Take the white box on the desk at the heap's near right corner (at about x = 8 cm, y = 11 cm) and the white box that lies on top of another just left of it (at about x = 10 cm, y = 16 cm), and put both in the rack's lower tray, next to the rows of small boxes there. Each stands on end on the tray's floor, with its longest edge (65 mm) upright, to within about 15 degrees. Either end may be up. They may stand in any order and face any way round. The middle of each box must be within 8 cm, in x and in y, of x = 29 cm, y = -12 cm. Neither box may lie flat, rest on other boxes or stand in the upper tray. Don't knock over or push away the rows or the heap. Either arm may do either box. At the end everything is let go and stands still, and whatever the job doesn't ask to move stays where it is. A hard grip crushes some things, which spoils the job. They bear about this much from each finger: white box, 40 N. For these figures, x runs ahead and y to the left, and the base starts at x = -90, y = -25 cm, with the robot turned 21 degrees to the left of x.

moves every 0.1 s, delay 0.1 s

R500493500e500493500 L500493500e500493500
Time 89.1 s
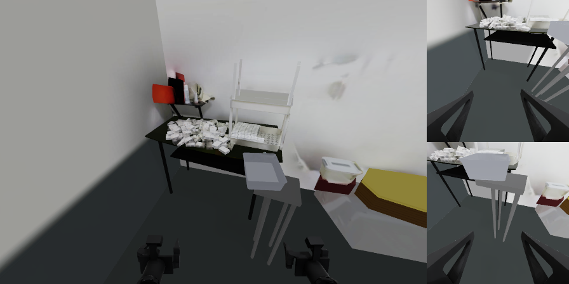C533 R576665325500540592600500500089e571649166 L453660325501536593600501499089e458649166 E500533

R499487500e499486500 L497488500e500486500
R499481500e499480500 L497481500e500480500
R499479500e499478500 L498478500e500478500
R499478500e499477500 L498478500e500477500
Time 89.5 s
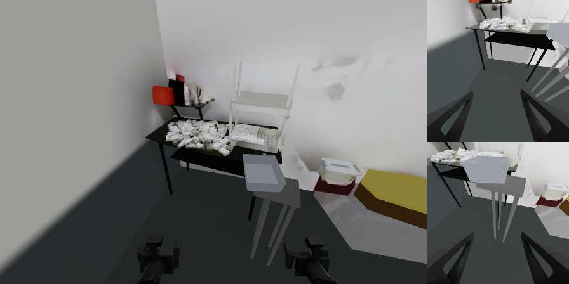C534 R576668324500540592600500500089e570652165 L454663325501536593600501498089e458652166 E500533

R499477500e500477500 L498478500e500477500
R499477500e500477500 L498478500e500477500
R500477500e500477500 L498478500e500477500
R500478500e500477500 L498478500e500477500
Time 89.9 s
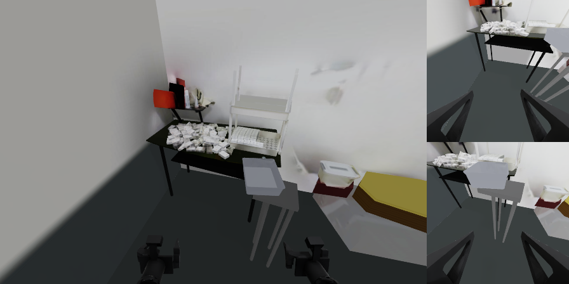C533 R577664327500540592600500500089e571648168 L454659328501536593600501499089e459648168 E500533

R500478500e500477500 L498478500e500477500
R500477500e500477500 L499478500e500477500
R499477500e500477500 L499477500e500477500
R499477500e500477500 L499477500e499477500
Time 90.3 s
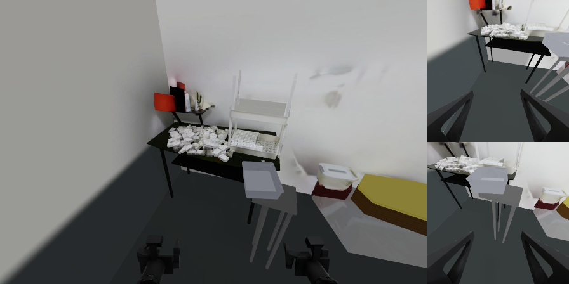C533 R576662325500540592600500500089e570646167 L454657326501536593600501498089e458646167 E500533

R499477500e500477500 L500477500e500477500
R500477500e500477500 L500477500e500477500
R500477500e500477500 L500477500e500477500
R500477500e500477500 L500477500e500477500
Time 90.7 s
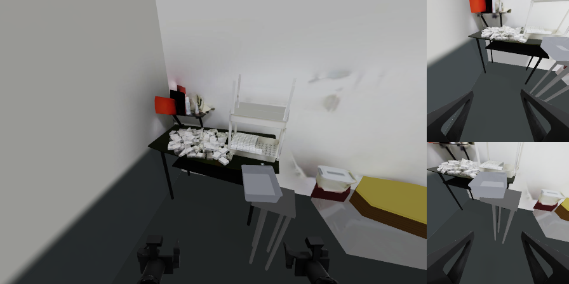C533 R577664326500540592600500500089e571648167 L454659327501536593600501499089e459648168 E500533

R500477500e500477500 L500477500e500477500
R500477500e500477500 L500477500e500477500
R500477500e500477500 L500477500e500477500
R499479500e500479500 L500479500e500479500
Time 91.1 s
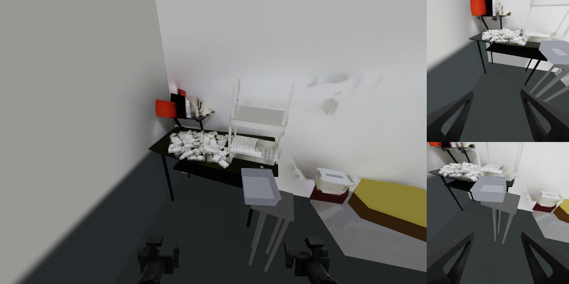C534 R580663327500540592600500500089e574648168 L457658328501536593600501499089e461648168 E500533

R499486500e500486500 L500486500e500486500
R500492500e500493500 L500493500e500492500
R500497500e499497500 L500497500e500497500
Re500498500 L500498500e500498500
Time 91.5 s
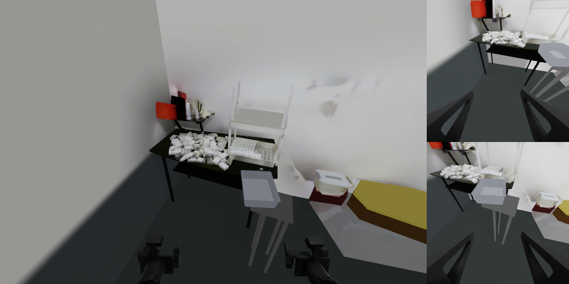C533 R579665326500540592600500500089e573649168 L457660327501536593600501498089e461649168 E500533

Re500499500 Le500498500
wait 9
B505500498
B510499496
B515499494
B519499494
B520498494
B521498493
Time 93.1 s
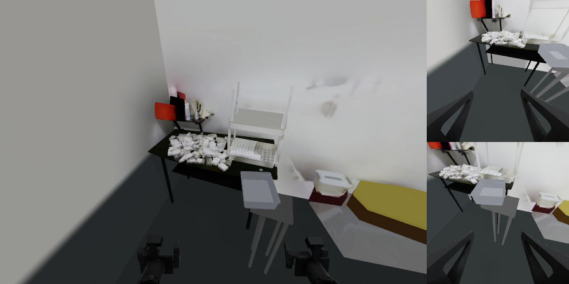C533 R578662327500540592600500500089e572646169 L455657328501536593600501499089e460646168 E500533

B521497493
B521497493
B521497493
B521498493
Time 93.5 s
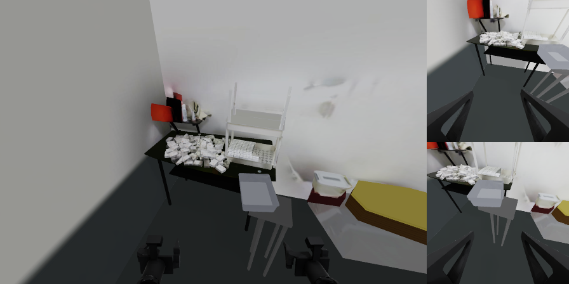C534 R577665324502540592600500498089e568649166 L454660327502536593600501497089e456649168 E500533

B521498493
B521498493
B521498493
B521497493
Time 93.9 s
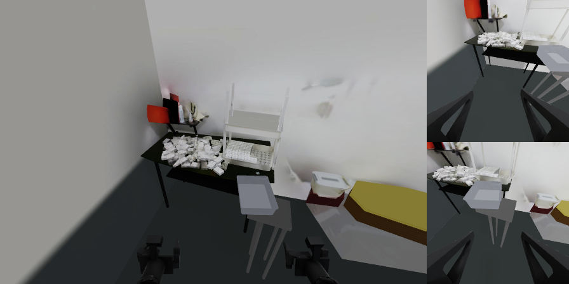C533 R579662326501540592600500499089e572645168 L456656328502536593600501498089e459645169 E500533

B520497493
B520497493
B521498493
B521498493
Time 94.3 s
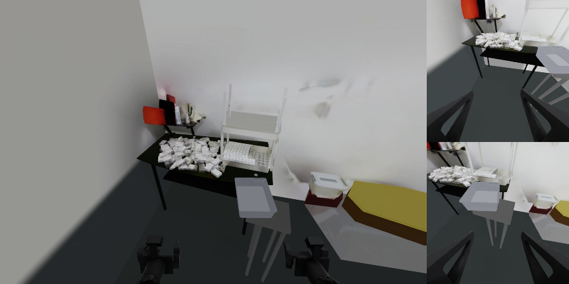C533 R578664325501540592600500499089e571647167 L455658327502536593600501498089e459647168 E500533

B521498493
B521498493
B521497493
B521497493
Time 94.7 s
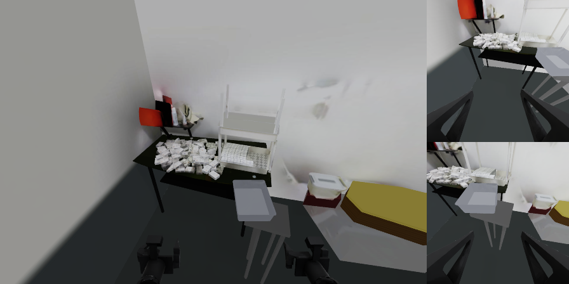C534 R573663320500540592600500500089e567647162 L450658322501536593600501498089e454647162 E500533

B521497493
B521498493
B521498493
B521498493
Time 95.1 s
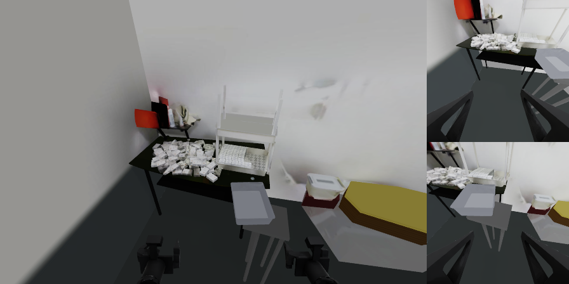C534 R576667326499540592600500502089e573651168 L453661325500536593600501500089e460650166 E500533

B521498493
B521497493
B521497493
B521497493
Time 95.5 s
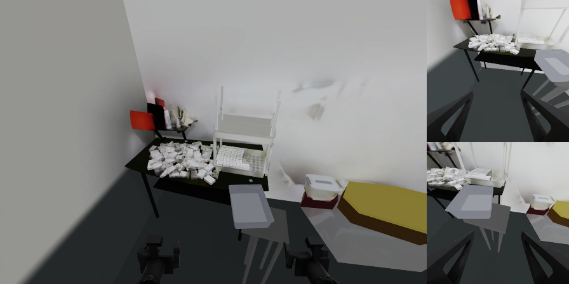C533 R577663326501540592600500500089e571647167 L454658327501536593600501498089e458647168 E500533

B521498493
B521498493
B521498493
B521498493
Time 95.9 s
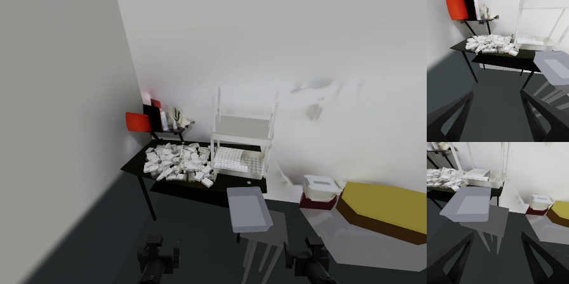C533 R576664325499540592600500501089e572647167 L454658325500536593600501500089e460647166 E500533

B521498493
B521498493
B521497493
B521497493
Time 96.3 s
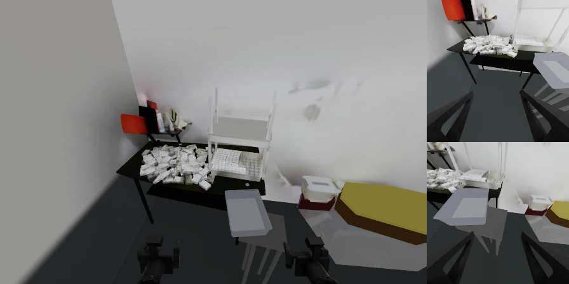C534 R577665324501540592600500500089e571649166 L454660326501536593600501498089e458649166 E500533

B521497493
B521498493
B521498493
B521498493
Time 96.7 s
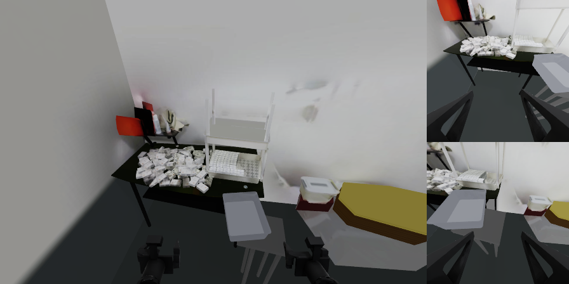C534 R577665323500540592600500500089e571649165 L455660324501536593600501498089e459649165 E500533

B521498493
B521498493
B521498493
B521498493
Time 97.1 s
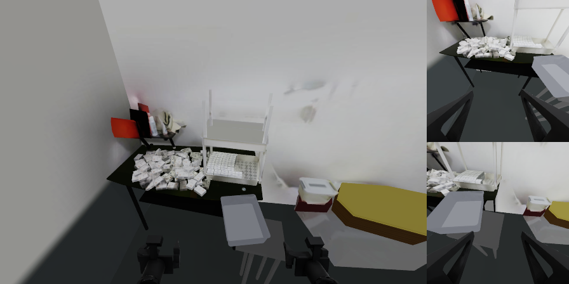C533 R577667324500540592600500500089e572651166 L454662325501536593600501499089e459651166 E500533

B521497493
B521497493
B521497493
B521498493
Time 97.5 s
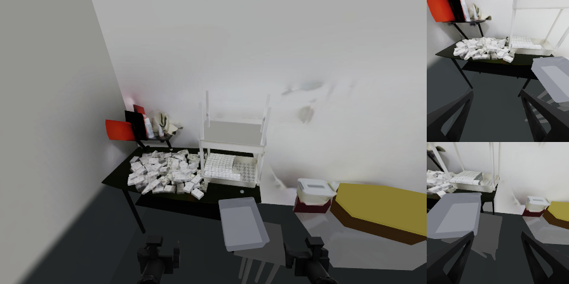C533 R577662325500540592600500500089e571646167 L454657326501536593600501499089e458646167 E500533

B521498493
B521498493
B521498492
B521498493
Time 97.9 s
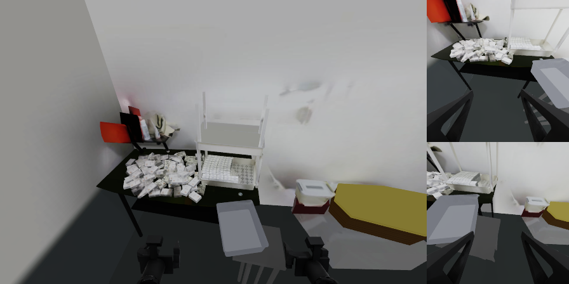C533 R573667321501540592600500499089e567650163 L451661323501536593600501498089e454650164 E500533

B521498493
B521498493
B521498493
B521498493
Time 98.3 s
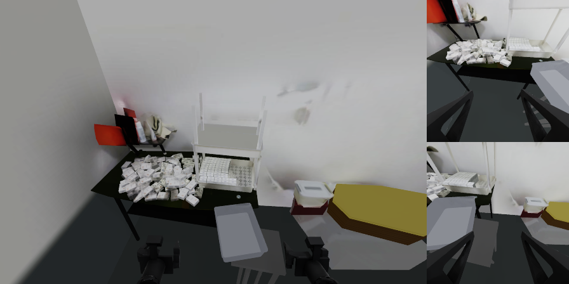C533 R577663328500540592600500501089e572647170 L454658328500536593600501499089e460647169 E500533

B521498493
B521498493
B521498493
B521497493
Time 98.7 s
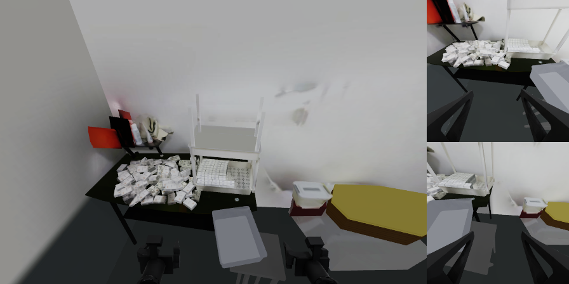C533 R579663324500540592600500500089e573647166 L456658325501536593600501499089e461647166 E500533

B521497493
B521497493
B521498493
B521498493
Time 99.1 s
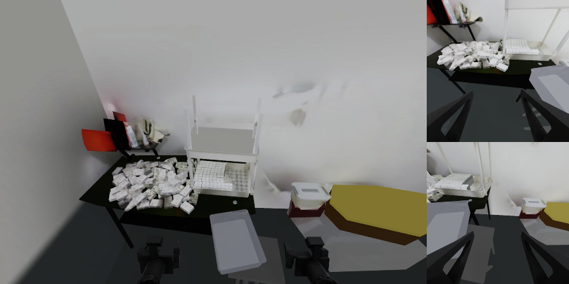C533 R580665331500540592600500500089e575649172 L457660331500536593600501499089e462649172 E500533

B521498493
B521498493
B521498493
B521498493
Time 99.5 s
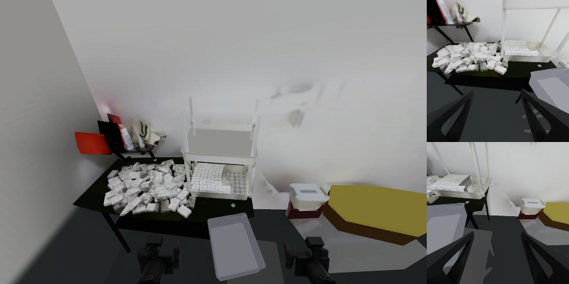C534 R578666327498540592600500502089e576650169 L456661325499536593600501501089e464650166 E500533

B521498493
B521498493
B521498493
B521498493
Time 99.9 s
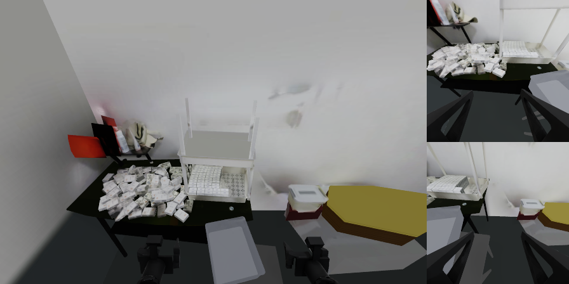C533 R576662325501540592600500499089e570646167 L454656327502536593600501498089e457645168 E500533

B521498493
B521498493
B521498493
B521498493
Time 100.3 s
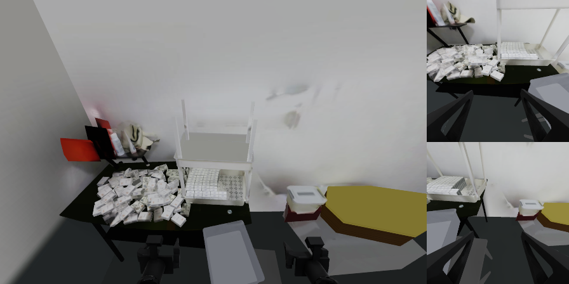C533 R577662325501540592600500499089e570645167 L455656327502536593600501498089e458645168 E500533

B521498493
B521498493
B521498493
B521498493
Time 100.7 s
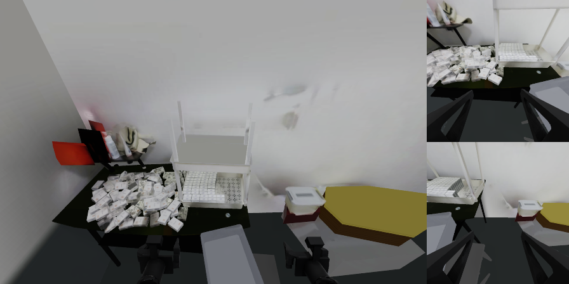C533 R577663323500540592600500500089e571647165 L455658324501536593600501499089e459647165 E500533

B521498493
B516498495
B511499497
B507499499
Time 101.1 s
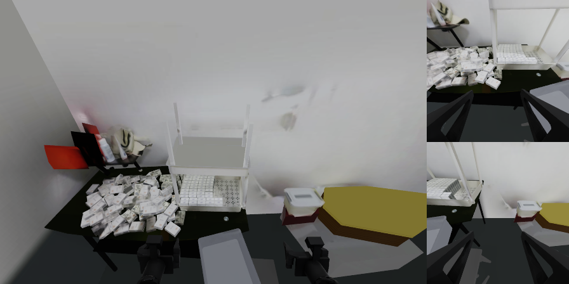C534 R577663325501540592600500500089e571647166 L455658326501536593600501498089e458647167 E500533

hold
hold
hold
hold
R487499502499496499465 L498497503501505499474
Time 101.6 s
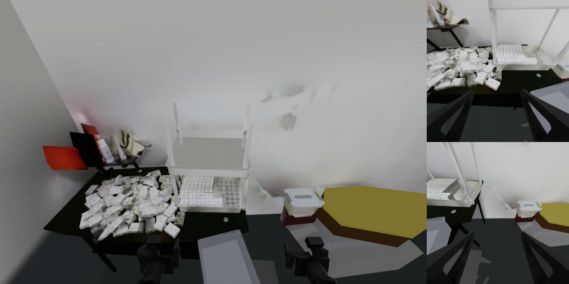C534 R577663324500540592600500500089e571647166 L454658326501536593600501498089e458647167 E500533

R474500504498492499465 L497495505502509498475
R457501507497488498478 L494493508503512498486
R451500509497486497500 L494493509504513498500
R443500511497483497500 L496493510504514497500
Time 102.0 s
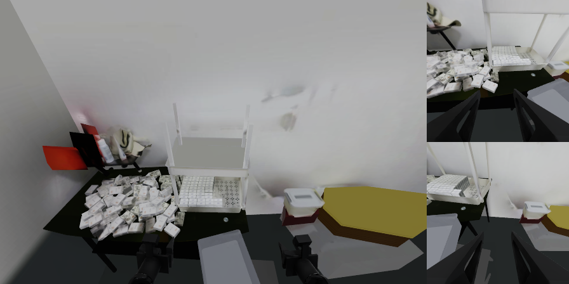C534 R565664326491543590599498511052e574648169 L454656327514533593599498486062e450647168 E500533

R441501512496482497500 L494494509504513498500
R440501512496482497500 L494494509504512498500
R440500513496482497500 L495494509504513498500
R440500514497482497500 L495494509503513498500
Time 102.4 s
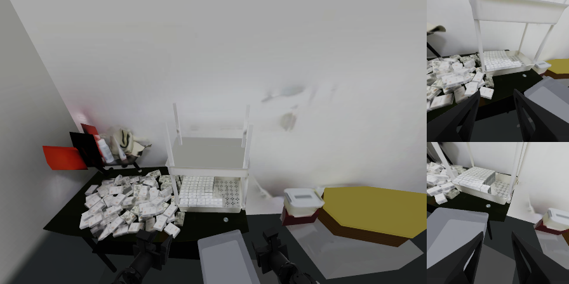C534 R539665329470549582593497536053e579651179 L453655330533527590594495467062e439647172 E500533

R441501515497482496500 L493493510503513498500
R441501515497483496500 L493492510504513498500
R441501515497483497500 L494493510504513498500
R441502516497483497500 L494493510504513497500
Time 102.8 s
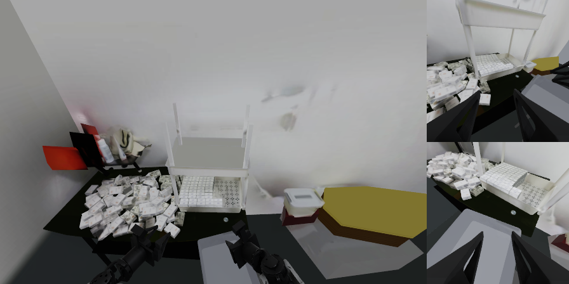C534 R513668332452555568581497559053e582655196 L452653333551521584586493450062e428646179 E500533

R441503517497484497500 L493493510504512497500
R441505519497485497500 L493493510504512498500
R439506519497485497500 L493493510503513498500
R438509521498486498500 L493492511503513498500
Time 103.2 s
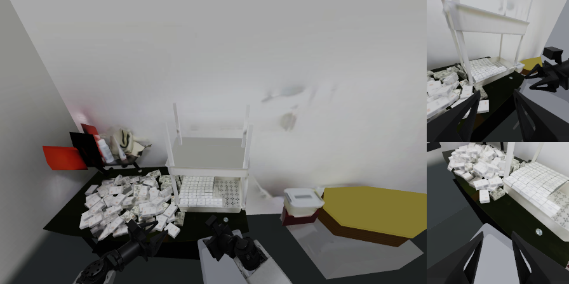C534 R490672336441561553565498576053e578656216 L450652336566515574575492435062e419646187 E500533

R440513523498488498500 L493491511504512498500
R449520525499492499500 L493491510504512497500
R455522524500495500500 L495493509504513497500
R464524520 L495494509503511498500
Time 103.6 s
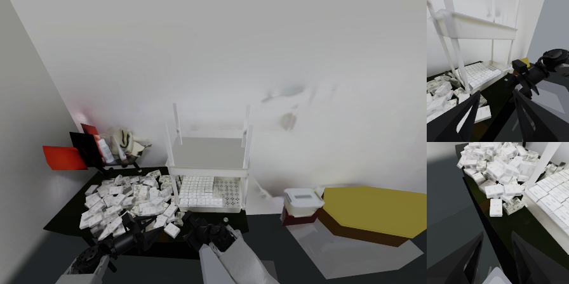C534 R468679344435563542554499584053e568655234 L447649338578509561562493422062e412644196 E500533

R471524516 L494493510503508499500
R478517512 L496494506502504499500
R483514510 L498497503
R490505508
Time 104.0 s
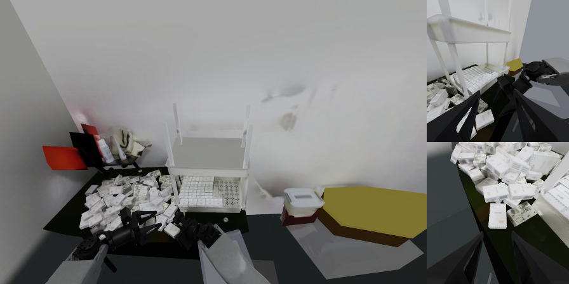C534 R458690349434564540552501585053e559653240 L446648342584506554554495416062e409644204 E500533

R495498505
R499496502
R500498501
hold
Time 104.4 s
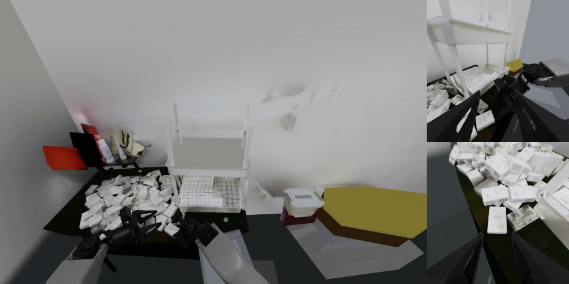C534 R456690351434563540552500585053e557652242 L446647342584506554554495416062e409644204 E500533

hold
hold
R500498501
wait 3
R500498500
hold
R498501500
R496503501499501499500
R496503500
R494501500
R495503501
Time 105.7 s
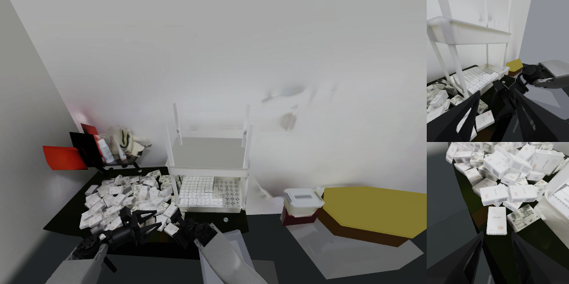C534 R455691351435564541553500585053e556652242 L446647342584505554554495416062e409644204 E500533

R497503501e503497505
R496503500500501500500e504497506
R495503501
R499503502
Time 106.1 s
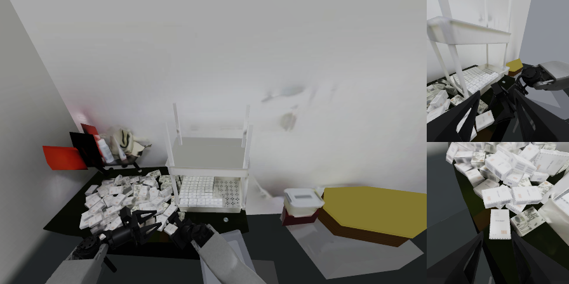C534 R453692351435564541553500585053e555652243 L446647342584505554554495416062e409644204 E500533

R499504501
R497504502
R497504502
R495502501e502496507
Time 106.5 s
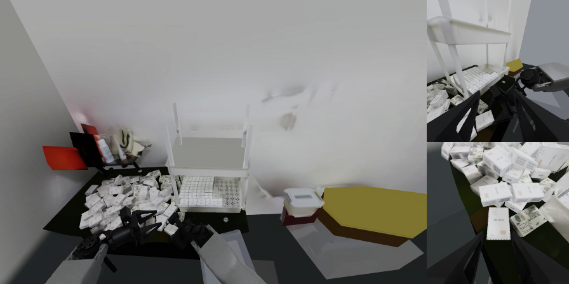C534 R453696352436565541554499584053e555651245 L446647342584505554554495416062e409644204 E500533

R494501501e503496509
R497501502
R501501502
R503502500
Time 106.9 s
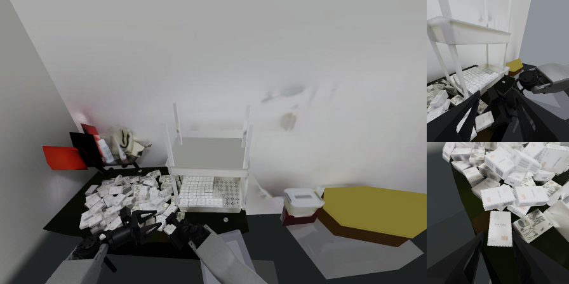C534 R450696352435564541553500585053e555650247 L446647342584505554554495416062e409644204 E500533

R502500500
R502500500
hold
hold
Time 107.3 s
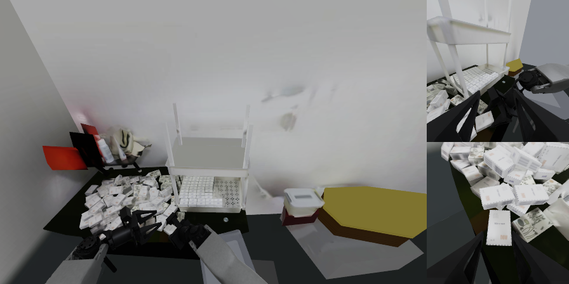C534 R450696352435564541553500585053e555650247 L446647342584505554554495416062e409644204 E500533

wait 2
R500499500500500500495
R500499500500500500495
R500499500500500500491
R500499500500500500491
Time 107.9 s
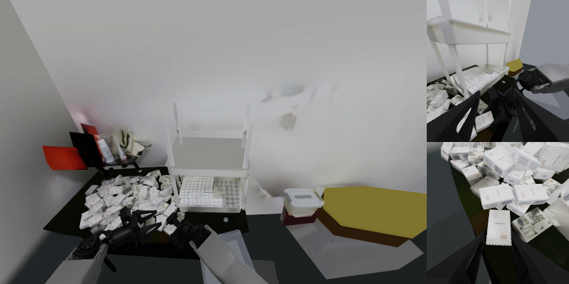C534 R450696352435564541553500585049e555650247 L446647342584505554554495416062e409644204 E500533

R500499500500500500491
R500499500500500500491
R500499500500500500491
R500499500500500500493
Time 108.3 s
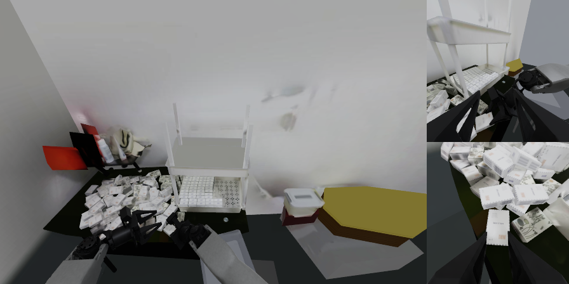C534 R450696352435564541553500585036e555650247 L446647342584505554554495416062e409644204 E500533

R500499500500500500495
R500499500500500500495
R506490497500500500506
R511481493
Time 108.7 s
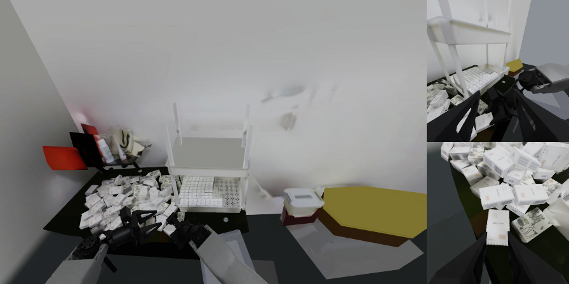C534 R451696352435564541553500584036e556650247 L446647342584505554554495416062e409644204 E500533

R517468495502496506500
R518461497503491512500
R521458502503488515500
R523458508504488516500
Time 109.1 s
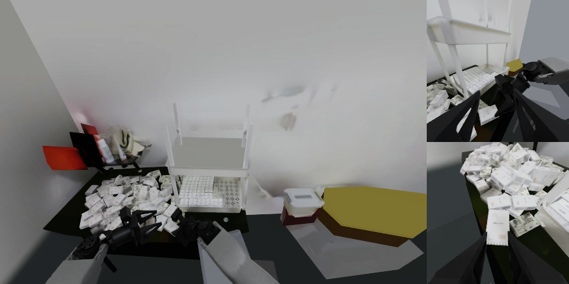C534 R455684350425556536546504589036e564651246 L446647342584505554554495416062e409644204 E500533

R521459508505487517500
R519458508506486518500
R520465506505486518500 L509498504501504499500
R522470505504487518500 L517498507502509498500
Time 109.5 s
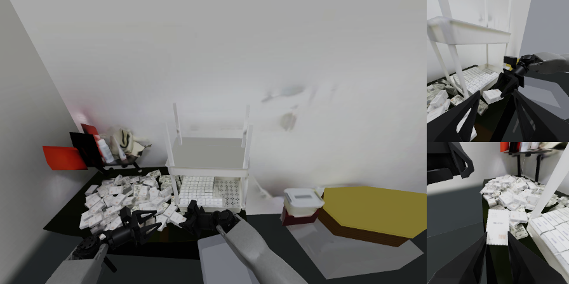C534 R463669352408532522526508596036e575650250 L446648341585505553553494416062e409644205 E500533

R526478505504487517500 L524497512503512497500
R527481503504486517500 L523490519505513497500
R527484504504488516500 L524489520505514497500
R524484504504489516500 L523490520505513497500
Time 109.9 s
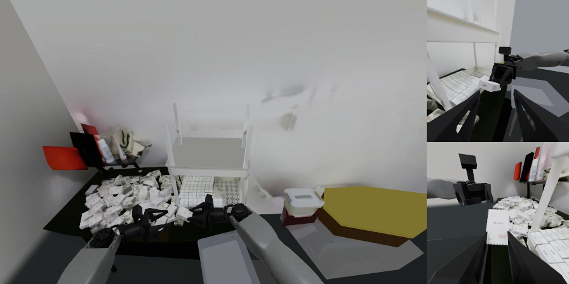C534 R473660352400507504504507600036e578648254 L456650343593501537537495407062e410645215 E500533

R519486502503490513500 L523491518505512496500
R516489503503491511500 L523493516504511496500
R510488502502493509500 L518494514503509497500
R506488502502495508500 L514493512503507498500
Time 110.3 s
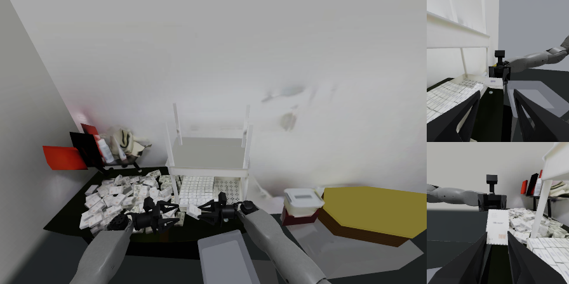C534 R482656352401489490490502599036e578646259 L465649348598495520520498402062e413645229 E500533

R502492501501497504500 L507493508502503499500
R498495500 L502495505
R497496500 L500496502
R497496499 L500497501
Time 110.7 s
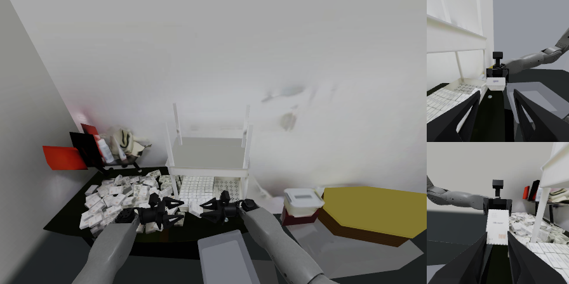C534 R484654353402485486486500599036e577645261 L469648350599494515515500401062e415645234 E500533

R497496499 L500497501
R497497499 L500497501
R498497499 L500498501
R499497500 L500498501
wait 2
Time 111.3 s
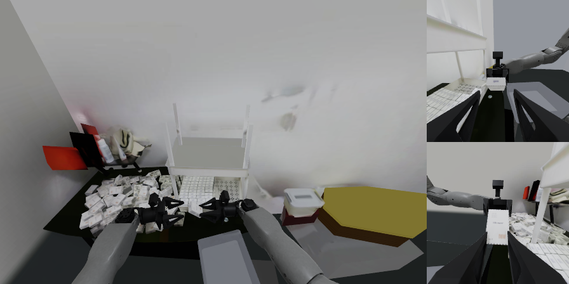C534 R483654353402484486486500599036e576645261 L469648350599494515515500401062e416645234 E500533

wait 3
L507499502500501501500
L515499505499502501500
L520499506
L522496507
L519497505
L515498503e501498504
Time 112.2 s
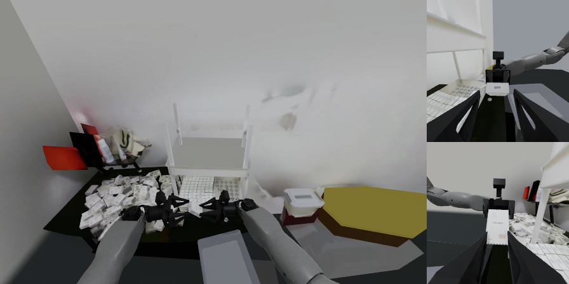C534 R483654353402484486486500599036e576645261 L475648352599495514514499401062e418645236 E500533

L509497502e498497504
L503496501
L499497501
L497496502
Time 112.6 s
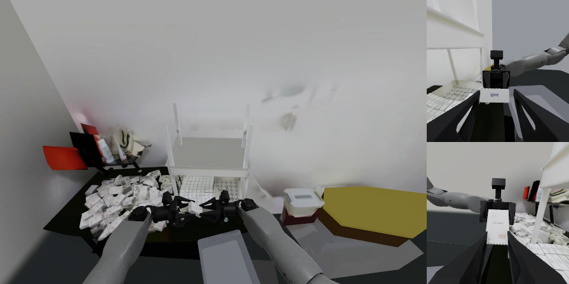C534 R483654353402484486486500599036e576645261 L480649352599495513513498401062e419646237 E500533

L499497501
L499497501
L499497501
L500497501
L500498500
hold
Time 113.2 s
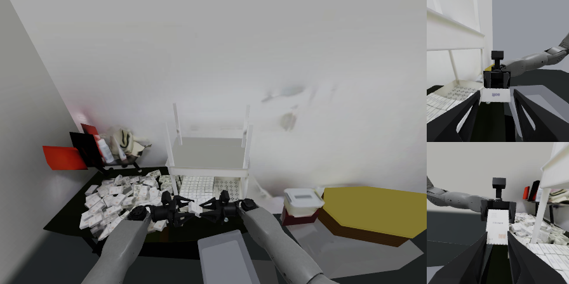C534 R483654353402484486486500599036e576645261 L479648352599495513513498401062e419646237 E500533

hold
L500499500500501501495
L501499500500501501495
L501499501500500500491
L501499500500500500491
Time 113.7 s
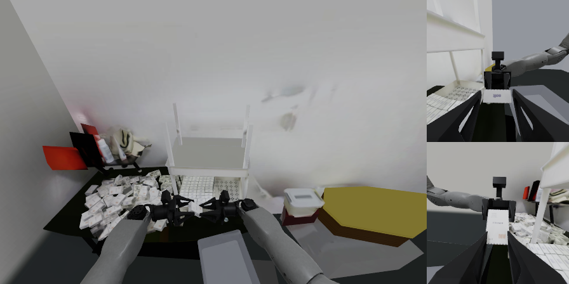C534 R483654353402484486486500599036e576645261 L479648353599495513513499401057e418645238 E500533

L501500499500500500491
L501500499500500500491
L501500499500500500491
L501500499500501500491
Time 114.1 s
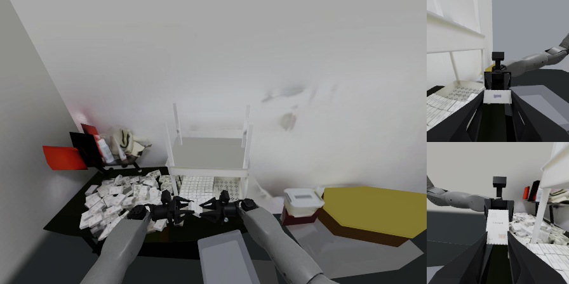C534 R483654353402484486486500599036e576645261 L479648353599495513513499401045e418645238 E500533

L501500500500500500492
L500499500500500500495
L500499499500500500495
R500499499500500500528 L500499499500500500506
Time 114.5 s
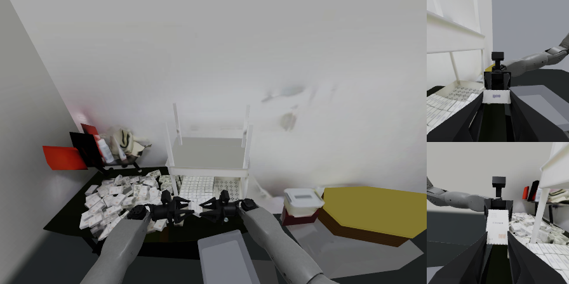C534 R483654353402484487486500599035e576645261 L479647353599495513513499401041e418645238 E500533

R501499499500500500528
R502500500500500500519
hold
R515503502 L493495500500499501500
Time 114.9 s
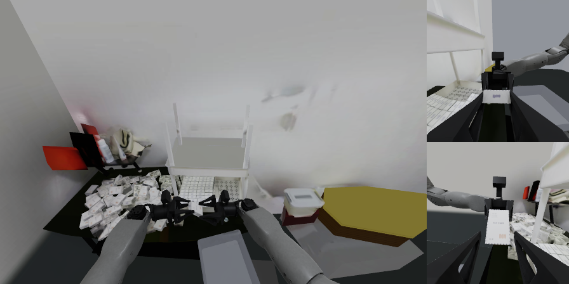C534 R483654353402484486486500599062e577645261 L479647353599495513513499401041e418645237 E500533

R529505504 L486492499499497501500
R549506503500503499500 L491494501498490502500
R564506501500505498500 L499499503497484502500
R572503492500505497500 L512505499496482503500
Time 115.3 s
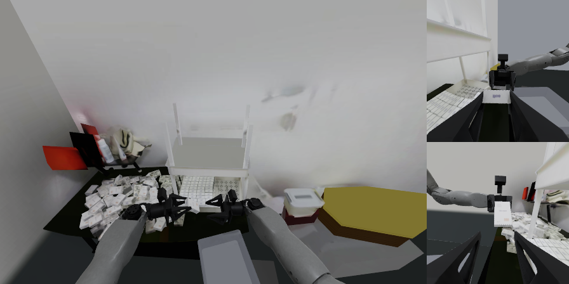C534 R494654354402484487487499599062e582644260 L475644355597497524524500403041e417646234 E500533

R571501484499505496500 L520507498496481502500
R568497480499506496500 L525508499496480502500
R568495480500506496500 L525507500496479502500
R564496480500506496500 L527506501496479502500
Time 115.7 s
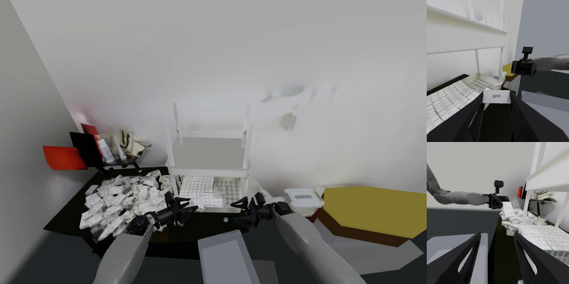C534 R521652349401488493494499600062e601645248 L481647357586503551551497414041e423650222 E500533

R561495481500505496500 L529506500496479502500
R551496483499505496500 L531508501496479502500
R543497485499504497500 L534509501497479502500
R532497488500503498500 L534509502497479501500
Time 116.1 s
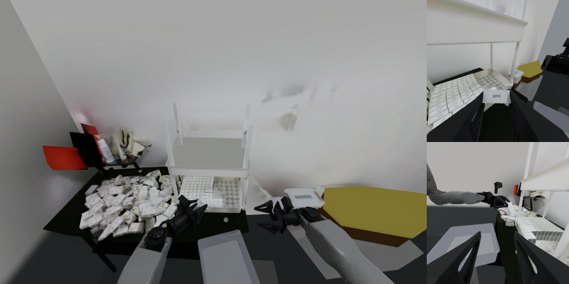C534 R543650343400493501501499600062e616642237 L490650360565509575576497435041e437654212 E500533

R524498491 L534509502496479501500
R513498495 L533509503496479501500
R504499497 L533509504496478502500
R500498498 L530510506497479501500
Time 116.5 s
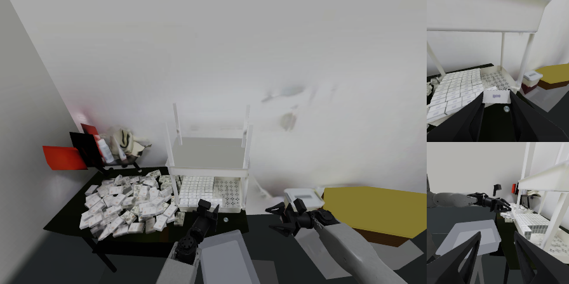C534 R552649341400495503503499600062e622640233 L500654362542514590591498458041e455657207 E500533

R500498499 L528512508497480501500
Re504496499 L517509505497489500500e514498507
L512506506498491500500e501499512
Re504497499 L499503506499495502500e485501512
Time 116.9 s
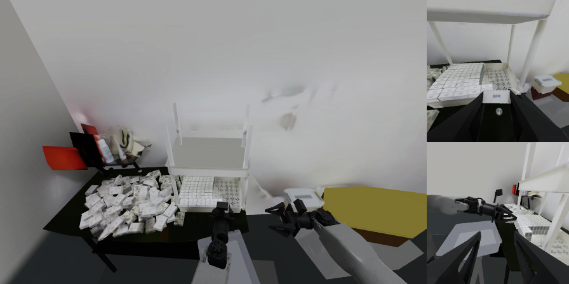C534 R551649340400494502502499600062e622640232 L513660363517519597598497483041e474656206 E500533

R501498501 L495505512499490503500
Re502498499 L504502507500495501500e497499512
L507504506499495501500e499499512
L509503506499496500500
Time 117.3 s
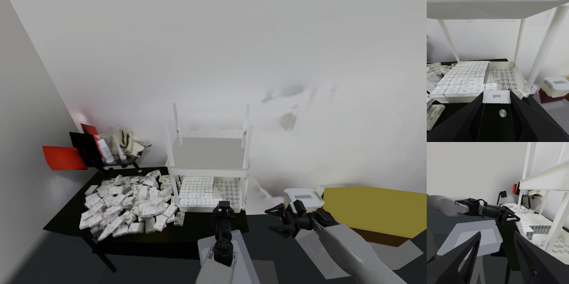C533 R552650342400494501501500600062e624640235 L511662367505520598600500495041e474657211 E500533

L500501506500495501500
L499500504e500499505
L501498501e496499503
L500497501
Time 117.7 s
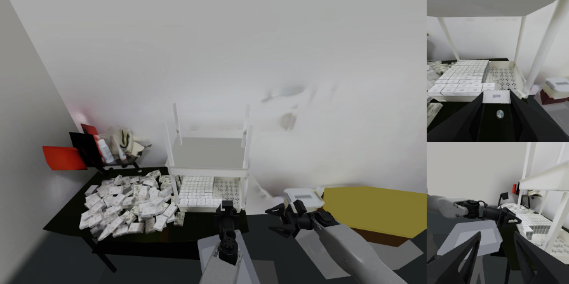C533 R552650342400494502502499600062e625640235 L514663368502521598600500498041e475657213 E500533

L499497501
L499498501
hold
L499498501
L500498500
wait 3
L501498510503500500500
L502497520507500500500
L503496534509501500500e491498535
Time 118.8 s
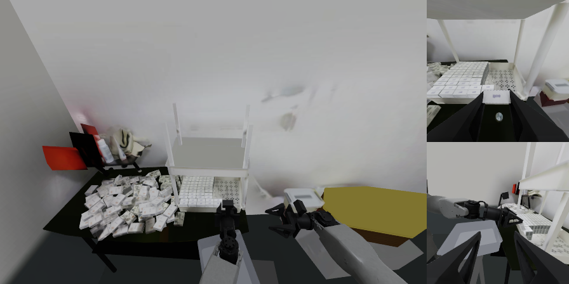C533 R552650342400494502502499600062e625640235 L514663371502518598600500498041e474657216 E500533

L504494542510501500500e491496544
L501499547504500501500
L500505547497500501500
L501511542489500500500
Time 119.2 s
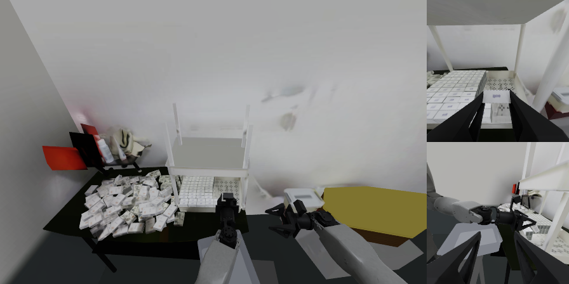C533 R552650342400494502502499600062e625640235 L515664385502510599600501498041e472655231 E500533

L504513537484500500500e504488543
L504514533482500500500e502487542
L501511534483501501500
L500514534483501501500
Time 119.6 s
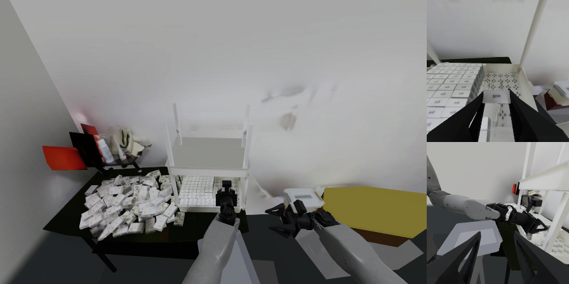C533 R552650342400494502502499600062e625640235 L515672399502532595600500498041e475651246 E500533

L500517534482500501500
L506514531484501500500
L507510529487501500500e504475544
L506507522490501500500e499479536
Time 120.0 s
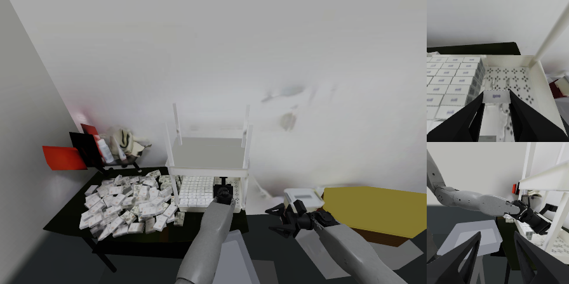C533 R552650342400494502502499600062e625640235 L513681411501554584600501499041e478644262 E500533

L502505518492500501500
L496501511496499501500
L499501503
L501503497
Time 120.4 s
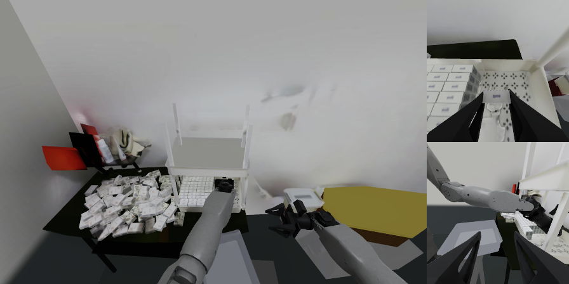C533 R552650342400494502502499600062e625640235 L513681418501560580600501499041e479638272 E500533

L503502497
L502502497
L502501498
hold
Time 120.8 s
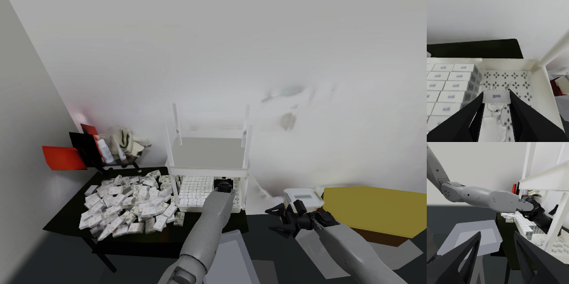C533 R552650342400494502502499600062e625640235 L513682418500561579600501499041e479638272 E500533

hold
L501498500
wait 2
L500501500
L500503500
L500504500
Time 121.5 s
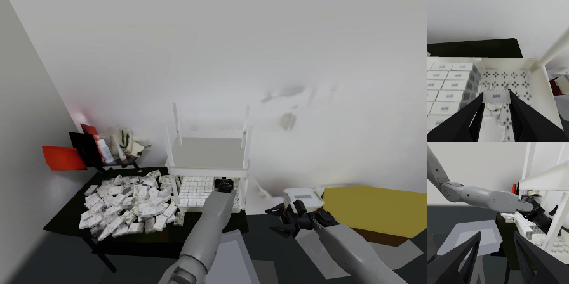C533 R552650342400494502502499600062e625640235 L514682418501561579600501499041e479638272 E500533

L500503501e491498504
L500502501e490497505
L497503502
L500500500
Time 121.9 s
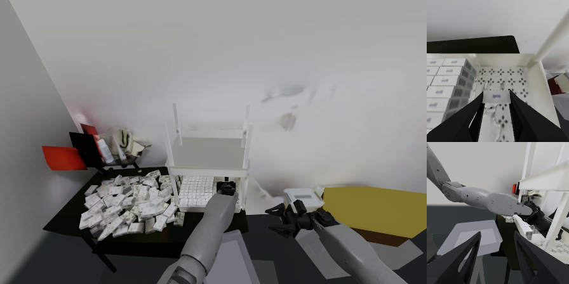C533 R552650342400494502502499600062e625640235 L517685416501561579600501498041e478638272 E500533

L500500500
L501498501
L499498502
L498499500500500500525
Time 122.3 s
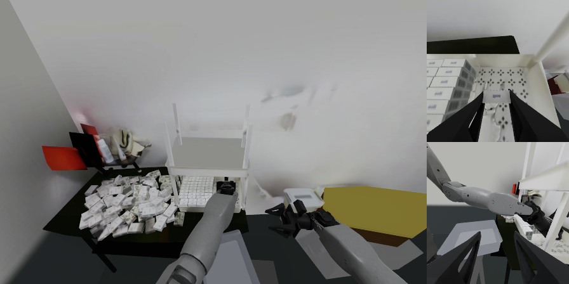C533 R552650342400494502502499600062e625640235 L517685417501561579600501497041e478638273 E500533

L497499499500500500525
L498498500500500500516
L499498500
L499498500
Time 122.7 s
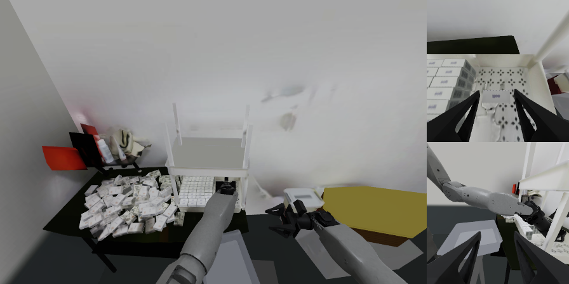C533 R552650342400494502502499600062e625640235 L517685417501561579600501497064e478638273 E500533

L499498500
hold
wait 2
L499493494
L499486487
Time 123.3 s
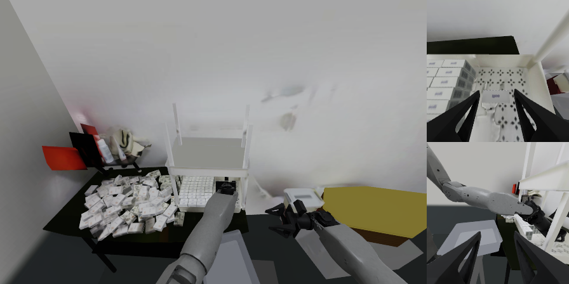C533 R552650342400494502502499600062e625640235 L517684416502561579600501497064e477639271 E500533

L499480474501500500500
L499480464502500500500
L498483449504499499500e478525454
L496487440504499499500e474526446
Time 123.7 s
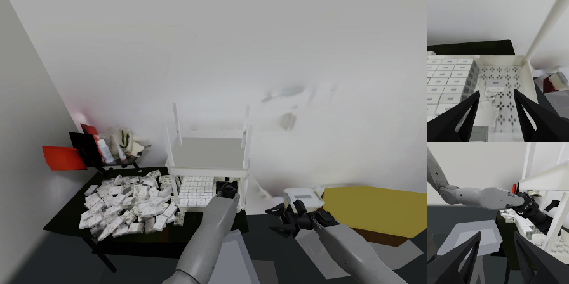C533 R552650342400494502502499600062e625640235 L517676409502559581600501497064e475644264 E500533

L493490434504500500500
L493492433503500501500
L492490432
L492488432502501500500
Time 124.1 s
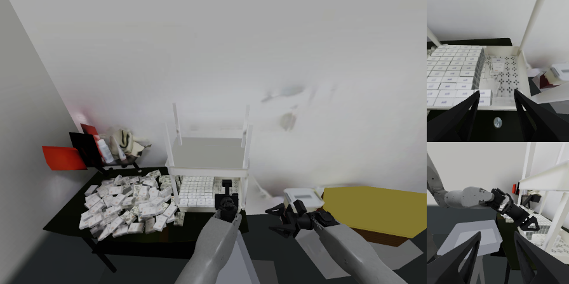C533 R552650342400494502502499600062e625640235 L515670383501555584600500499064e465653241 E500533

L479490437
L464493442500502501500
L450498453499503502500
L440499465498504502500
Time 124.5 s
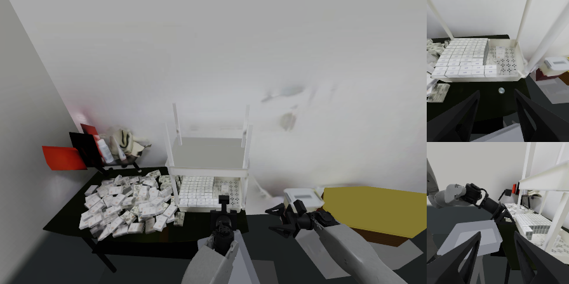C533 R552650342400494502502499600062e625640235 L508666359504554584600499495064e454657220 E500533

L437500472498505502500
L437498477498505501500
L436499480497505501500
L434501481497505502500e432473480
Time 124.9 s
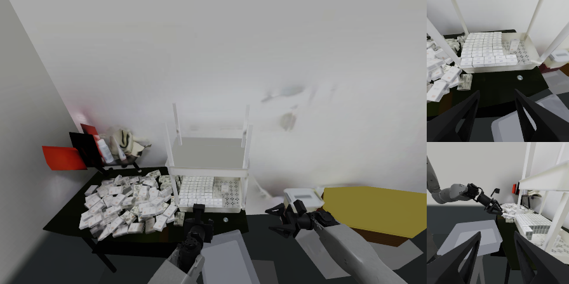C533 R552650342400494502502499600062e625640235 L484665350509556582599499489064e433653209 E500533

L436504482497506503500e431468482
L433502485497506502500e430462483
L427503485497507502500e430457482
L419504487497506502500e431452482
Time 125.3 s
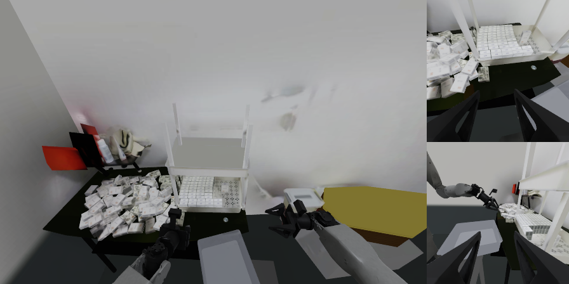C533 R552650342400494502502499600062e625640235 L463667344514559579598499483064e411644202 E500533

L418509490497507502500e435449485
L419515492496507502500e442450489
L432528505496506503500e460465503
L448536517497504503500e479482517
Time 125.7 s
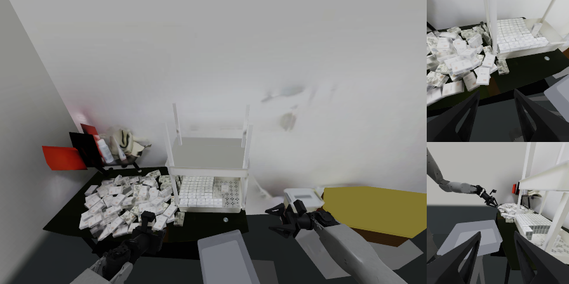C533 R552650342400494502502499600062e625640235 L438670342520562576597499475064e393631199 E500533

L476533527
L501524529
L509514527
L505509523
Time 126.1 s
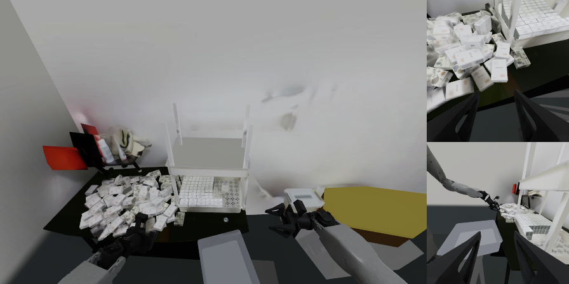C534 R552650340400494503503499600062e623640232 L429684348521565573596501472064e388629204 E500533

L501504513
L499498508
L500497503
L500497502
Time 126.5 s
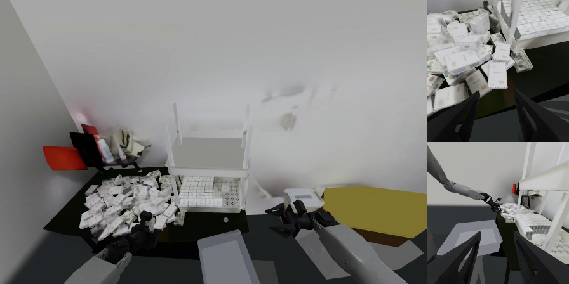C534 R551650340400494503503499600062e623640232 L430687352521564573596500472064e391632208 E500533

L500497502
L500497502
L500497502
L500498502
L500498501
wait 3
L500501502499500500495
L501503504499500500495
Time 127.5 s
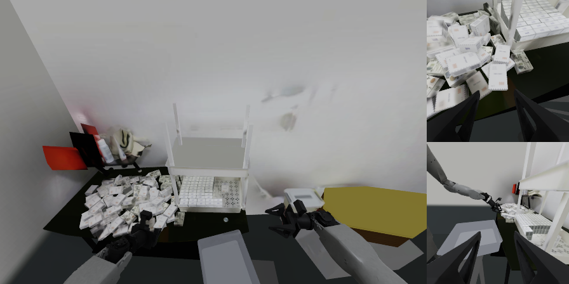C534 R551650340400494503503499600062e623640232 L430686352521564574596500472064e391632209 E500533

L500502505500499500491
L502501505500499500495
L504505503
L503503503
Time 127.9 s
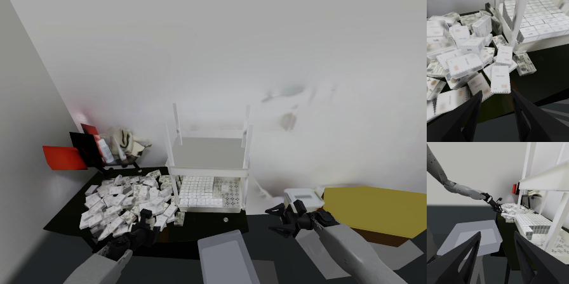C534 R551650340400494503503499600062e623640232 L430687354521564574596500472055e392633210 E500533

L501502505
L501503506
L501502505
L502502505
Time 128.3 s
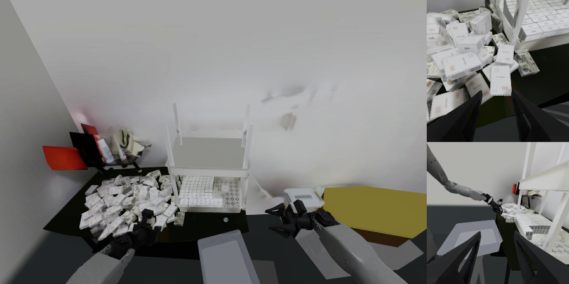C534 R551650340400494503503499600062e623640232 L430689356520564574596501473055e393634212 E500533

L502503505
L502502504
L502502504
L502503505
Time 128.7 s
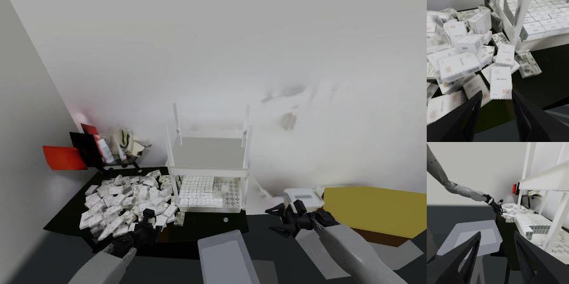C534 R551650340400494503503499600062e623640232 L431691357520564574596501473055e394635213 E500533

L502503504
L501500503
L501498501
L501498501
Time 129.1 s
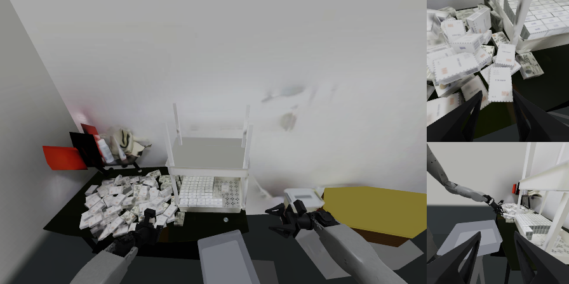C534 R551650340400494503503499600062e623640232 L431692358520564574596501473055e395635214 E500533

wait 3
L500499500500500500495
L500498500500500500495
L500498500500500500491
L500499500500500500491
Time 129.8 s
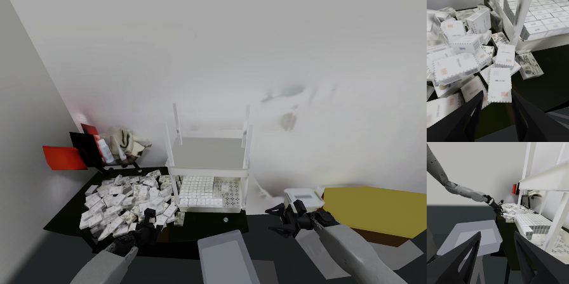C534 R551650340400494503503499600062e623640232 L431692358520564574596501473049e395635214 E500533

L500499500500500500491
L500499500500500500491
L500499500500500500491
L500499500500500500492
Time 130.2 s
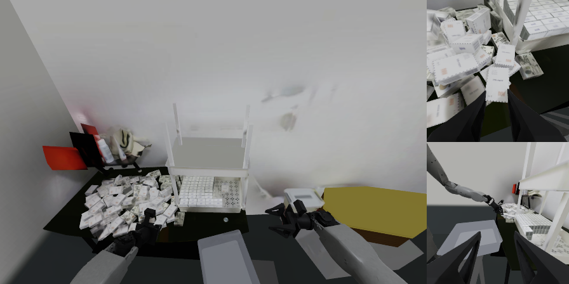C534 R551650340400494503503499600062e623640232 L431692358520564574596501473037e395635214 E500533

L500499500500500500495
L500499500500500500495
L499490494500500500506
L498481488
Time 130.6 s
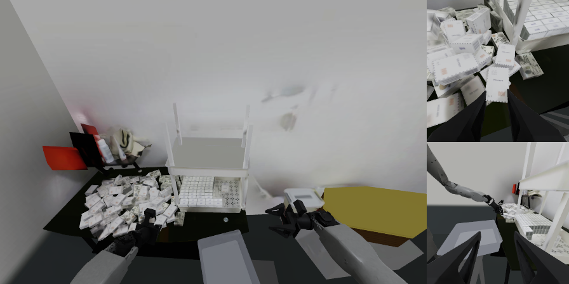C534 R551650340400494503503499600062e623640232 L431692358520564574596501473037e395635214 E500533

L511473488503507496500
L516472490506511493500
L525470496508515491500
L529469499509516490500
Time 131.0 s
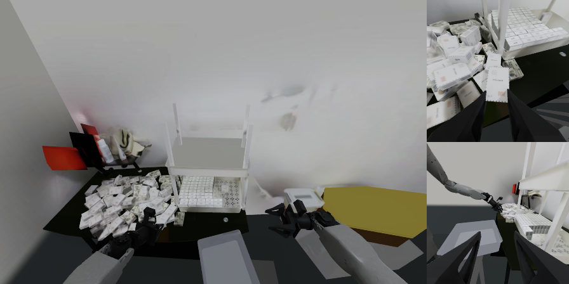C533 R552650342400494502502499600062e625640235 L438683356533558575593496463037e393632212 E500533

L531469502510517489500
L531470504510517489500
R489498504500500499500 L532472505510517489500
R478497508500498498500 L531474505510517490500
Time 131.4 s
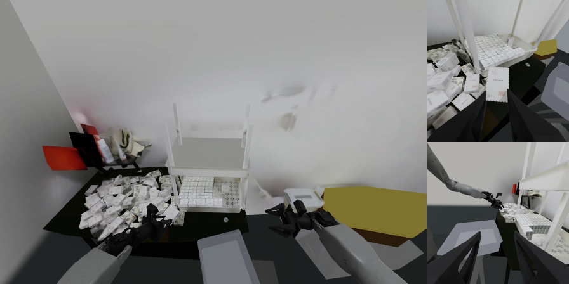C533 R552650342400494502502499600062e624640235 L451671356559541570579489440037e391630215 E500533

R468495511500496497500 L533476504510517489500
R462493515500496498500 L534478504510516489500e516511519
R461492517501496498500 L536481503510516489500e521514520
R462493516501496497500 L538484501510516488500
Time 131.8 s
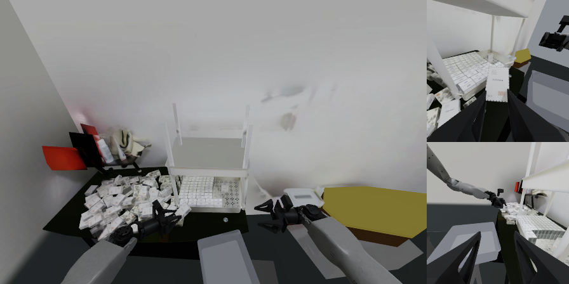C533 R540649346400498497497499600062e620641242 L464663356579522557560488421036e394633222 E500533

R462493516500496497500 L539485501510517488500
R462493516500496498500 L537484502510516488500
R461493517501496498500 L535483503510515489500
R460493516501496497500 L533484503509514489500
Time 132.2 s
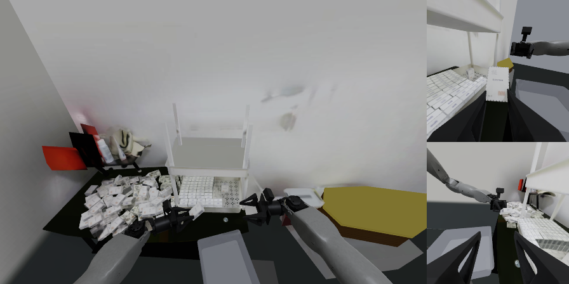C533 R526648351400502491491500600062e612641252 L479659355593502537537492407036e403638230 E500533

R463493515501497497500 L528487503507512491500
R467493515500497498500 L525488503506510492500
R474494512500497499500 L519490502505508494500
R479496509 L514492502504506495500
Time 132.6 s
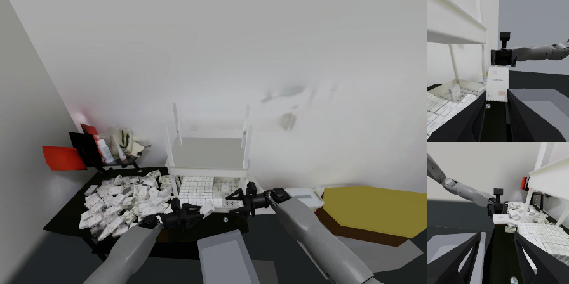C533 R513647356401505487487500599062e604641260 L490656354597489520520498402036e412641239 E500533

R488497505 L507494502502503497500
R495499502 L502496502
L500497501
L499498500
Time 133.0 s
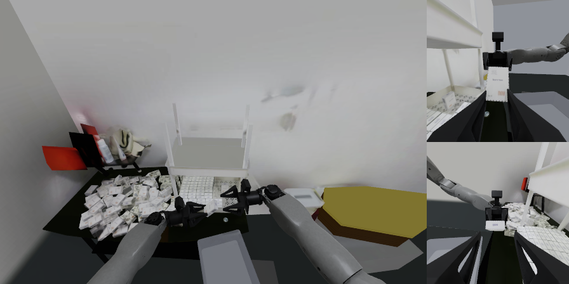C533 R508646358401505486486499599062e600640263 L493654355598485516516500401036e415642243 E500533

L499498500
L499498500
hold
hold
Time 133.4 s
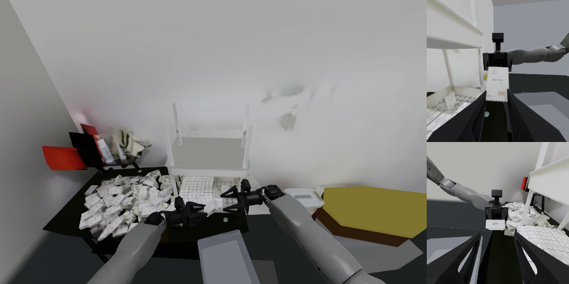C533 R508646358401505486486499599062e600640263 L493654355598485516516500401036e415642243 E500533

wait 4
R493500497500500499500
R486501493501501498500
R481501492
R478498491
R479500493
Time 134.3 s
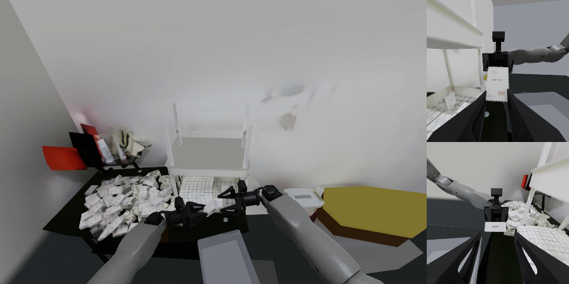C533 R504647357401508488487499599062e599641263 L493654355598485516516500401036e415642243 E500533

R482501494
R490499497
R496498498
hold
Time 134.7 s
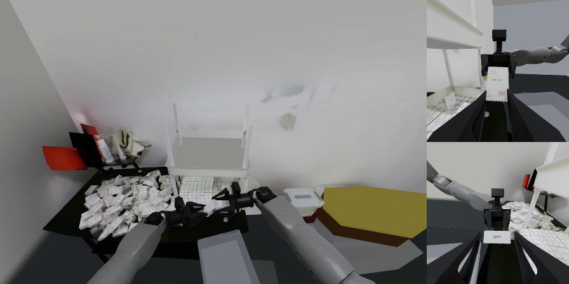C533 R499647355401507487487499599062e596642263 L493654355598485516516500401036e415642243 E500533

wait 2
R499499499500501500495
R499500499500501500495
R499500499500500500491
R500499500500500500491
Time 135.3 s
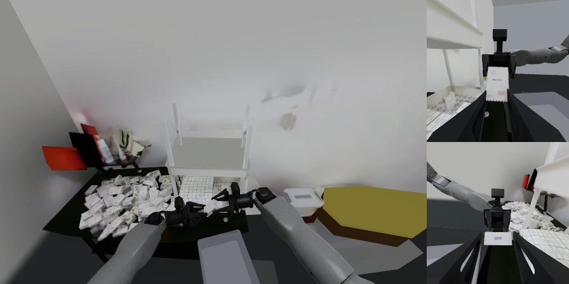C533 R498647355401507488487499599057e596642263 L493654355598485516516500401036e415642243 E500533

R500498501500500500491
R500498500500500500491
R500498500500500500491
R500499500500500500491
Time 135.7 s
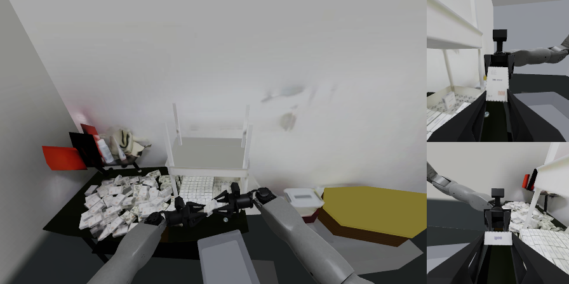C533 R498648355401507488488499599043e596642262 L493654355598485515516500401036e415642243 E500533

R500498500500500500492
R500498500500500500495
R500499500500500500495 L500499500500500500528
R500499500500500500506 L499499500500500500528
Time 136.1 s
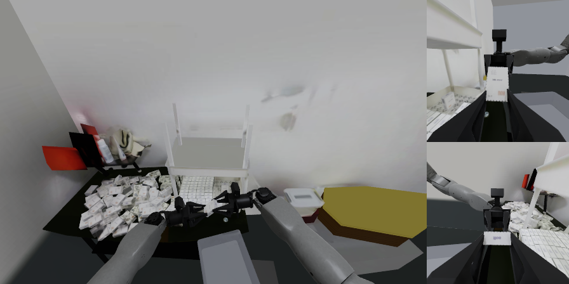C533 R498648355401507488488499599041e596642262 L493654355598485515515500401040e415642243 E500533

L499499500500500500518
L499499500
R508495501500502500500 L486502498
R516491503500503500500 L473505496
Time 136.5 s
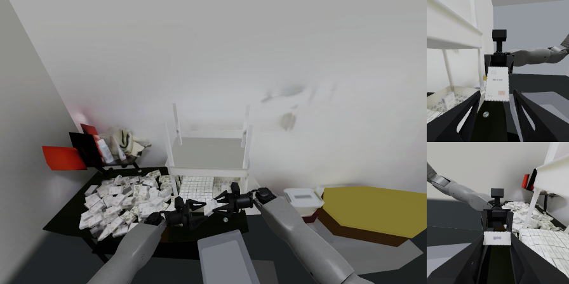C533 R498647355401507488488499599041e597642262 L493654355598484515515500401062e414642242 E500533

R518494503500509500500 L456507492
R518498506499516499500 L444506491
R513504500498519499500 L442501488
R509508496497520498500 L445497487
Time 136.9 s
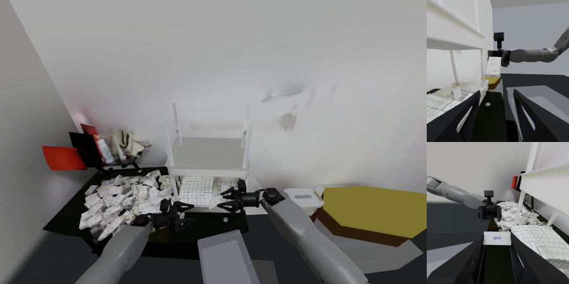C533 R505644359400508505505499600041e601644256 L477655352598484515515500401062e408639240 E500533

R507509496497521498500 L454494488
R506507497498521499500 L461494489
R506506499498521499500 L471494491
R505505499498522500500 L478495493
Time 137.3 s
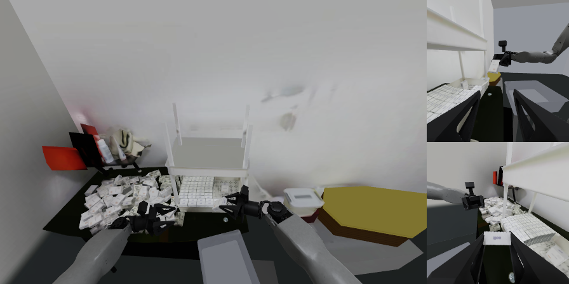C533 R508648360407511534535501594041e602648242 L459653349598485516516500401062e400635235 E500533

R503505498499521500500 L489498495
R502506498498521500500 L497499497
R502508500498521499500 L501500498
R502506502498521500500 L501500498
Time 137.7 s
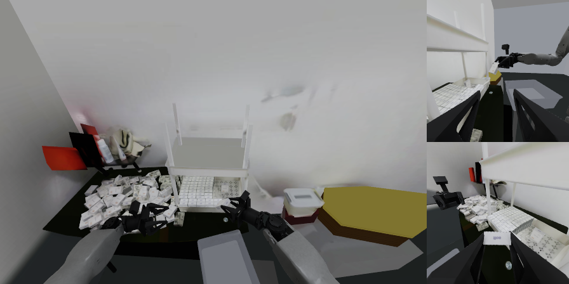C533 R511651361422514562562502578041e597653229 L454651348598485516517501401062e397633234 E500533

R500506502498521500500e463509472 L501500498
R500507503499522500500e458508474
R497508503499522501500
R498509504498521501500
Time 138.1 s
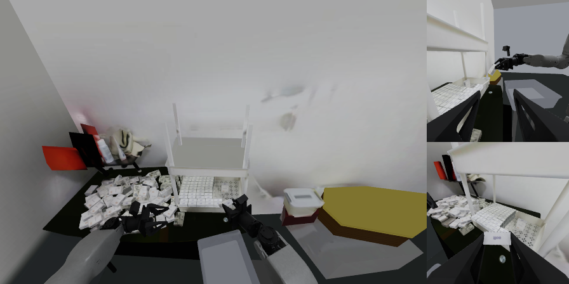C533 R514654364446516583584501554041e584656219 L454652348598485516516500401062e397633234 E500533

R498509505498521500500
R497510506498522500500
R496511506498521500500 Le495494501
R494512505498519501500 Le494494501
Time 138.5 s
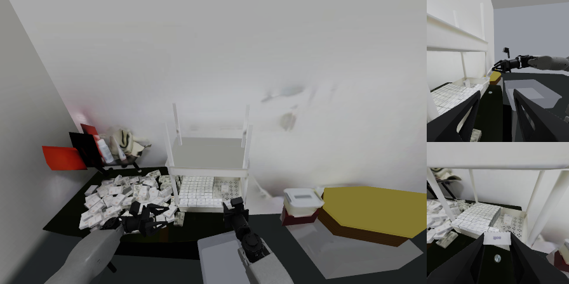C533 R516657367475518595597500525041e568657214 L454652347598485516516500401062e397633234 E500533

R495510504498516500500 L500498501
R496504502499508501500e497498507 L497496502e497496501
R497503503500507501500e504499510 L497496502
R504504505500508498500
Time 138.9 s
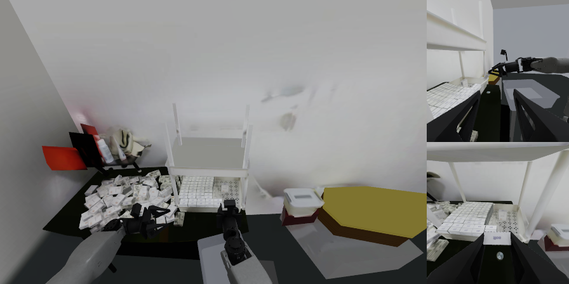C533 R513661367492520598600502507041e557657213 L455653346598485515515499401062e397633233 E500533

R510503508500511498500 L500498501
R497498503500504500500e497498507
R493497500e503499505
R499497501
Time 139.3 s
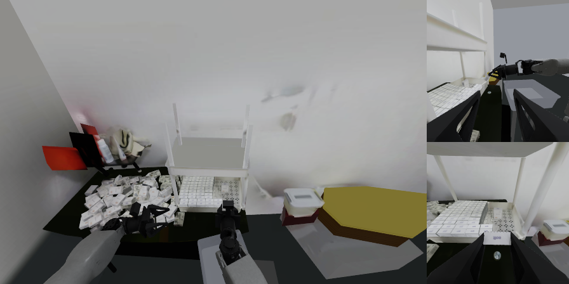C533 R514664368502521598600500498041e556656215 L454652347598485515515500401062e396632234 E500533

R506499502
R503498502
R501498501
hold
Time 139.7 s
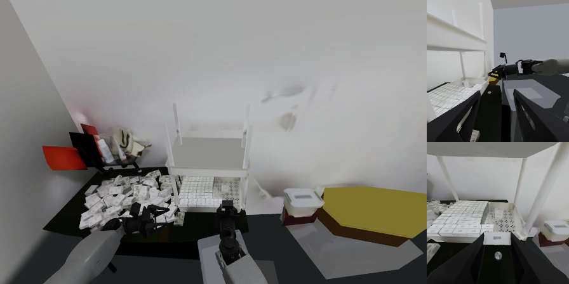C533 R514664369502521598600500498041e557657216 L454652347598485515515500401062e396632234 E500533

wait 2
R501497512502501500500
R501495524505501500500
R501492540507501500500
R503490548508501500500e506494548
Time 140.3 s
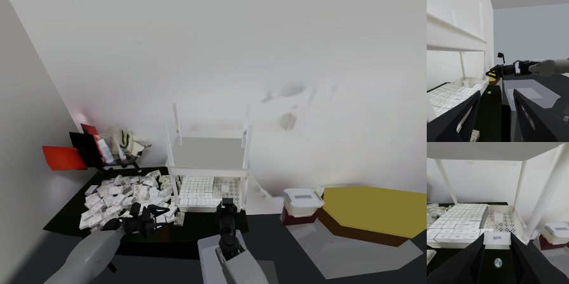C533 R515663374503517599600500497041e557656222 L454652347598485515515500401062e396632234 E500533

R501495551501501501500e505491553
R502499552496500500500
R504507542488500500500
R502513529482500501500
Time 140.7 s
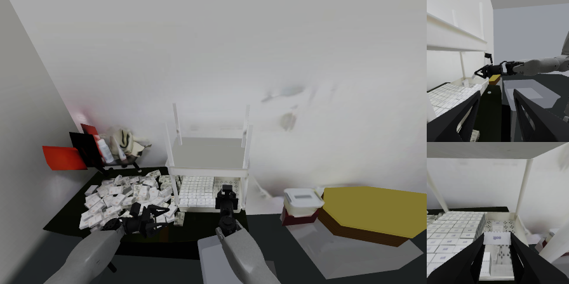C533 R516663390504516599600501496041e558654237 L454652347598485515515500401062e396632234 E500533

R495515519480500502500
R491515517480499502500e496487532
R493518517479499501500e499485536
R501514521481499500500
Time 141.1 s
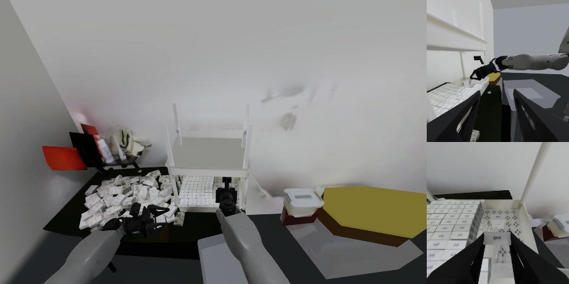C533 R515673400502547588600502497041e553649251 L454652347598485515515500401062e396632234 E500533

R507511521483501500500
R501513517484501501500
R493509512488500501500e499483529
R490506508491499501500e504485525
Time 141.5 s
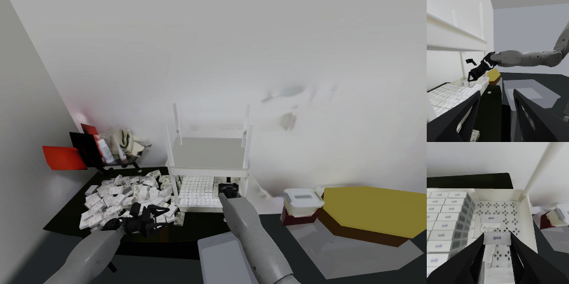C533 R520679407505565576600500494041e552644262 L454652347598485515515500401062e396632234 E500533

R498501506495499500500
R508498506
R505500501
hold
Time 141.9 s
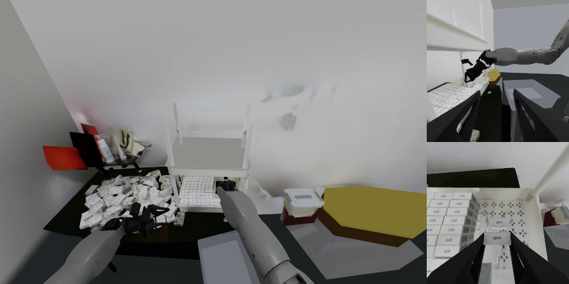C534 R516680408503571571600501495041e551640267 L454652345598485514515500401062e394632233 E500533

R499501498
hold
hold
hold
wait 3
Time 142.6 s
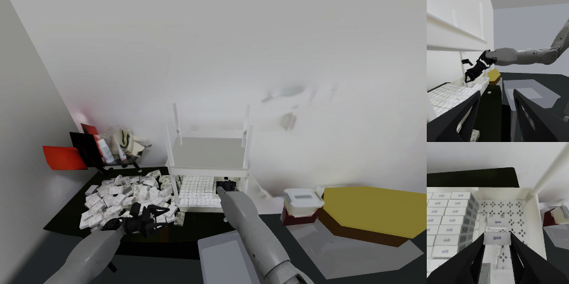C534 R516680407503571571600501495041e551640267 L454652345598485514515500401062e394632233 E500533

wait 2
R499501500
R500503501
R500504500
R501503501e513498505
R500503501e515498506
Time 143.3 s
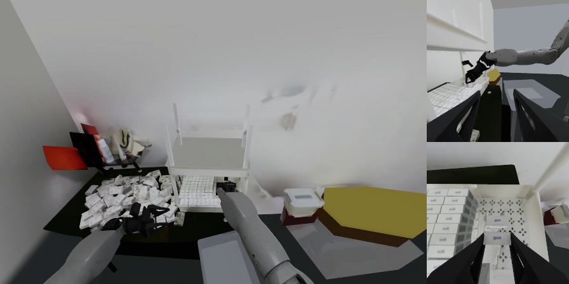C534 R515682407503571570600501495041e551640267 L454652345598485514515500401062e394632233 E500533

R505504502
R511500506
R506499505
R502501503e509497505
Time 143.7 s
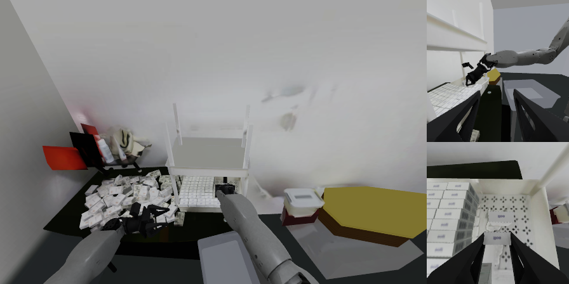C534 R515685406502572570600501495041e555640268 L454652345598485514515500401062e394632233 E500533

R502502502e511497506
R504503503
R500500500
R500500500
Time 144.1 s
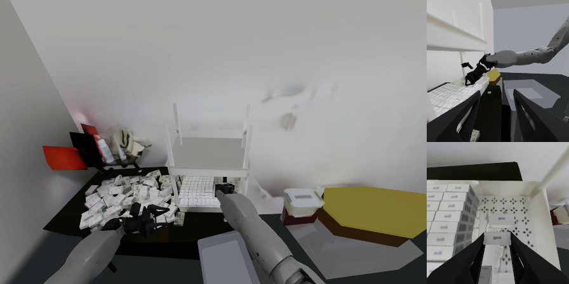C534 R515685407503571570600501495041e557639270 L454652345598485514515500401062e394632233 E500533

hold
hold
R502500500500500500524
R502500499500500500524
R501499499500500500516
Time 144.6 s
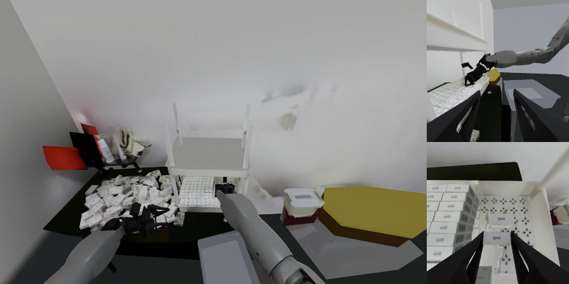C534 R515685407503571570600501495055e557639270 L454652345598485514515500401062e394632233 E500533

R500498499
R499490494e510501498
R500483489e513504494
R501474480504499500500
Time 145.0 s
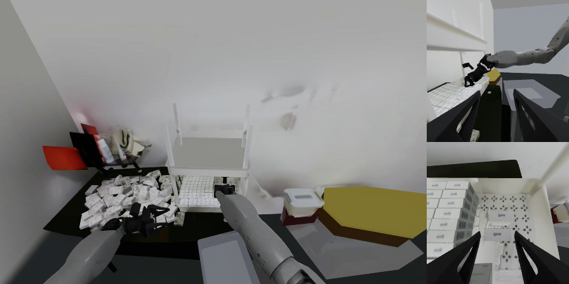C534 R514685405503572570600501495064e558640268 L454652345598485514515500401062e394632233 E500533

R503470473507500500500
R501472458511500499500
R501476448515500498500
R500482439513499499500
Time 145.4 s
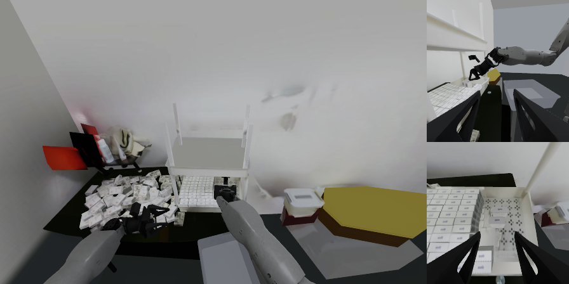C534 R514672394503562578600501495064e564647257 L454652345598485514515500401062e394632233 E500533

R501487434508499499500e510521433
R504488439505500499500e500517436
R501487442504501500500e496513438
R496487445503500501500e495509444
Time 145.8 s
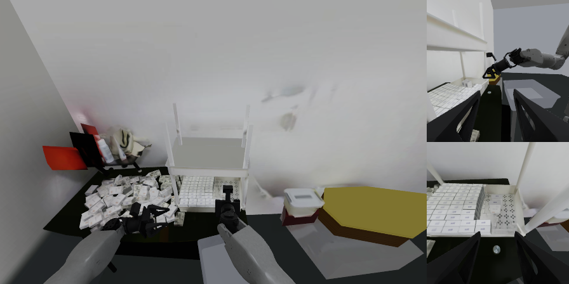C534 R516667373505553585600499495064e569654235 L454652345598485514515500401062e394632233 E500533

R496488452e495505451
R498495464501499501500
R500495475
R501494489e493500483
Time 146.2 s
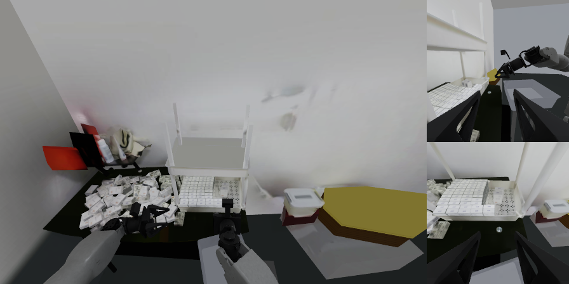C534 R513665355503551586600501496064e568657219 L454652345598485514515500401062e394632233 E500533

R503494497e491499490
R500496500
R496497498
R498497499
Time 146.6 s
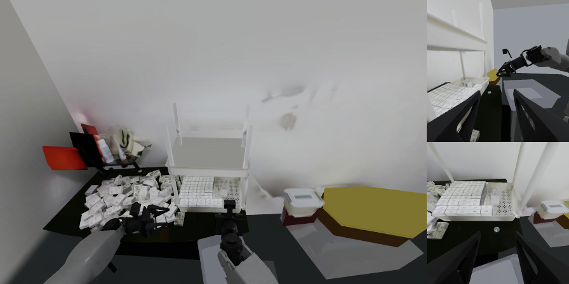C534 R515664355505550587600500495064e567657216 L454652345598485514515500401062e394632233 E500533

R499497500
R499497500
R499497500
R499498500
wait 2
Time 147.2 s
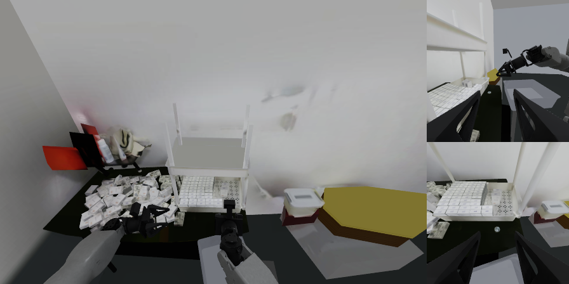C534 R515663355504550587600500495064e566657216 L454652345598485514515500401062e394632233 E500533

hold
hold
hold
hold
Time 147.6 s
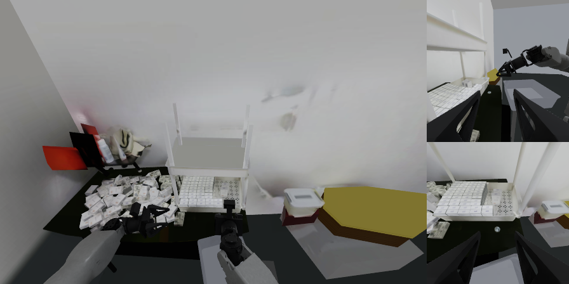C534 R515663354504550587600500495064e566657216 L454652345598485514515500401062e394632233 E500533

hold
hold
hold
hold
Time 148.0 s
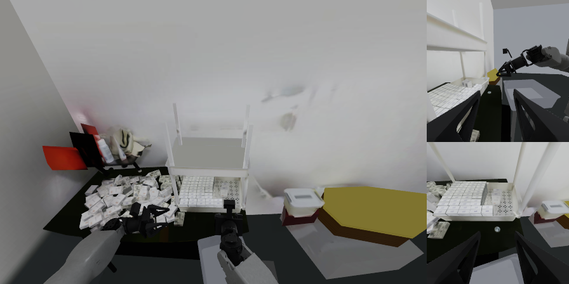C534 R515663354504550587600500495064e566657216 L454652345598485514515500401062e394632233 E500533

hold
hold
hold
hold
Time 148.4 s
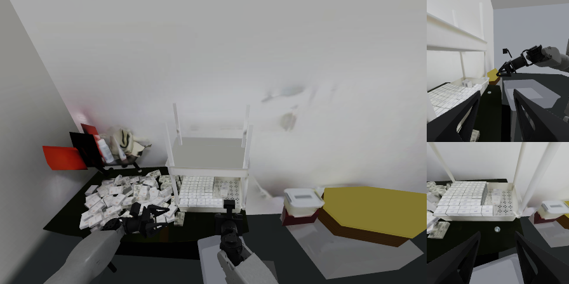C534 R515663354504550587600500495064e566657216 L454652345598485514515500401062e394632233 E500533

done
